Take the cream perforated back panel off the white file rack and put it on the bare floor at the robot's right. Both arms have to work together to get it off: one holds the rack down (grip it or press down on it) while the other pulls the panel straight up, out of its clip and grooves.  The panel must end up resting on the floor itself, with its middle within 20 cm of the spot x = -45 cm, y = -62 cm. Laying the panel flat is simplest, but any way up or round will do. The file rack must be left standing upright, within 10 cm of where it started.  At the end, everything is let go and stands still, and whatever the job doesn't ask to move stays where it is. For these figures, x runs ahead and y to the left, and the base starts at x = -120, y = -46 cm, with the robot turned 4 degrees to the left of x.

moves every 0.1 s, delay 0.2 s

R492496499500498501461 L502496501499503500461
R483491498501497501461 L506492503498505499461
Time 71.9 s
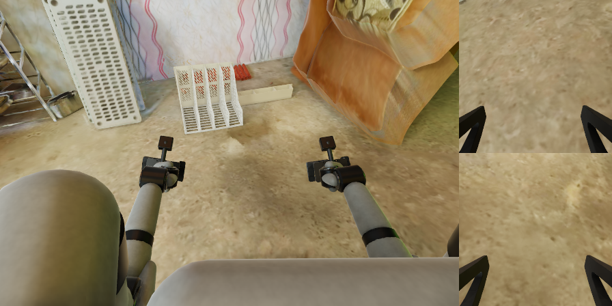C547 R587659388513567573598478502082e577604271 L445659387486567573598520500083e456604271

R473486497501495502475 L509485505497508499475
R466489493499494503495 L512480508497510499495
R472491494499495503500 L510483506498509499500
R473489494500495502500e492505493 L509485505497509499500
R470488493500495502500e491506492 L511485504496510499500
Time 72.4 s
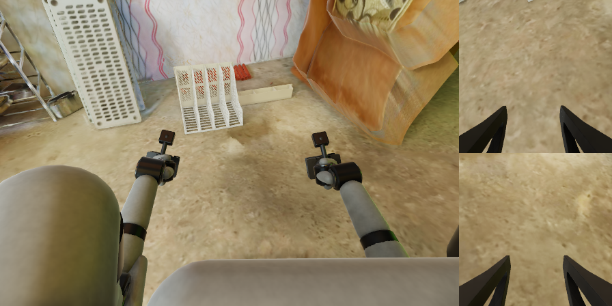C547 R575651387506566575598481509049e577606268 L447652389496570571597520486049e452601273

R462487493500494504500 L512481506496511499500
R472492496500495504500 L508484506498507499500
R475491496500496503500 L508486505498507499500
R469488494500495503500 L512486503496510498500
R461484494500493504500 L513484504496511498500
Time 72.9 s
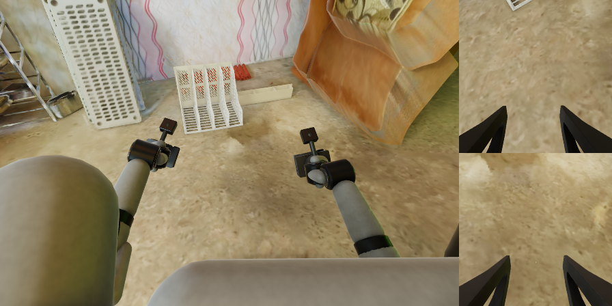C547 R562646384497565576597484517049e575607266 L450646391506575566594518471049e445596276

R477490497500496502500 L507484506499507499500
R477491496500496502500 L508486504498507499500
R470487495500495503500 L512487502495509499500
R462482495500494504500e490502500 L512483504495511499500
R477489497500496502500e491502500 L507485505498507499500
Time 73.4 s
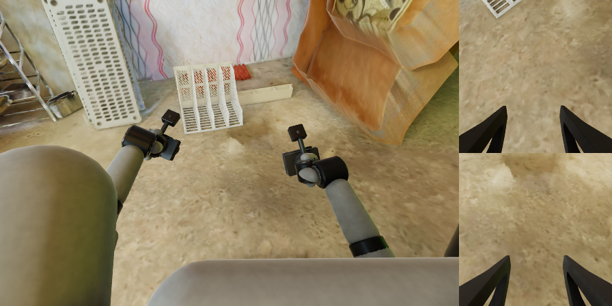C547 R550640382488564576596488525049e574607265 L454640393516578561589515457049e440590280

R476489497501496502500 L506488503498507499500
R470489494500495503500 L511490501496509498500
R461484493500493504500 L511485504495511499500
R476488497500496502500 L507484506498507499500
R477488497500496502500 L508484506499507499500
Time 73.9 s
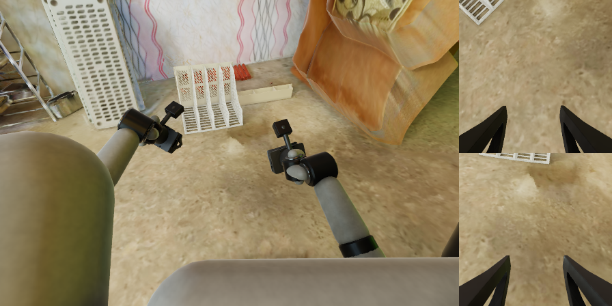C547 R536634379479563575594491533049e571608265 L456633394525582552582511444049e436582285

R470484496501495503500 L511486503497509499500
R462479496502494504500 L511484504496511499500
R477485499501496502500 L507484507499507500500
R478486499500496502500 L506485506499507500500
R471483496501495502500 L510487503496510499500
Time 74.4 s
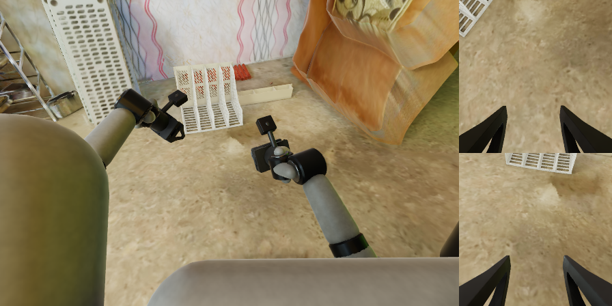C547 R523629377471561574591495540049e568608267 L459624398531583546574509434049e435573290

R462479495501493503500 L510484504496511500500
R476485498501496502500 L507484506499507500500
R481487499501497502500 L509486505499507499500
R479489497500496502500 L509492502498508499500
R477488497500496502500 L509492502498507500500
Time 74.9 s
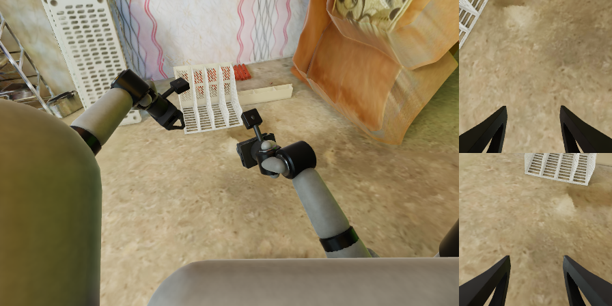C547 R512623376464559572588497547049e565607270 L461618399537585537565505424049e435566295

R482489498500497502500e490500504 L509490503499506500500
R484492498 L509491503499505499500
R487494498500498501500 L510495502499505499500
R488495497 L509497501499504499500
R491496498500498500500 L509497501499504499500
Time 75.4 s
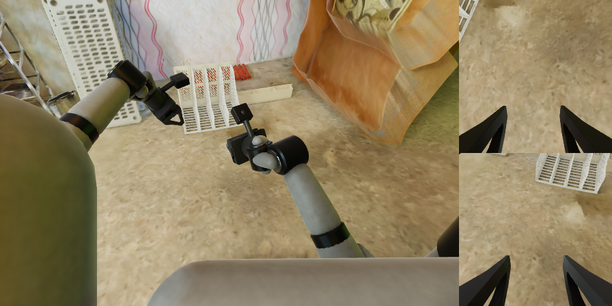C547 R504618375459557571586499551049e562607271 L461615400539587531559502419049e435561297

R490496498 L508496501499504499500
R491496499500498501500 L509496501499504499500
R490496498 L509497501500503499500
R493498499 L509499500
R494498499 L508500499
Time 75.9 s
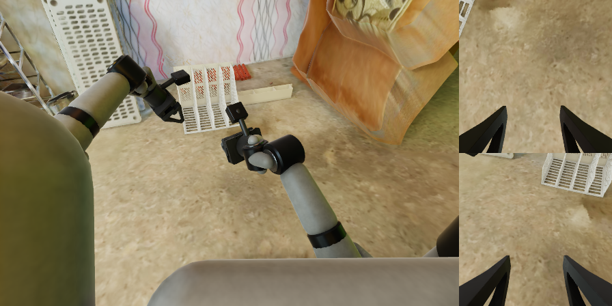C547 R502616374457557570585500552049e561607272 L462613400540587528556501417049e436560298

R496500500 L507500500
R496499500 L507500500
R497499499 L507501499
R497499499 L506501499
R497500499 L504500500
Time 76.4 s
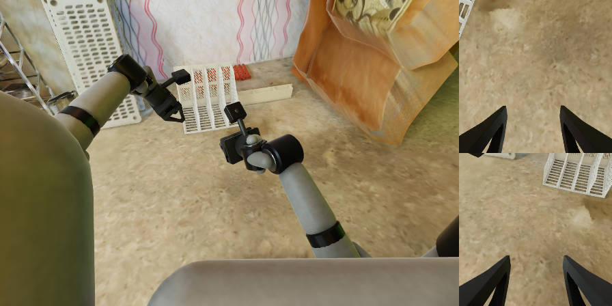C547 R501616374457557570585500552049e561607272 L463613400541587528556501417049e436560299

L503499500
hold
hold
hold
B504503499
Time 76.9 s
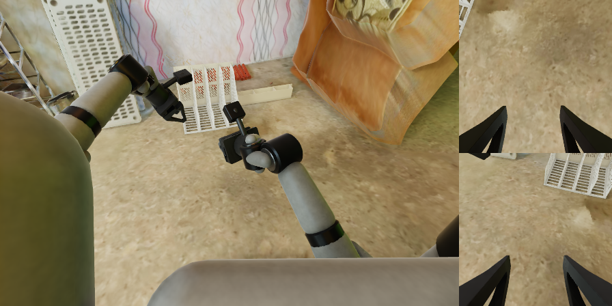C547 R500616374457557570585500553049e560606273 L464613400541587528555501416049e436560299

B508506497
B512508496
B515510496
B516511496
B516511495
B516512495
B515512496
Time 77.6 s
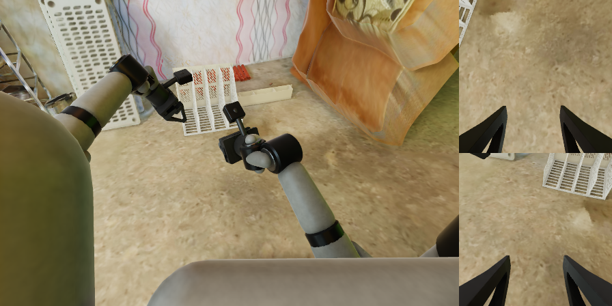C547 R500616374457557570585500553049e561606272 L464613400541587528555501416049e437560299

B515512496
B515512495
B516511495
B516511495
B516511495
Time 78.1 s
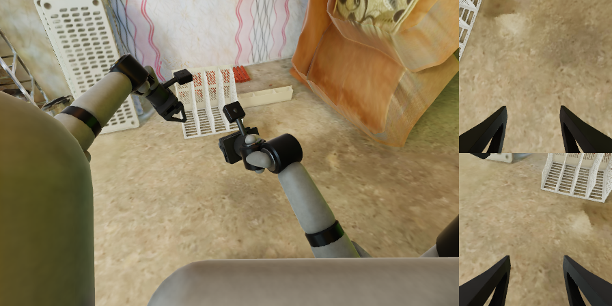C547 R500616374457557570585500553049e561606272 L464613400541587528555501416049e437560299

B516511496
B516512496
B515512495
B515512495
B515512495
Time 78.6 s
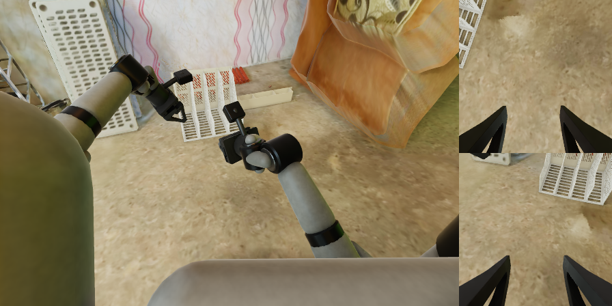C547 R500616374457557570585500553049e561606272 L464613400541587528555501416049e437560299

B516511495
B516511496
B516511496
B516511495
B516512495
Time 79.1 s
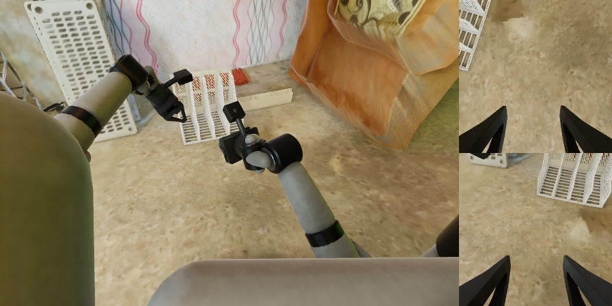C547 R500616374457557570585500553049e561606272 L464613400541587528555501416049e437560299

B516512495
B515512496
B515512496
B515511495
B516511495
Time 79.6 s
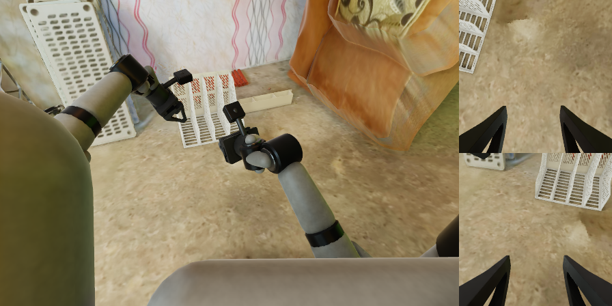C547 R500616374457557570585500553049e561606272 L464613400541587528555501416049e437560299

B516511495
B516511495
B516512496
B515512496
B515512495
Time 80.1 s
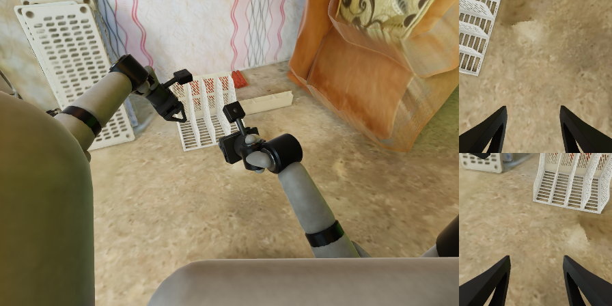C547 R500616374457557570585500553049e561606272 L464613400541587528555501416049e437560299

B515511495
B516511495
B516511496
B516512496
B516512495
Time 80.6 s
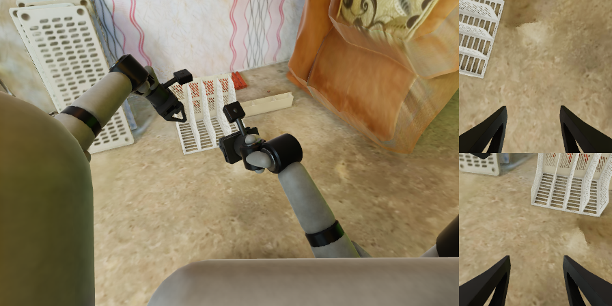C547 R500616374457557570585500553049e561606272 L464613400541587528555501416049e437560299

B516512495
B516511496
B515511496
B515511495
B515512495
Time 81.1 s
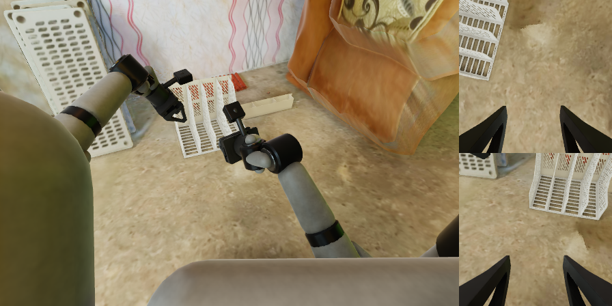C547 R500616374457557570585500553049e561606272 L464613400541587528555501416049e437560299

B515512495
B516512495
B516511496
B516511496
B516511496
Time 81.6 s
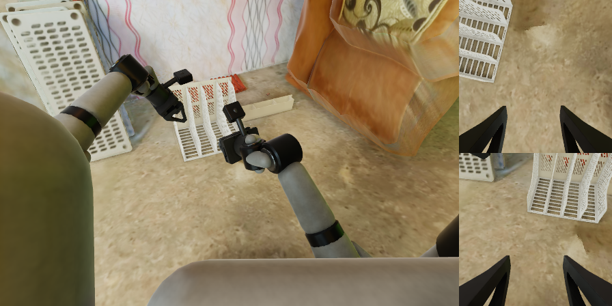C547 R500616374457557570585500553049e561606272 L464613400541587528555501416049e437560299

B515512495
B515512495
B515512495
B516511495
B516511495
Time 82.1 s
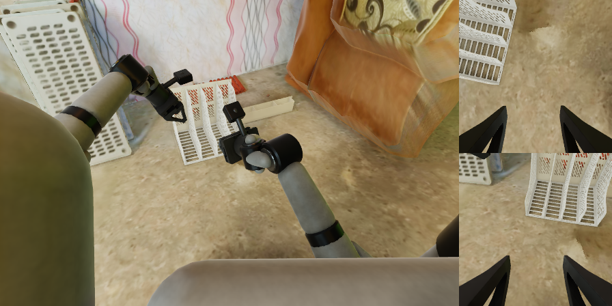C547 R500616374457557570585500553049e561606272 L464613400541587528555501416049e437560299

B516511496
B516512496
B515512495
B515512495
B515511496
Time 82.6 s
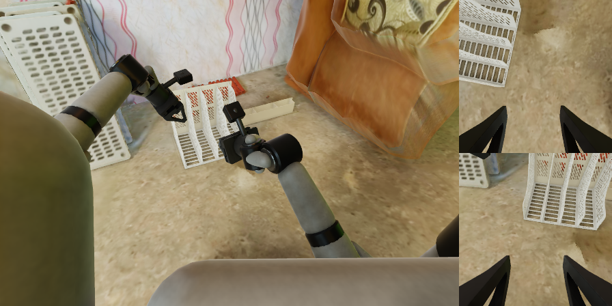C547 R500616374457557570585500553049e561606272 L464613400541587528555501416049e437560299

B515511496
B516511495
B516512495
B516512495
B516512495
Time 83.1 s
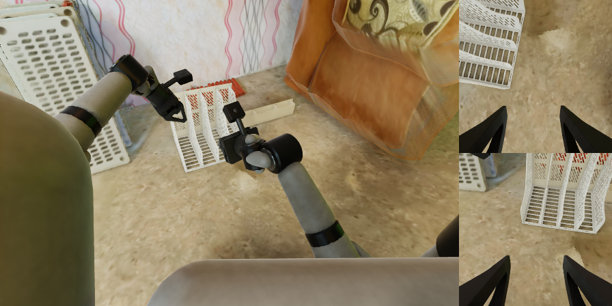C547 R500616374457557570585500553049e561606272 L464613400541587528555501416049e437560299

B515512496
B515511496
B515511496
B515511495
B516511495
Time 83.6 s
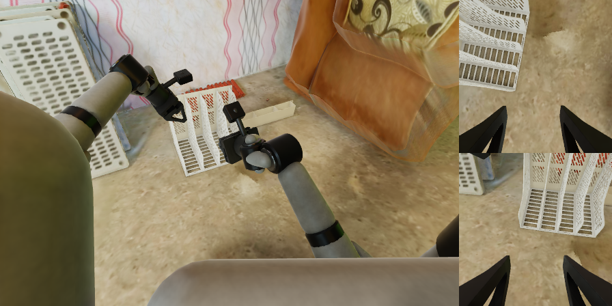C547 R500616374457557570585500553049e561606272 L464613400541587528555501416049e437560299

B516512495
B516512495
B516512496
B515512495
B515511495
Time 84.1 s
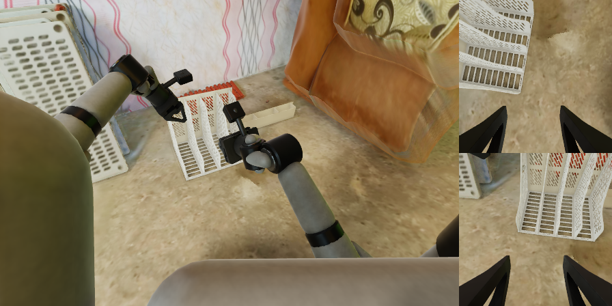C547 R500616374457557570585500553049e561606272 L464613400541587528555501416049e437560299

B515511495
B515511495
B516512496
B516512496
B516512495
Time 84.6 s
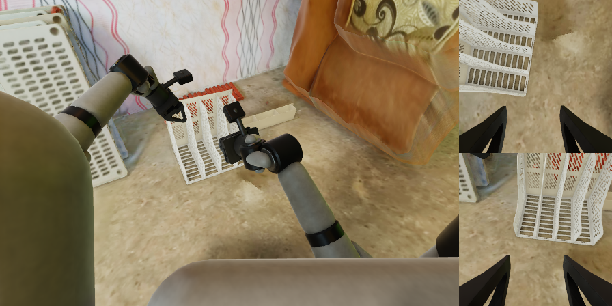C547 R500616374457557570585500553049e561606272 L464613400541587528555501416049e437560299

B516512495
B515511495
B515511496
B515511496
B515511495
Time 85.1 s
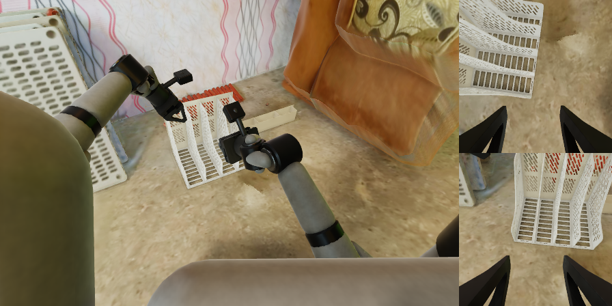C547 R500616374457557570585500553049e561606272 L464613400541587528555501416049e437560299

B516512495
B516512495
B516512495
B516512496
B515512496
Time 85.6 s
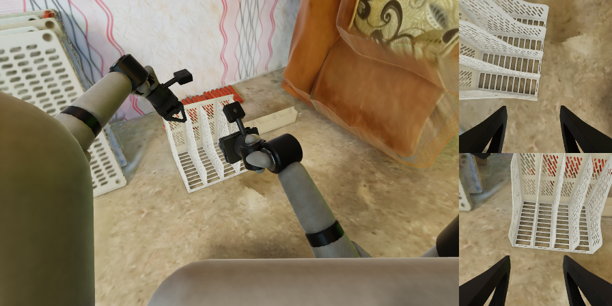C547 R500616374457557570585500553049e561606272 L464613400541587528555501416049e437560299

B515511496
B515511495
B515511495
B515511495
B516512495
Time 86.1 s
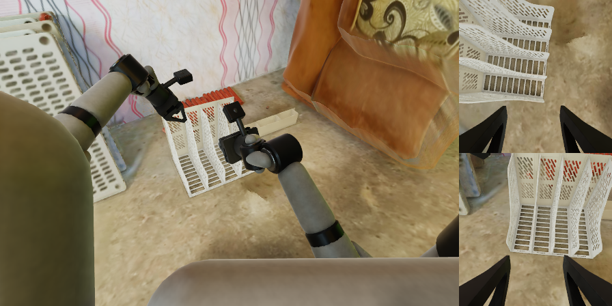C547 R500616374457557570585500553049e561606272 L464613400541587528555501416049e437560299

B516512496
B516512495
B516512495
B515512495
B515511495
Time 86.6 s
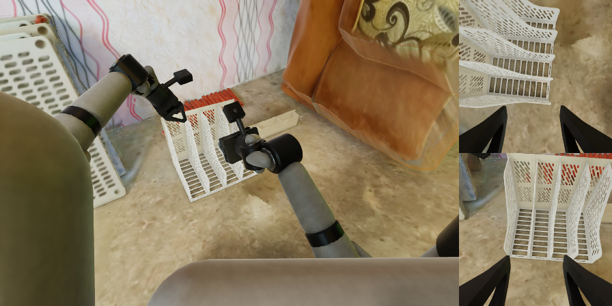C547 R500616374457557570585500553049e561606272 L464613400541587528555501416049e437560299

B515511496
B515511495
B515512496
B515512495
B516512495
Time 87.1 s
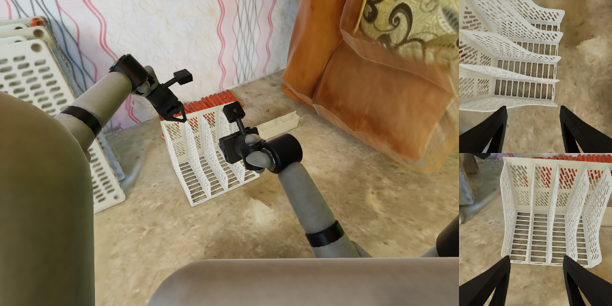C547 R500616374457557570585500553049e561606272 L464613400541587528555501416049e437560299

B516512495
B516511496
B516511496
B515511495
B515512495
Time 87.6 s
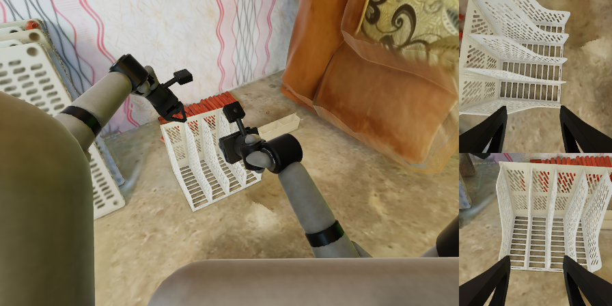C547 R500616374457557570585500553049e561606272 L464613400541587528555501416049e437560299

B515512495
B515512495
B515512496
B515511496
B516511496
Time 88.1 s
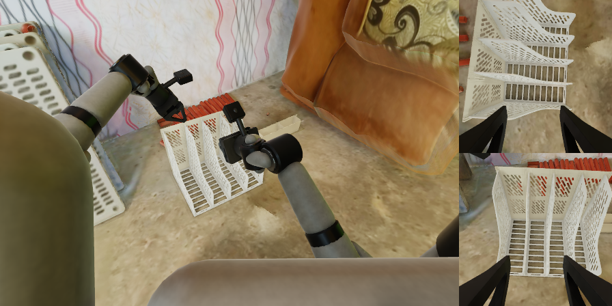C547 R500616374457557570585500553049e561606272 L464613400541587528555501416049e437560299

B516511495
B516511495
B515512495
B515512495
B515512496
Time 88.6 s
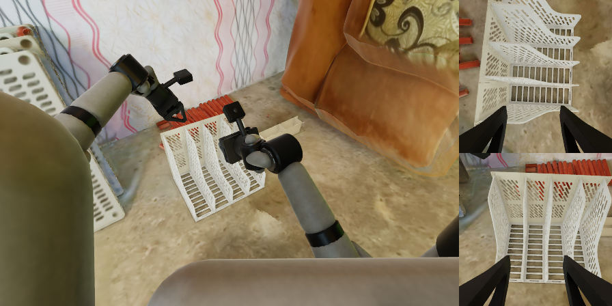C547 R500616374457557570585500553049e561606272 L464613400541587528555501416049e437560299

B515512496
B516511495
B516511495
B516511495
B515512495
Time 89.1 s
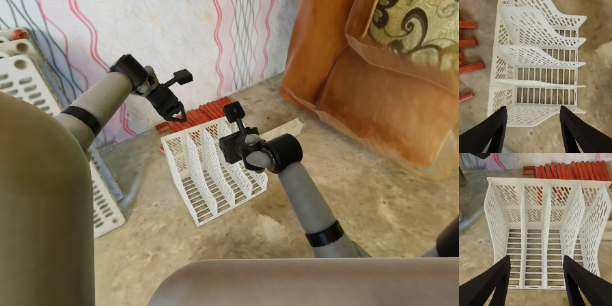C547 R500616374457557570585500553049e561606272 L464613400541587528555501416049e437560299

B515512496
B515512496
B515512495
B515511495
B515511495
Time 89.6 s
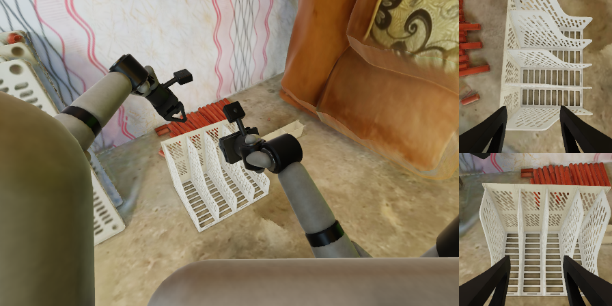C547 R500616374457557570585500553049e561606272 L464613400541587528555501416049e437560299

B515511495
B516512496
B516512496
B516512496
B515512495
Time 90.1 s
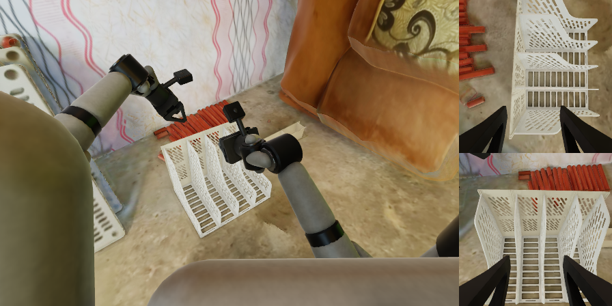C547 R500616374457557570585500553049e561606272 L464613400541587528555501416049e437560299

B515511495
B515511495
B515511495
B515512496
B515512496
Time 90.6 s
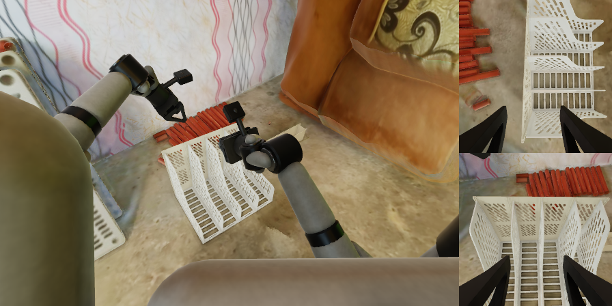C547 R500616374457557570585500553049e561606272 L464613400541587528555501416049e437560298

B511509497
B507506498
hold
hold
hold
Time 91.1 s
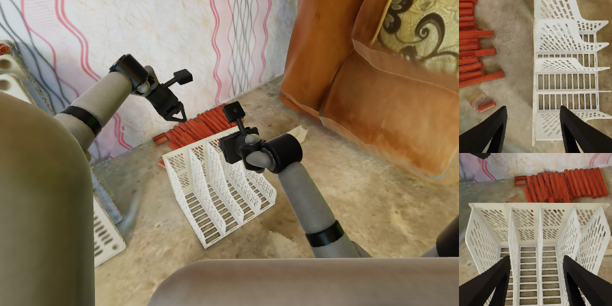C547 R500616374457557570585500553049e561608272 L464613400541587528555501416049e437561299

hold
R500507500e501507500 L500507500e501506501
R500514500e501514500 L500514500e501513501
R500520500e501520500 L500521500e501519501
R500523500e501522500 L501523499e501522501
R501523500e501522500 L501523500e501522501
R501523500e501522500 L500523500e501522501
R501523500e501522500 L500523500e501522501
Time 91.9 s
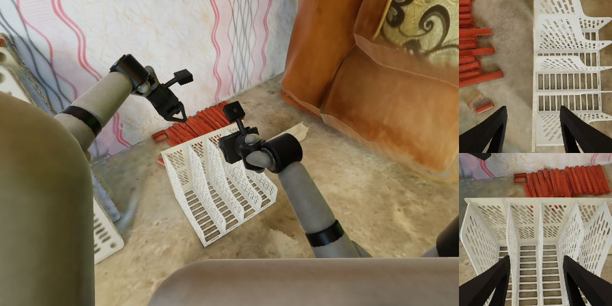C547 R500616374457557570585500553049e561606272 L464613400541587528555501416049e437560299

R501523500e501523500 L500523500e501522501
R501523500e501523500 L500523500e501522501
R501523500e501522500 L500523500e501522501
R501516500e501516500 L500517500e501516501
R501510500e501510500 L500511500e501510501
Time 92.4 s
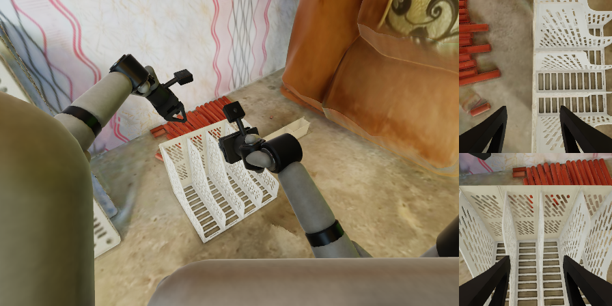C547 R500616374457557570585500553049e561605272 L464613400541587528555501416049e437558299

R501506500e501506500 L500506500e501506501
R501506500e501506500 L501504501e501505501
R501506500e501507500 L500504501e500504501
R501506500e501507501 L501504500e500504501
R501506500e500507500 L501505500e500505501
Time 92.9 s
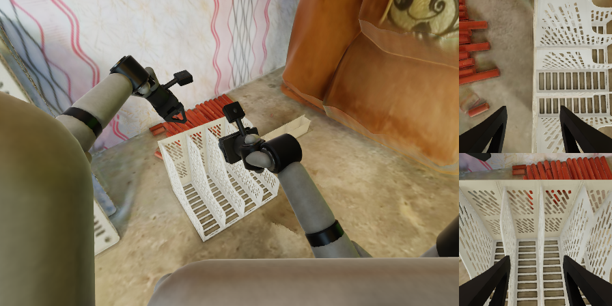C547 R500616374456557570585500553049e561606272 L464614400542587528555500416049e437560299

R501505500e500505500 L501504500e501505501
R500504500e501505500 L500504500e501504501
R501504500e501506501 L499505501e500504501
R501506500e501507501 L499504501e500504501
R501506500e501507500 L500505501e500505501
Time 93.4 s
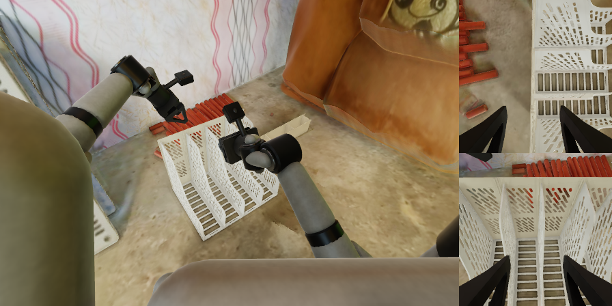C547 R500616374457557570585500553049e561606272 L464614400542587527555500416049e437560299

R501505499e501505500 L500504500e501504501
R501504499e501505500 L499504500e500504501
R501504500e501506500 L499504501e500504501
R501503500e500506501 L499504501e500504501
R501504500e501505500 L499504500e500504501
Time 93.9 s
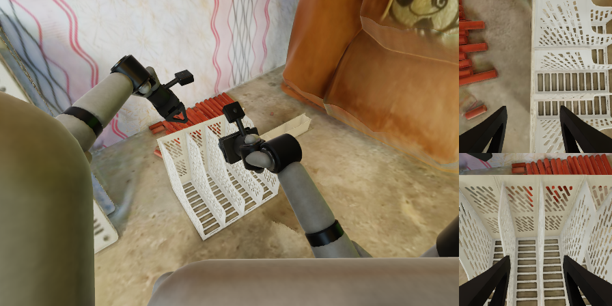C547 R500616374457557570585500553049e561606272 L464614400542587528555500416049e437560299

R501503499e501503500 Le501502501
R501502499e501502500 Le501501501
Re501502500 Le501501501
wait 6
R501509502 L502504502
R502517503 L504507504
R502529506500499500500 L506513505
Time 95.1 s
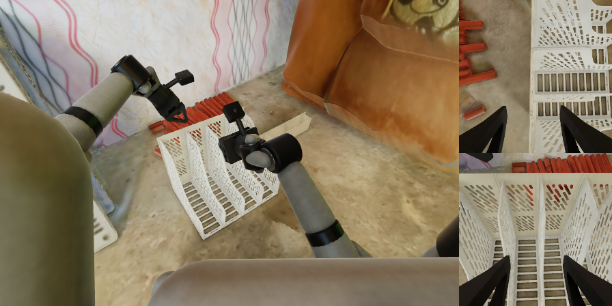C547 R500616374456557570585500553049e561606272 L465614400542587527555500416049e438560299

R504538509 L510517507
R504530506499499499500 L508512505
R501528507 L507513504499500501500
R498529513501499500500 L506516506
R498534512 L508516505
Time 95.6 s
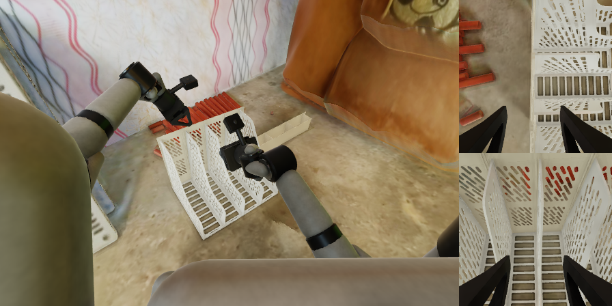C547 R500630378455557569584500554049e561606273 L467620403541587527555500416049e442562302

R494528514500499500500 L509515505
R491522518 L507516505
R493515515 L504512504
R493511513501499501489 L504509504501499500489
R492510514501499501489 L502510504501499500489
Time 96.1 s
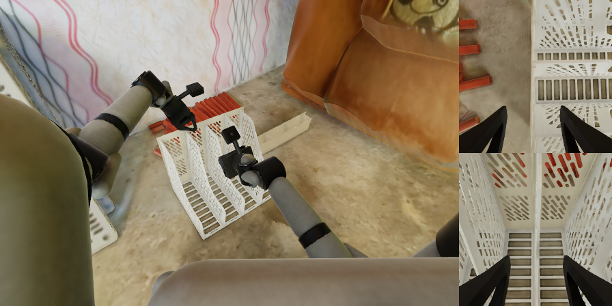C547 R498644383455558568583500555046e558605276 L471627405541587527555500416047e447563304

R494510513500500500495 L502510502500500500494
R493506511501500500494 L502510501499500500494
R493504510501500501494 L502508501500500500494
R495504508 L502506501
R496504507 L501505502
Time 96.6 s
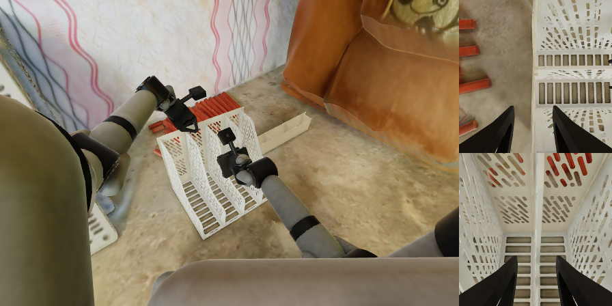C547 R495649387455558568583500555031e555603280 L472630405541587527555500416031e450564305

R497502507 L500505501
R496502507 L499505501
R495503507 L500505502
R496503506 L500505501
R497501504 L500503501
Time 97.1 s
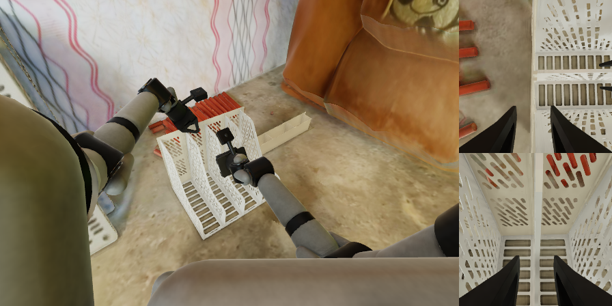C547 R494651389455558568583500555031e553602282 L473632406541587527555500416031e451564306

R498499503 L499502501
R499499503 L499502501
R499500503 L499502501
R499500502 L499502501
hold
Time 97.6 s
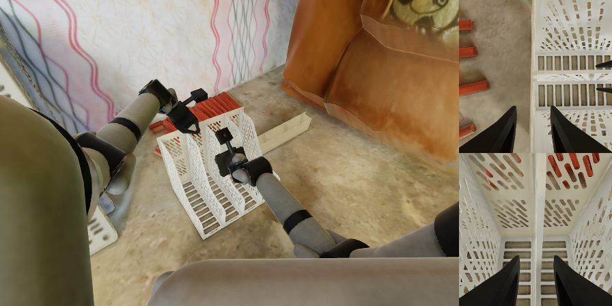C547 R493651390455558568583500555031e552602283 L473632406541587527555500416031e452564306

hold
hold
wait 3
R500501500500500500483 L500501500500499500483
R500502500500500500483 L500501500500500500483
R500502500500500500491 L500502499500500500491
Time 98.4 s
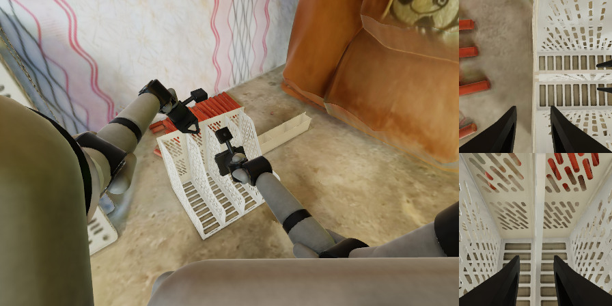C547 R493650390455558568583500555018e552601283 L472632406541587527555500417018e452564306

hold
L500502499
hold
R500501500500500500487 L500501500500500500487
R500501500500500500487 L500501500500500500487
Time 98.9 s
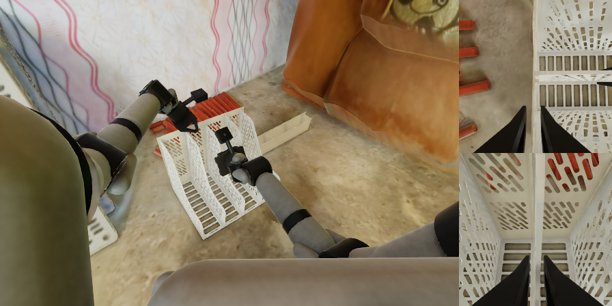C547 R493650390455558568583500555013e552601283 L473632406541587527555500416013e452565306

hold
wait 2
R501502500 L500498500
R501503500 L500497500
R501503500 L502493500
R501503500 L503490500
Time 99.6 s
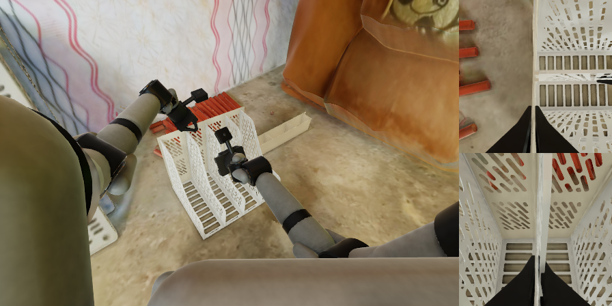C547 R493650390454557568583500556003e552601283 L473632406541587528555501417003e451565306

R501503500 L503485500
R502504500 L504481500
R502506499 L505475500
R503506499 L505471501
R502505499 L503470501
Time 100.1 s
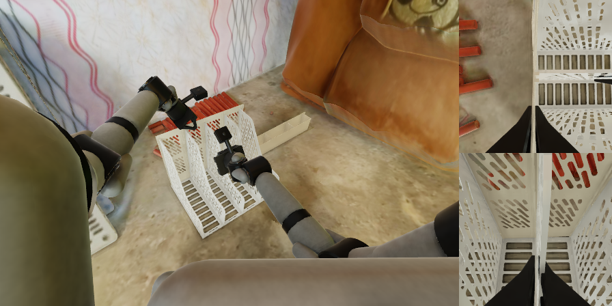C547 R492650391454557568583500556003e552601283 L472625406540587528556501417003e449563305

R501503499 L502468500
R501503499 L504463500
R501503499 L504460500
R501503499 L503460500
R500502499 L503462500
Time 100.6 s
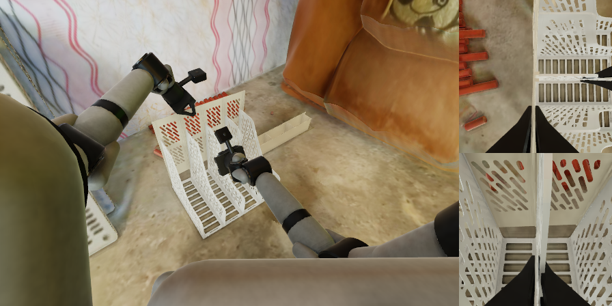C547 R493650391454557568583500556003e552601283 L473612406540587528556501417003e445558305

L503462500
L502462500
L502462500
L502461500
L502462500
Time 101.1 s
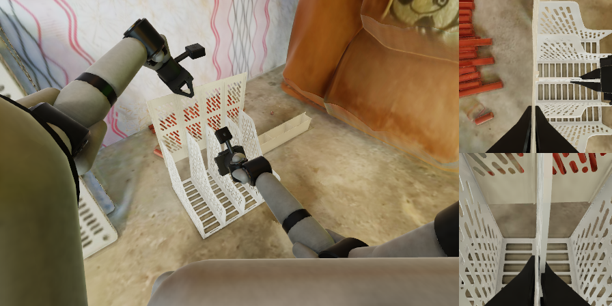C547 R493650391454557568583500556003e552601283 L473594406541587528555501417003e443550306

L501462500
L501462500
L500462500
L500464499
L501468499
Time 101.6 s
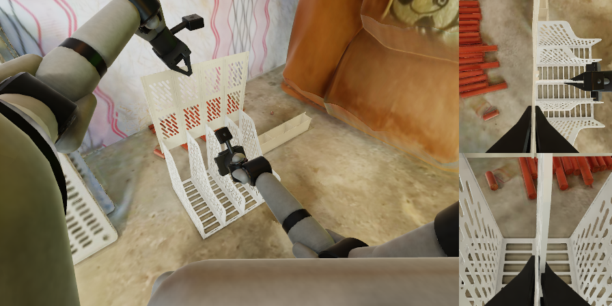C547 R493650391454557568583500555003e552601283 L474575407541587528555501416003e444540306

L500476499
L500481500
L500484500
L499485500
L500487499
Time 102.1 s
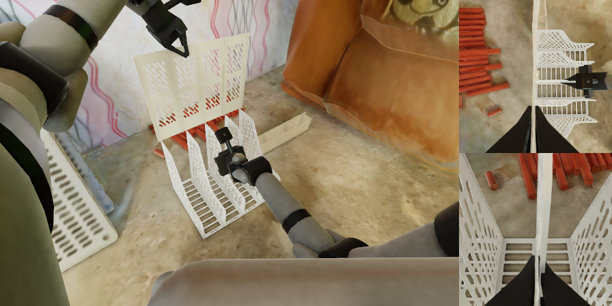C547 R493650391454557568583500555003e552601283 L472565406541587528555501417003e445533307

L501490499
L501492500e504487499
L500492500e504486499
L500488501
L501487502
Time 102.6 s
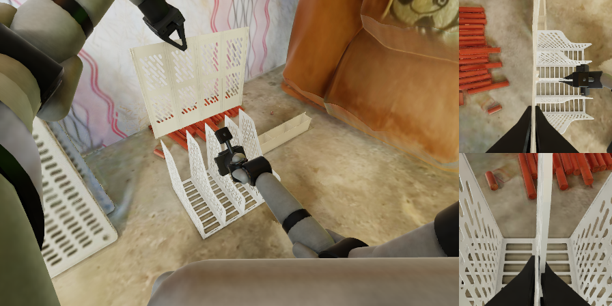C547 R493650391454557568583500555003e552601283 L473562406541587526556499417003e445529307

L501493501
L501497500
L502498500
L501498500
L501498500
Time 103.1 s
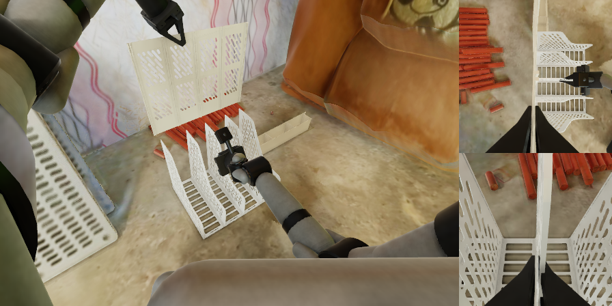C547 R493650391454557568583500555003e552601283 L472559406540587528556501417003e446527306

L502498500
L502498500
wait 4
R500501500500500500523
R500501500500500500523
R500501500500500500517
hold
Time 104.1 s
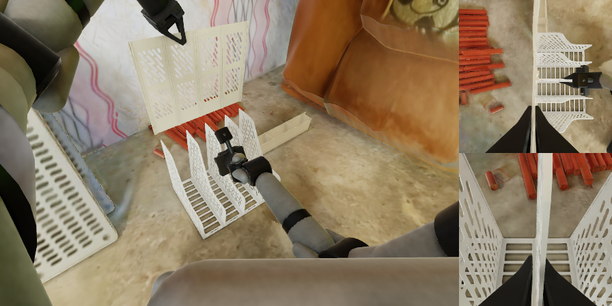C547 R493650391454557568583500555023e552601283 L473559406541587528556501417003e446527306

hold
hold
hold
R504496494500500500521
R508491488500500500521
R515483479500500500511
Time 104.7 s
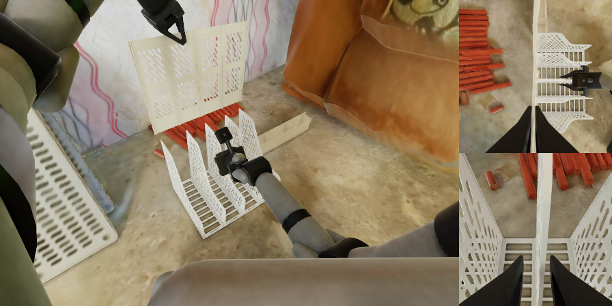C547 R493649391455557568583500555033e554602281 L473559406541587528556501417003e446527306

R521483470
R529479467
R533477466499501499500
R534482472499506499500
R532488479498510499500
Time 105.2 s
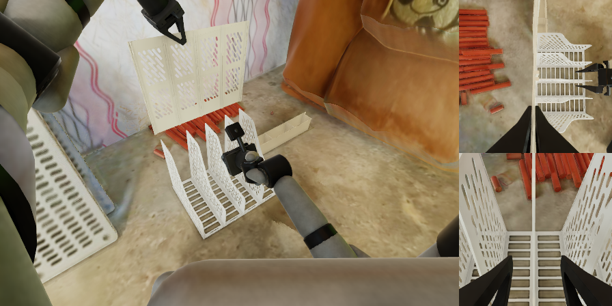C547 R504635378455556569583500555044e562607271 L473559406541587528556501417003e446527306

R532490483497511499500
R520495489498507499500
R521496492499506500500
R529496490498508500500
R537492489499510499500
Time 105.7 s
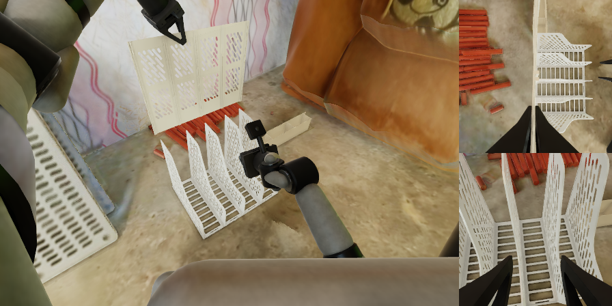C547 R517629371465558573590501543044e567609261 L473559406541587528556501417003e446527306

R522497493499506499500
R522500494498505500500
R531499494498506500500
R538496494499507499500
R522499494499504499500
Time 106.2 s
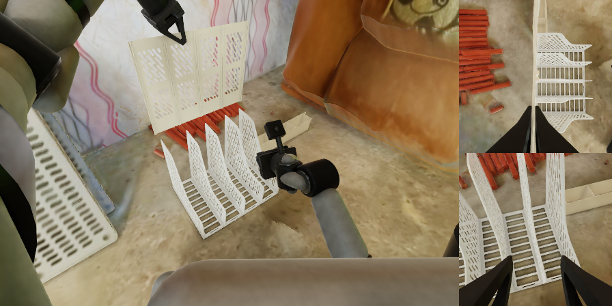C547 R532625369476560576595500530044e567611256 L473559406541587528556500417003e446527306

R521501495499504500500e499503491
R529501496499505501500
R539500497499507500500
R521500497499503500500
R519501497499503500500
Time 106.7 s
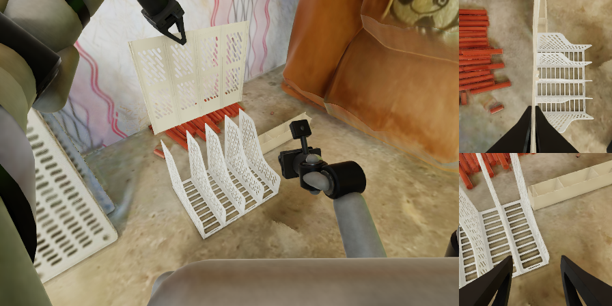C547 R548624367484561578598500520044e569611252 L473559406541587528556500417003e446527306

R528502497499504500500
R538502498499505500500
R521502498
R521503498499502500500
R528503498499503500500
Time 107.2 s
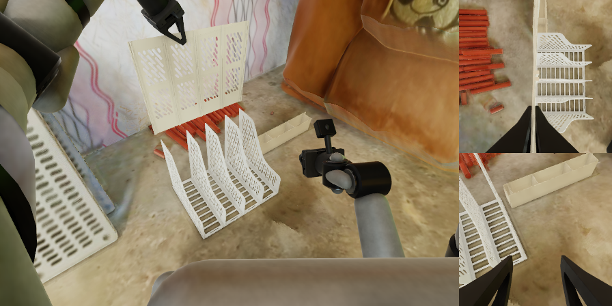C547 R562624367490562578599499513044e571611251 L473559406541587528556500417003e446527306

R539503499499505499500e515498498
R520504499e512498498
R523505500499503499500
R530504501500503499500
R539504501500504499500
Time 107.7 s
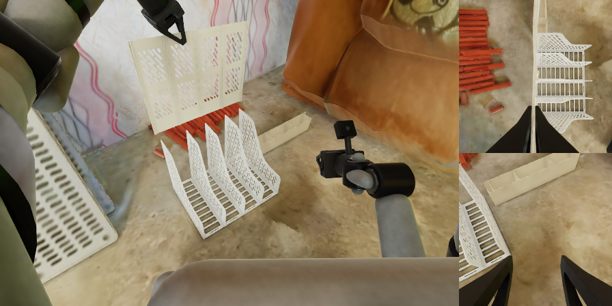C547 R574625366493563577600500508044e575611250 L473559406541587528556500417003e446527306

R521504501
R521503502500502500500
R528503504500502501500
R538504504500504499500e516495503
R522502503e513496502
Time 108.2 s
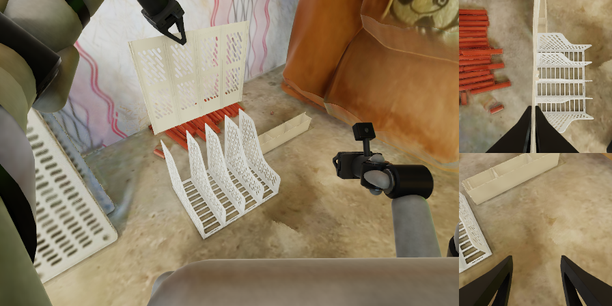C547 R591627367499564577600500502044e578609250 L473559406541587528556500417003e446527306

R520501502500502499500
R522501503
R523502503500502500500
R516501503
R512500503
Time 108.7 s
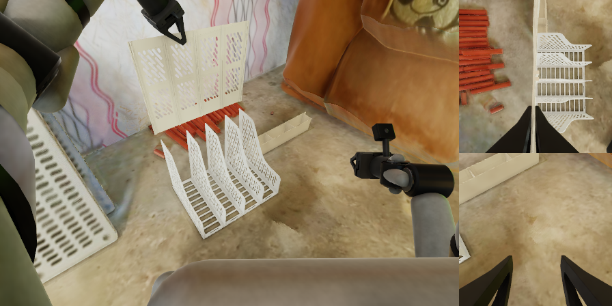C547 R601629367502565576600500498044e582608251 L473559406541587528556500417003e446527306

R512500503501501499500
R510501502
R509501502
R510500502
R509500502
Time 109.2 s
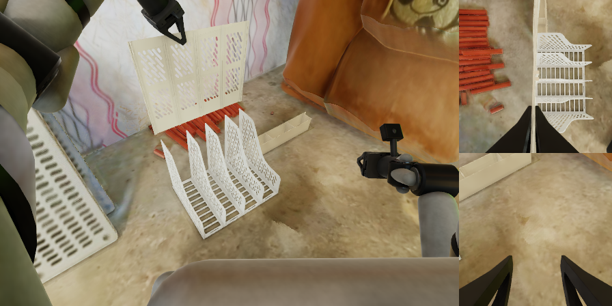C547 R606629368503564576600500497044e583607252 L473559406541587528556500417003e446527306

R509500502500501500500
R505500501
R503499501e505499500
Re505499499
R503500501
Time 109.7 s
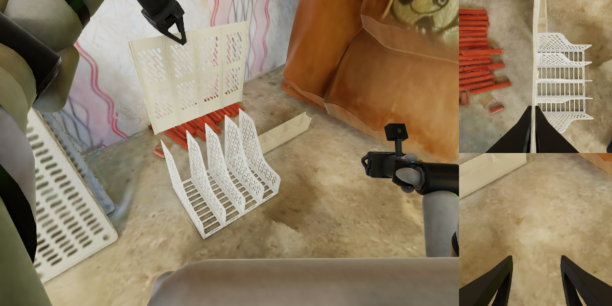C547 R608629368502564577600500496044e584607253 L473559406541587528556500417003e446527306

R503501500
R502501501
hold
hold
hold
hold
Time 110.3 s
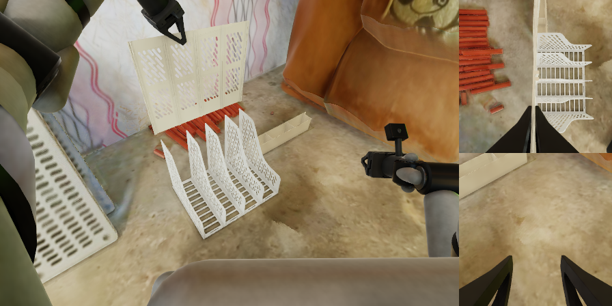C547 R608629368503565576600500496044e586606252 L473559406541587528556500417003e447527306

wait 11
B498497495
B494493489
B491489485
B489486483
B489485482
B489485482
B489485482
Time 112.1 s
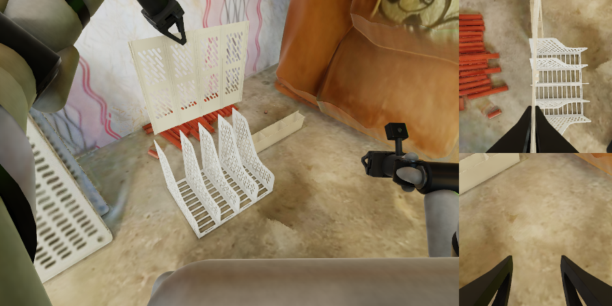C547 R608629369503564576600500496044e585606253 L473559406541587528556500417003e446527306

B488485482
B488485482
B488485483
B488485482
B488485482
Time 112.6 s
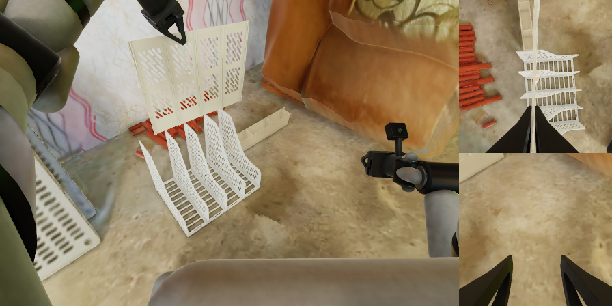C547 R608629369503564576600500496044e585606253 L473559406541587528556500417003e446527306

B489485482
B489485482
B489485483
B488485483
B488485483
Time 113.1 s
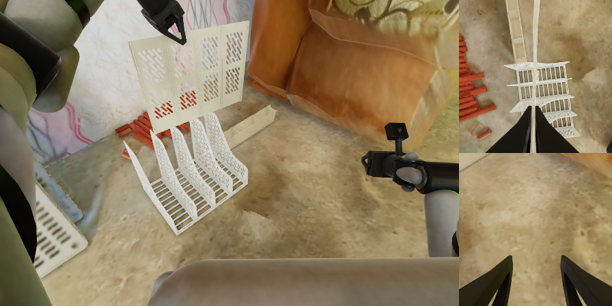C547 R608629369503564576600500496044e585606253 L473559406541587528556500417003e446527306

B488485482
B489485482
B489485482
B489485482
B489485482
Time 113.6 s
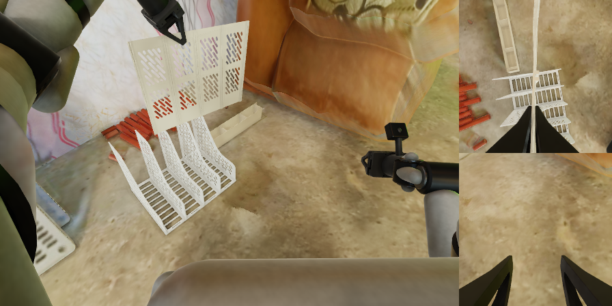C547 R608629369503564576600500496044e585606253 L473559406541587528556500417003e446527306

B488485482
B488485483
B488485482
B488485483
B489485482
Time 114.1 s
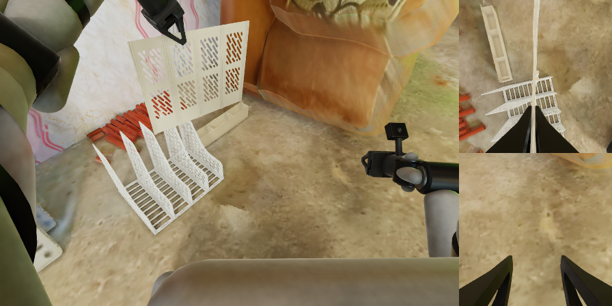C547 R608629369503564576600500496044e585606253 L473559406541587528556500417003e446527306

B489484482
B489484482
B489485482
B489485482
B489485482
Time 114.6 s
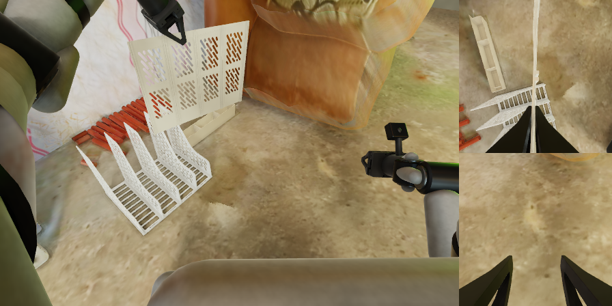C547 R608629369503564576600500496044e585606253 L473559406541587528556500417003e446527306

B489485482
B488485483
B488485483
B488485482
B489485482
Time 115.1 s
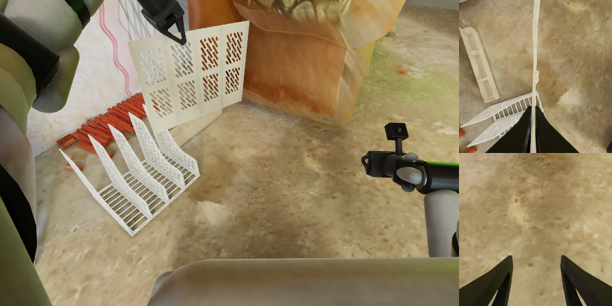C547 R608629369503564576600500496044e585606253 L473559406541587528556500417003e446527306

B492488488
B495492493
hold
hold
hold
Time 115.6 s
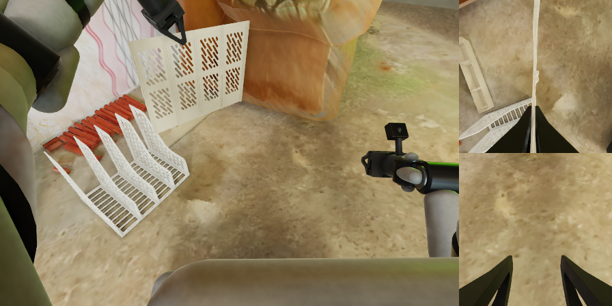C547 R608629369503564576600500496044e585606253 L473559406541587528556500417003e446527306

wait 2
L503509496498498498498
L506517491497497496498
L510527487496495494498
L508535485495494493498
L504531487495494494498
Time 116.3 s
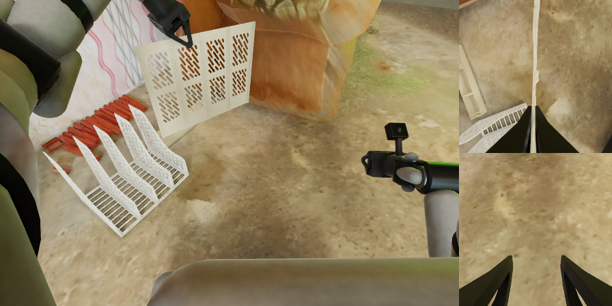C547 R608629369503564576600500496044e585606253 L478562403546585526556495418003e444531306

L506530486495494494498
L508530485495494493498
L511535483494494492498
L506528489495495495498
L506529488495496495498
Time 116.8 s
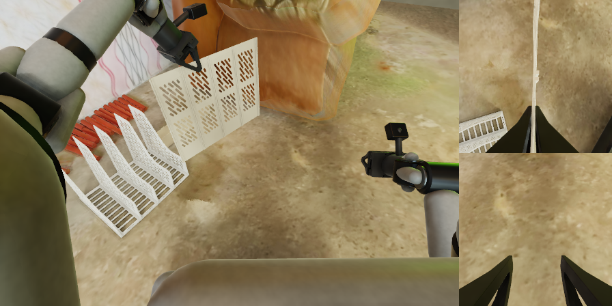C547 R608629369503564576600500496044e586606253 L484578396555580524563480425003e439546303

L510528487496495493498
L513534483494494492498
L507530487494495495498e499523494
L511528486495497494498e500523493
L511526487496495493498
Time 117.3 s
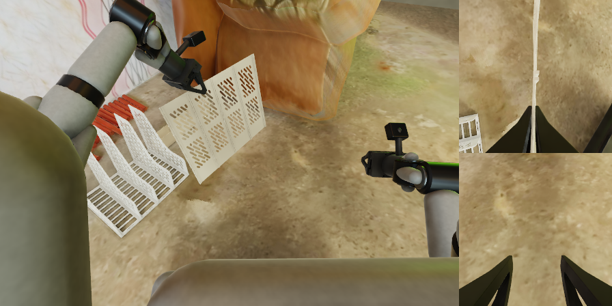C547 R608629369503564576600500496044e586606253 L487590390561576523566468432003e439559301

L512534484494494492498
L512531485493497494498
L512527486494497493498
L512525488496494492498
L515534483494494491498
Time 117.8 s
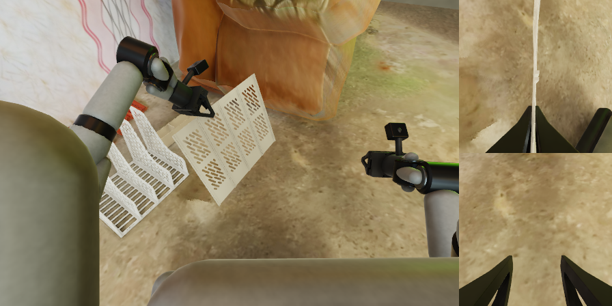C547 R608629369503564576600500496044e586606253 L491601385568569525567456441003e441573296

L513530484493497494498e504521488
L511526486494497493498e503518488
L510524489496495492498
L511534486495493491498
L514526486495497494498
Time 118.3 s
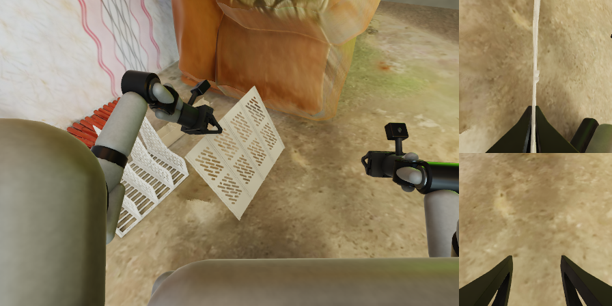C547 R608629369503564576600500496044e585606253 L496615379574563525565442451003e445585290

L513522488496497493498
L512522491496495492498e506517485
L515532485494494490498e508520481
L514539482493494490498
L514537484493493489498
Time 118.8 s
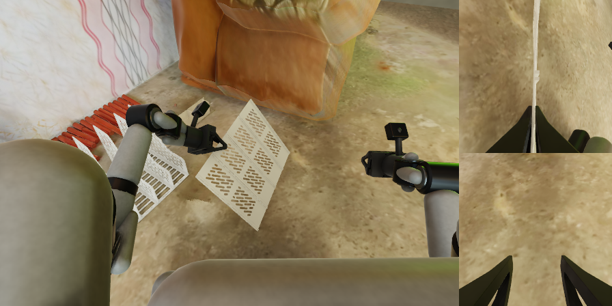C547 R608629369503564576600500496044e585606253 L501626374579555526561431460003e450594283

L513533486494493490498
L513533486494494490498
L514532486494494489498
L513530487494494489498
L514530487494494488498
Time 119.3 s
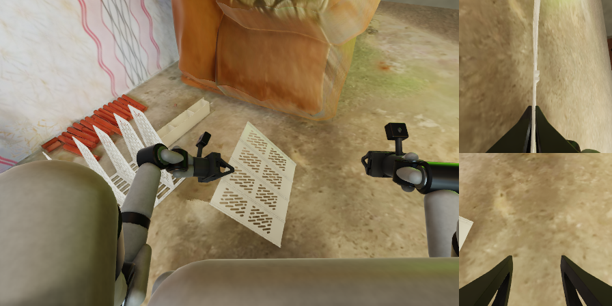C547 R608629369503564576600500496044e585606253 L506644367584545531553419475003e456602274

L514531487493493488498
L512528488494493489498
L513528488494494489498
L513529489494494488498
L511525491495494490498
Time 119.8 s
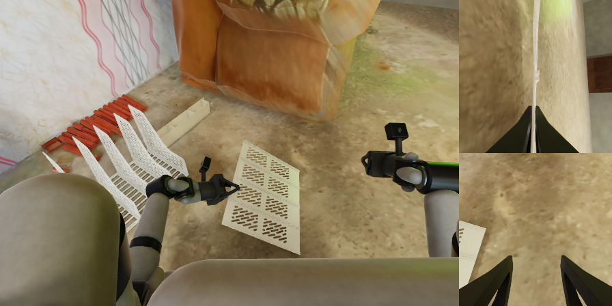C547 R608629369503564576600500496044e585606253 L512661360587533537538408491003e462607269

L509520492496496493498
L508517494498497495498
L508514496499498496498
L507510496499499497498
L506508497
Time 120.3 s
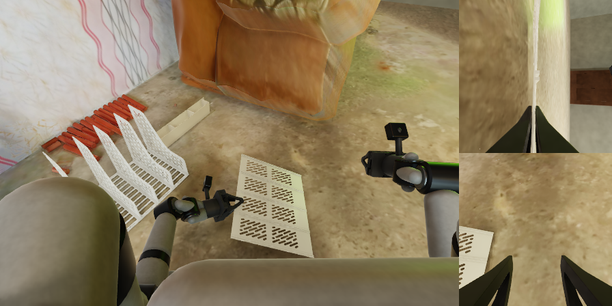C547 R608629369503564576600500496044e585606253 L514671357587527541530405499003e465608268

L505506498
L506506498
L507506497
L507504498
L506505497
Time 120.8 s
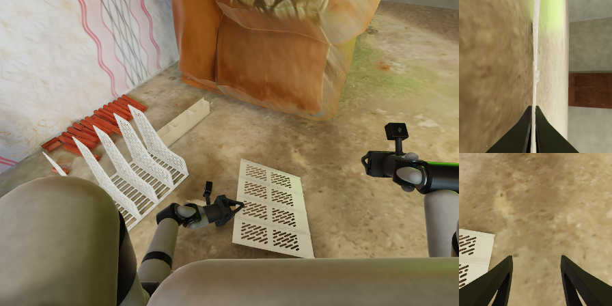C547 R608629369503564576600500496044e585606253 L515674356587526542529404499003e466607269

L506507496
L505507496
L505505496
L504504496
L504504496
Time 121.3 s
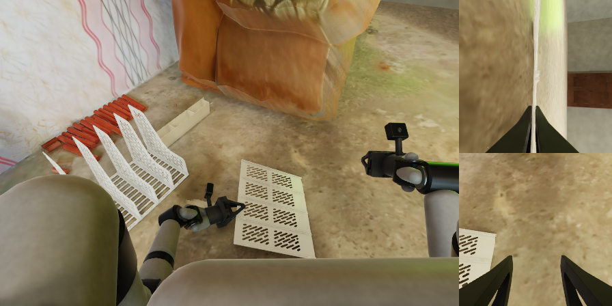C547 R608629369503564576600500496044e585606253 L515675356587525542528404498003e466607270

L504504496
L504504496
L503503497
L502503497
L501503498
L501502499
hold
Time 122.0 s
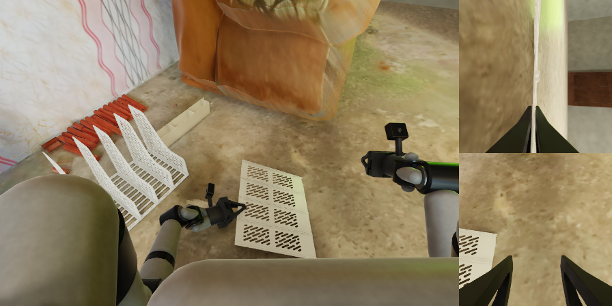C547 R608629369503564576600500496044e585606253 L516675356587525542528404498003e467607270

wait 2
L500503500501500503521
L500504500501500507521
L499504501502500510535
L498503502502499512521
L498504501502499514530
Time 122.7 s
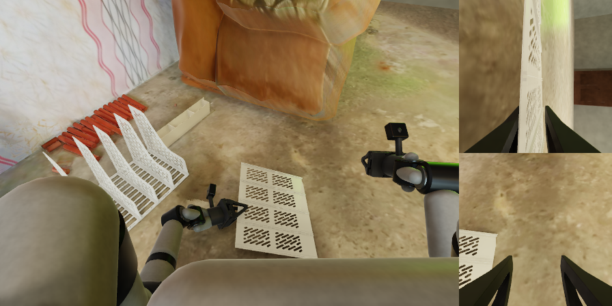C547 R608629369503564576600500496044e585606253 L517677355584534541539408497036e467608268

L498505501502500514521
L499505500502500515530
L498504501502499516520
L496501502502499509511
L493499502
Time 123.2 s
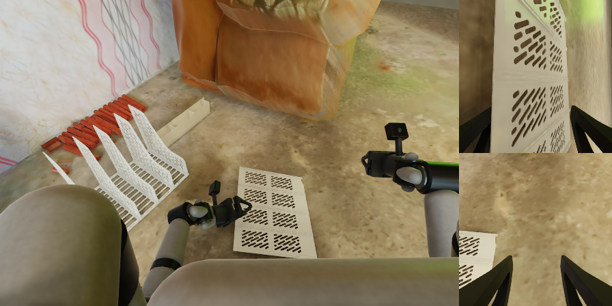C547 R608629369503564576600500496044e585606253 L516680355573553542561421495079e469610264

L487499503
L483498504
L478499504
L477498505
L473496505
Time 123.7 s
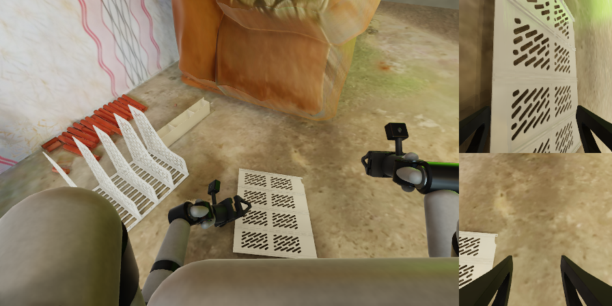C547 R608629369503564576600500496044e585606253 L512680356572554543562422494080e468610262

L469495505
L470479503
L476461504
L485454504
L492459501
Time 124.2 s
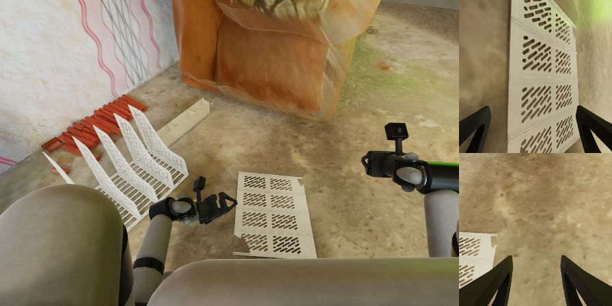C547 R608629369503564576600500496044e585606253 L500668358573553544562421494080e462609262

L497472497
L498479498
L498488499
L499495500
L498500500
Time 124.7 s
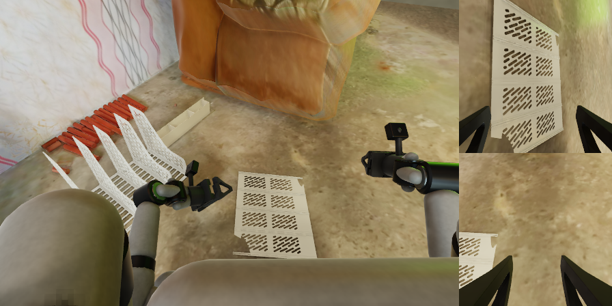C547 R608629369503564576600500496044e585606253 L498657358572554543562422494080e462610259

L498500500
L498499500
L498499500
hold
hold
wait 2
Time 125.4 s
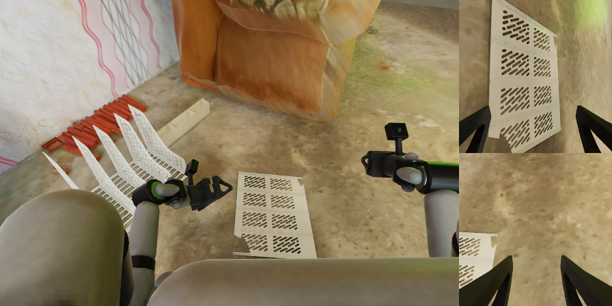C547 R608629369503564576600500496044e585606253 L498657358572554543562422494080e462610259

hold
hold
hold
hold
hold
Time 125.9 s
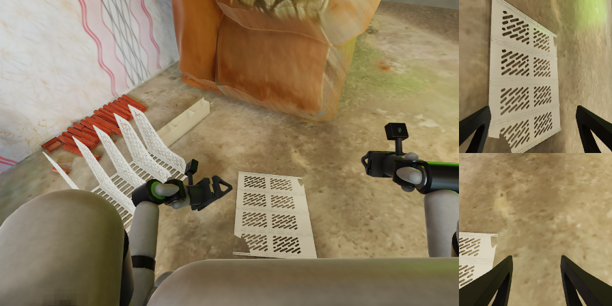C547 R608629369503564576600500496044e585606253 L498657358572554543562422494080e462610259

hold
hold
hold
hold
hold
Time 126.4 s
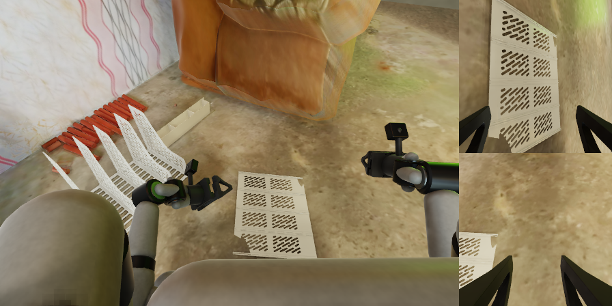C547 R608629369503564576600500496044e585606253 L498657358572554543562422494080e462610259

done
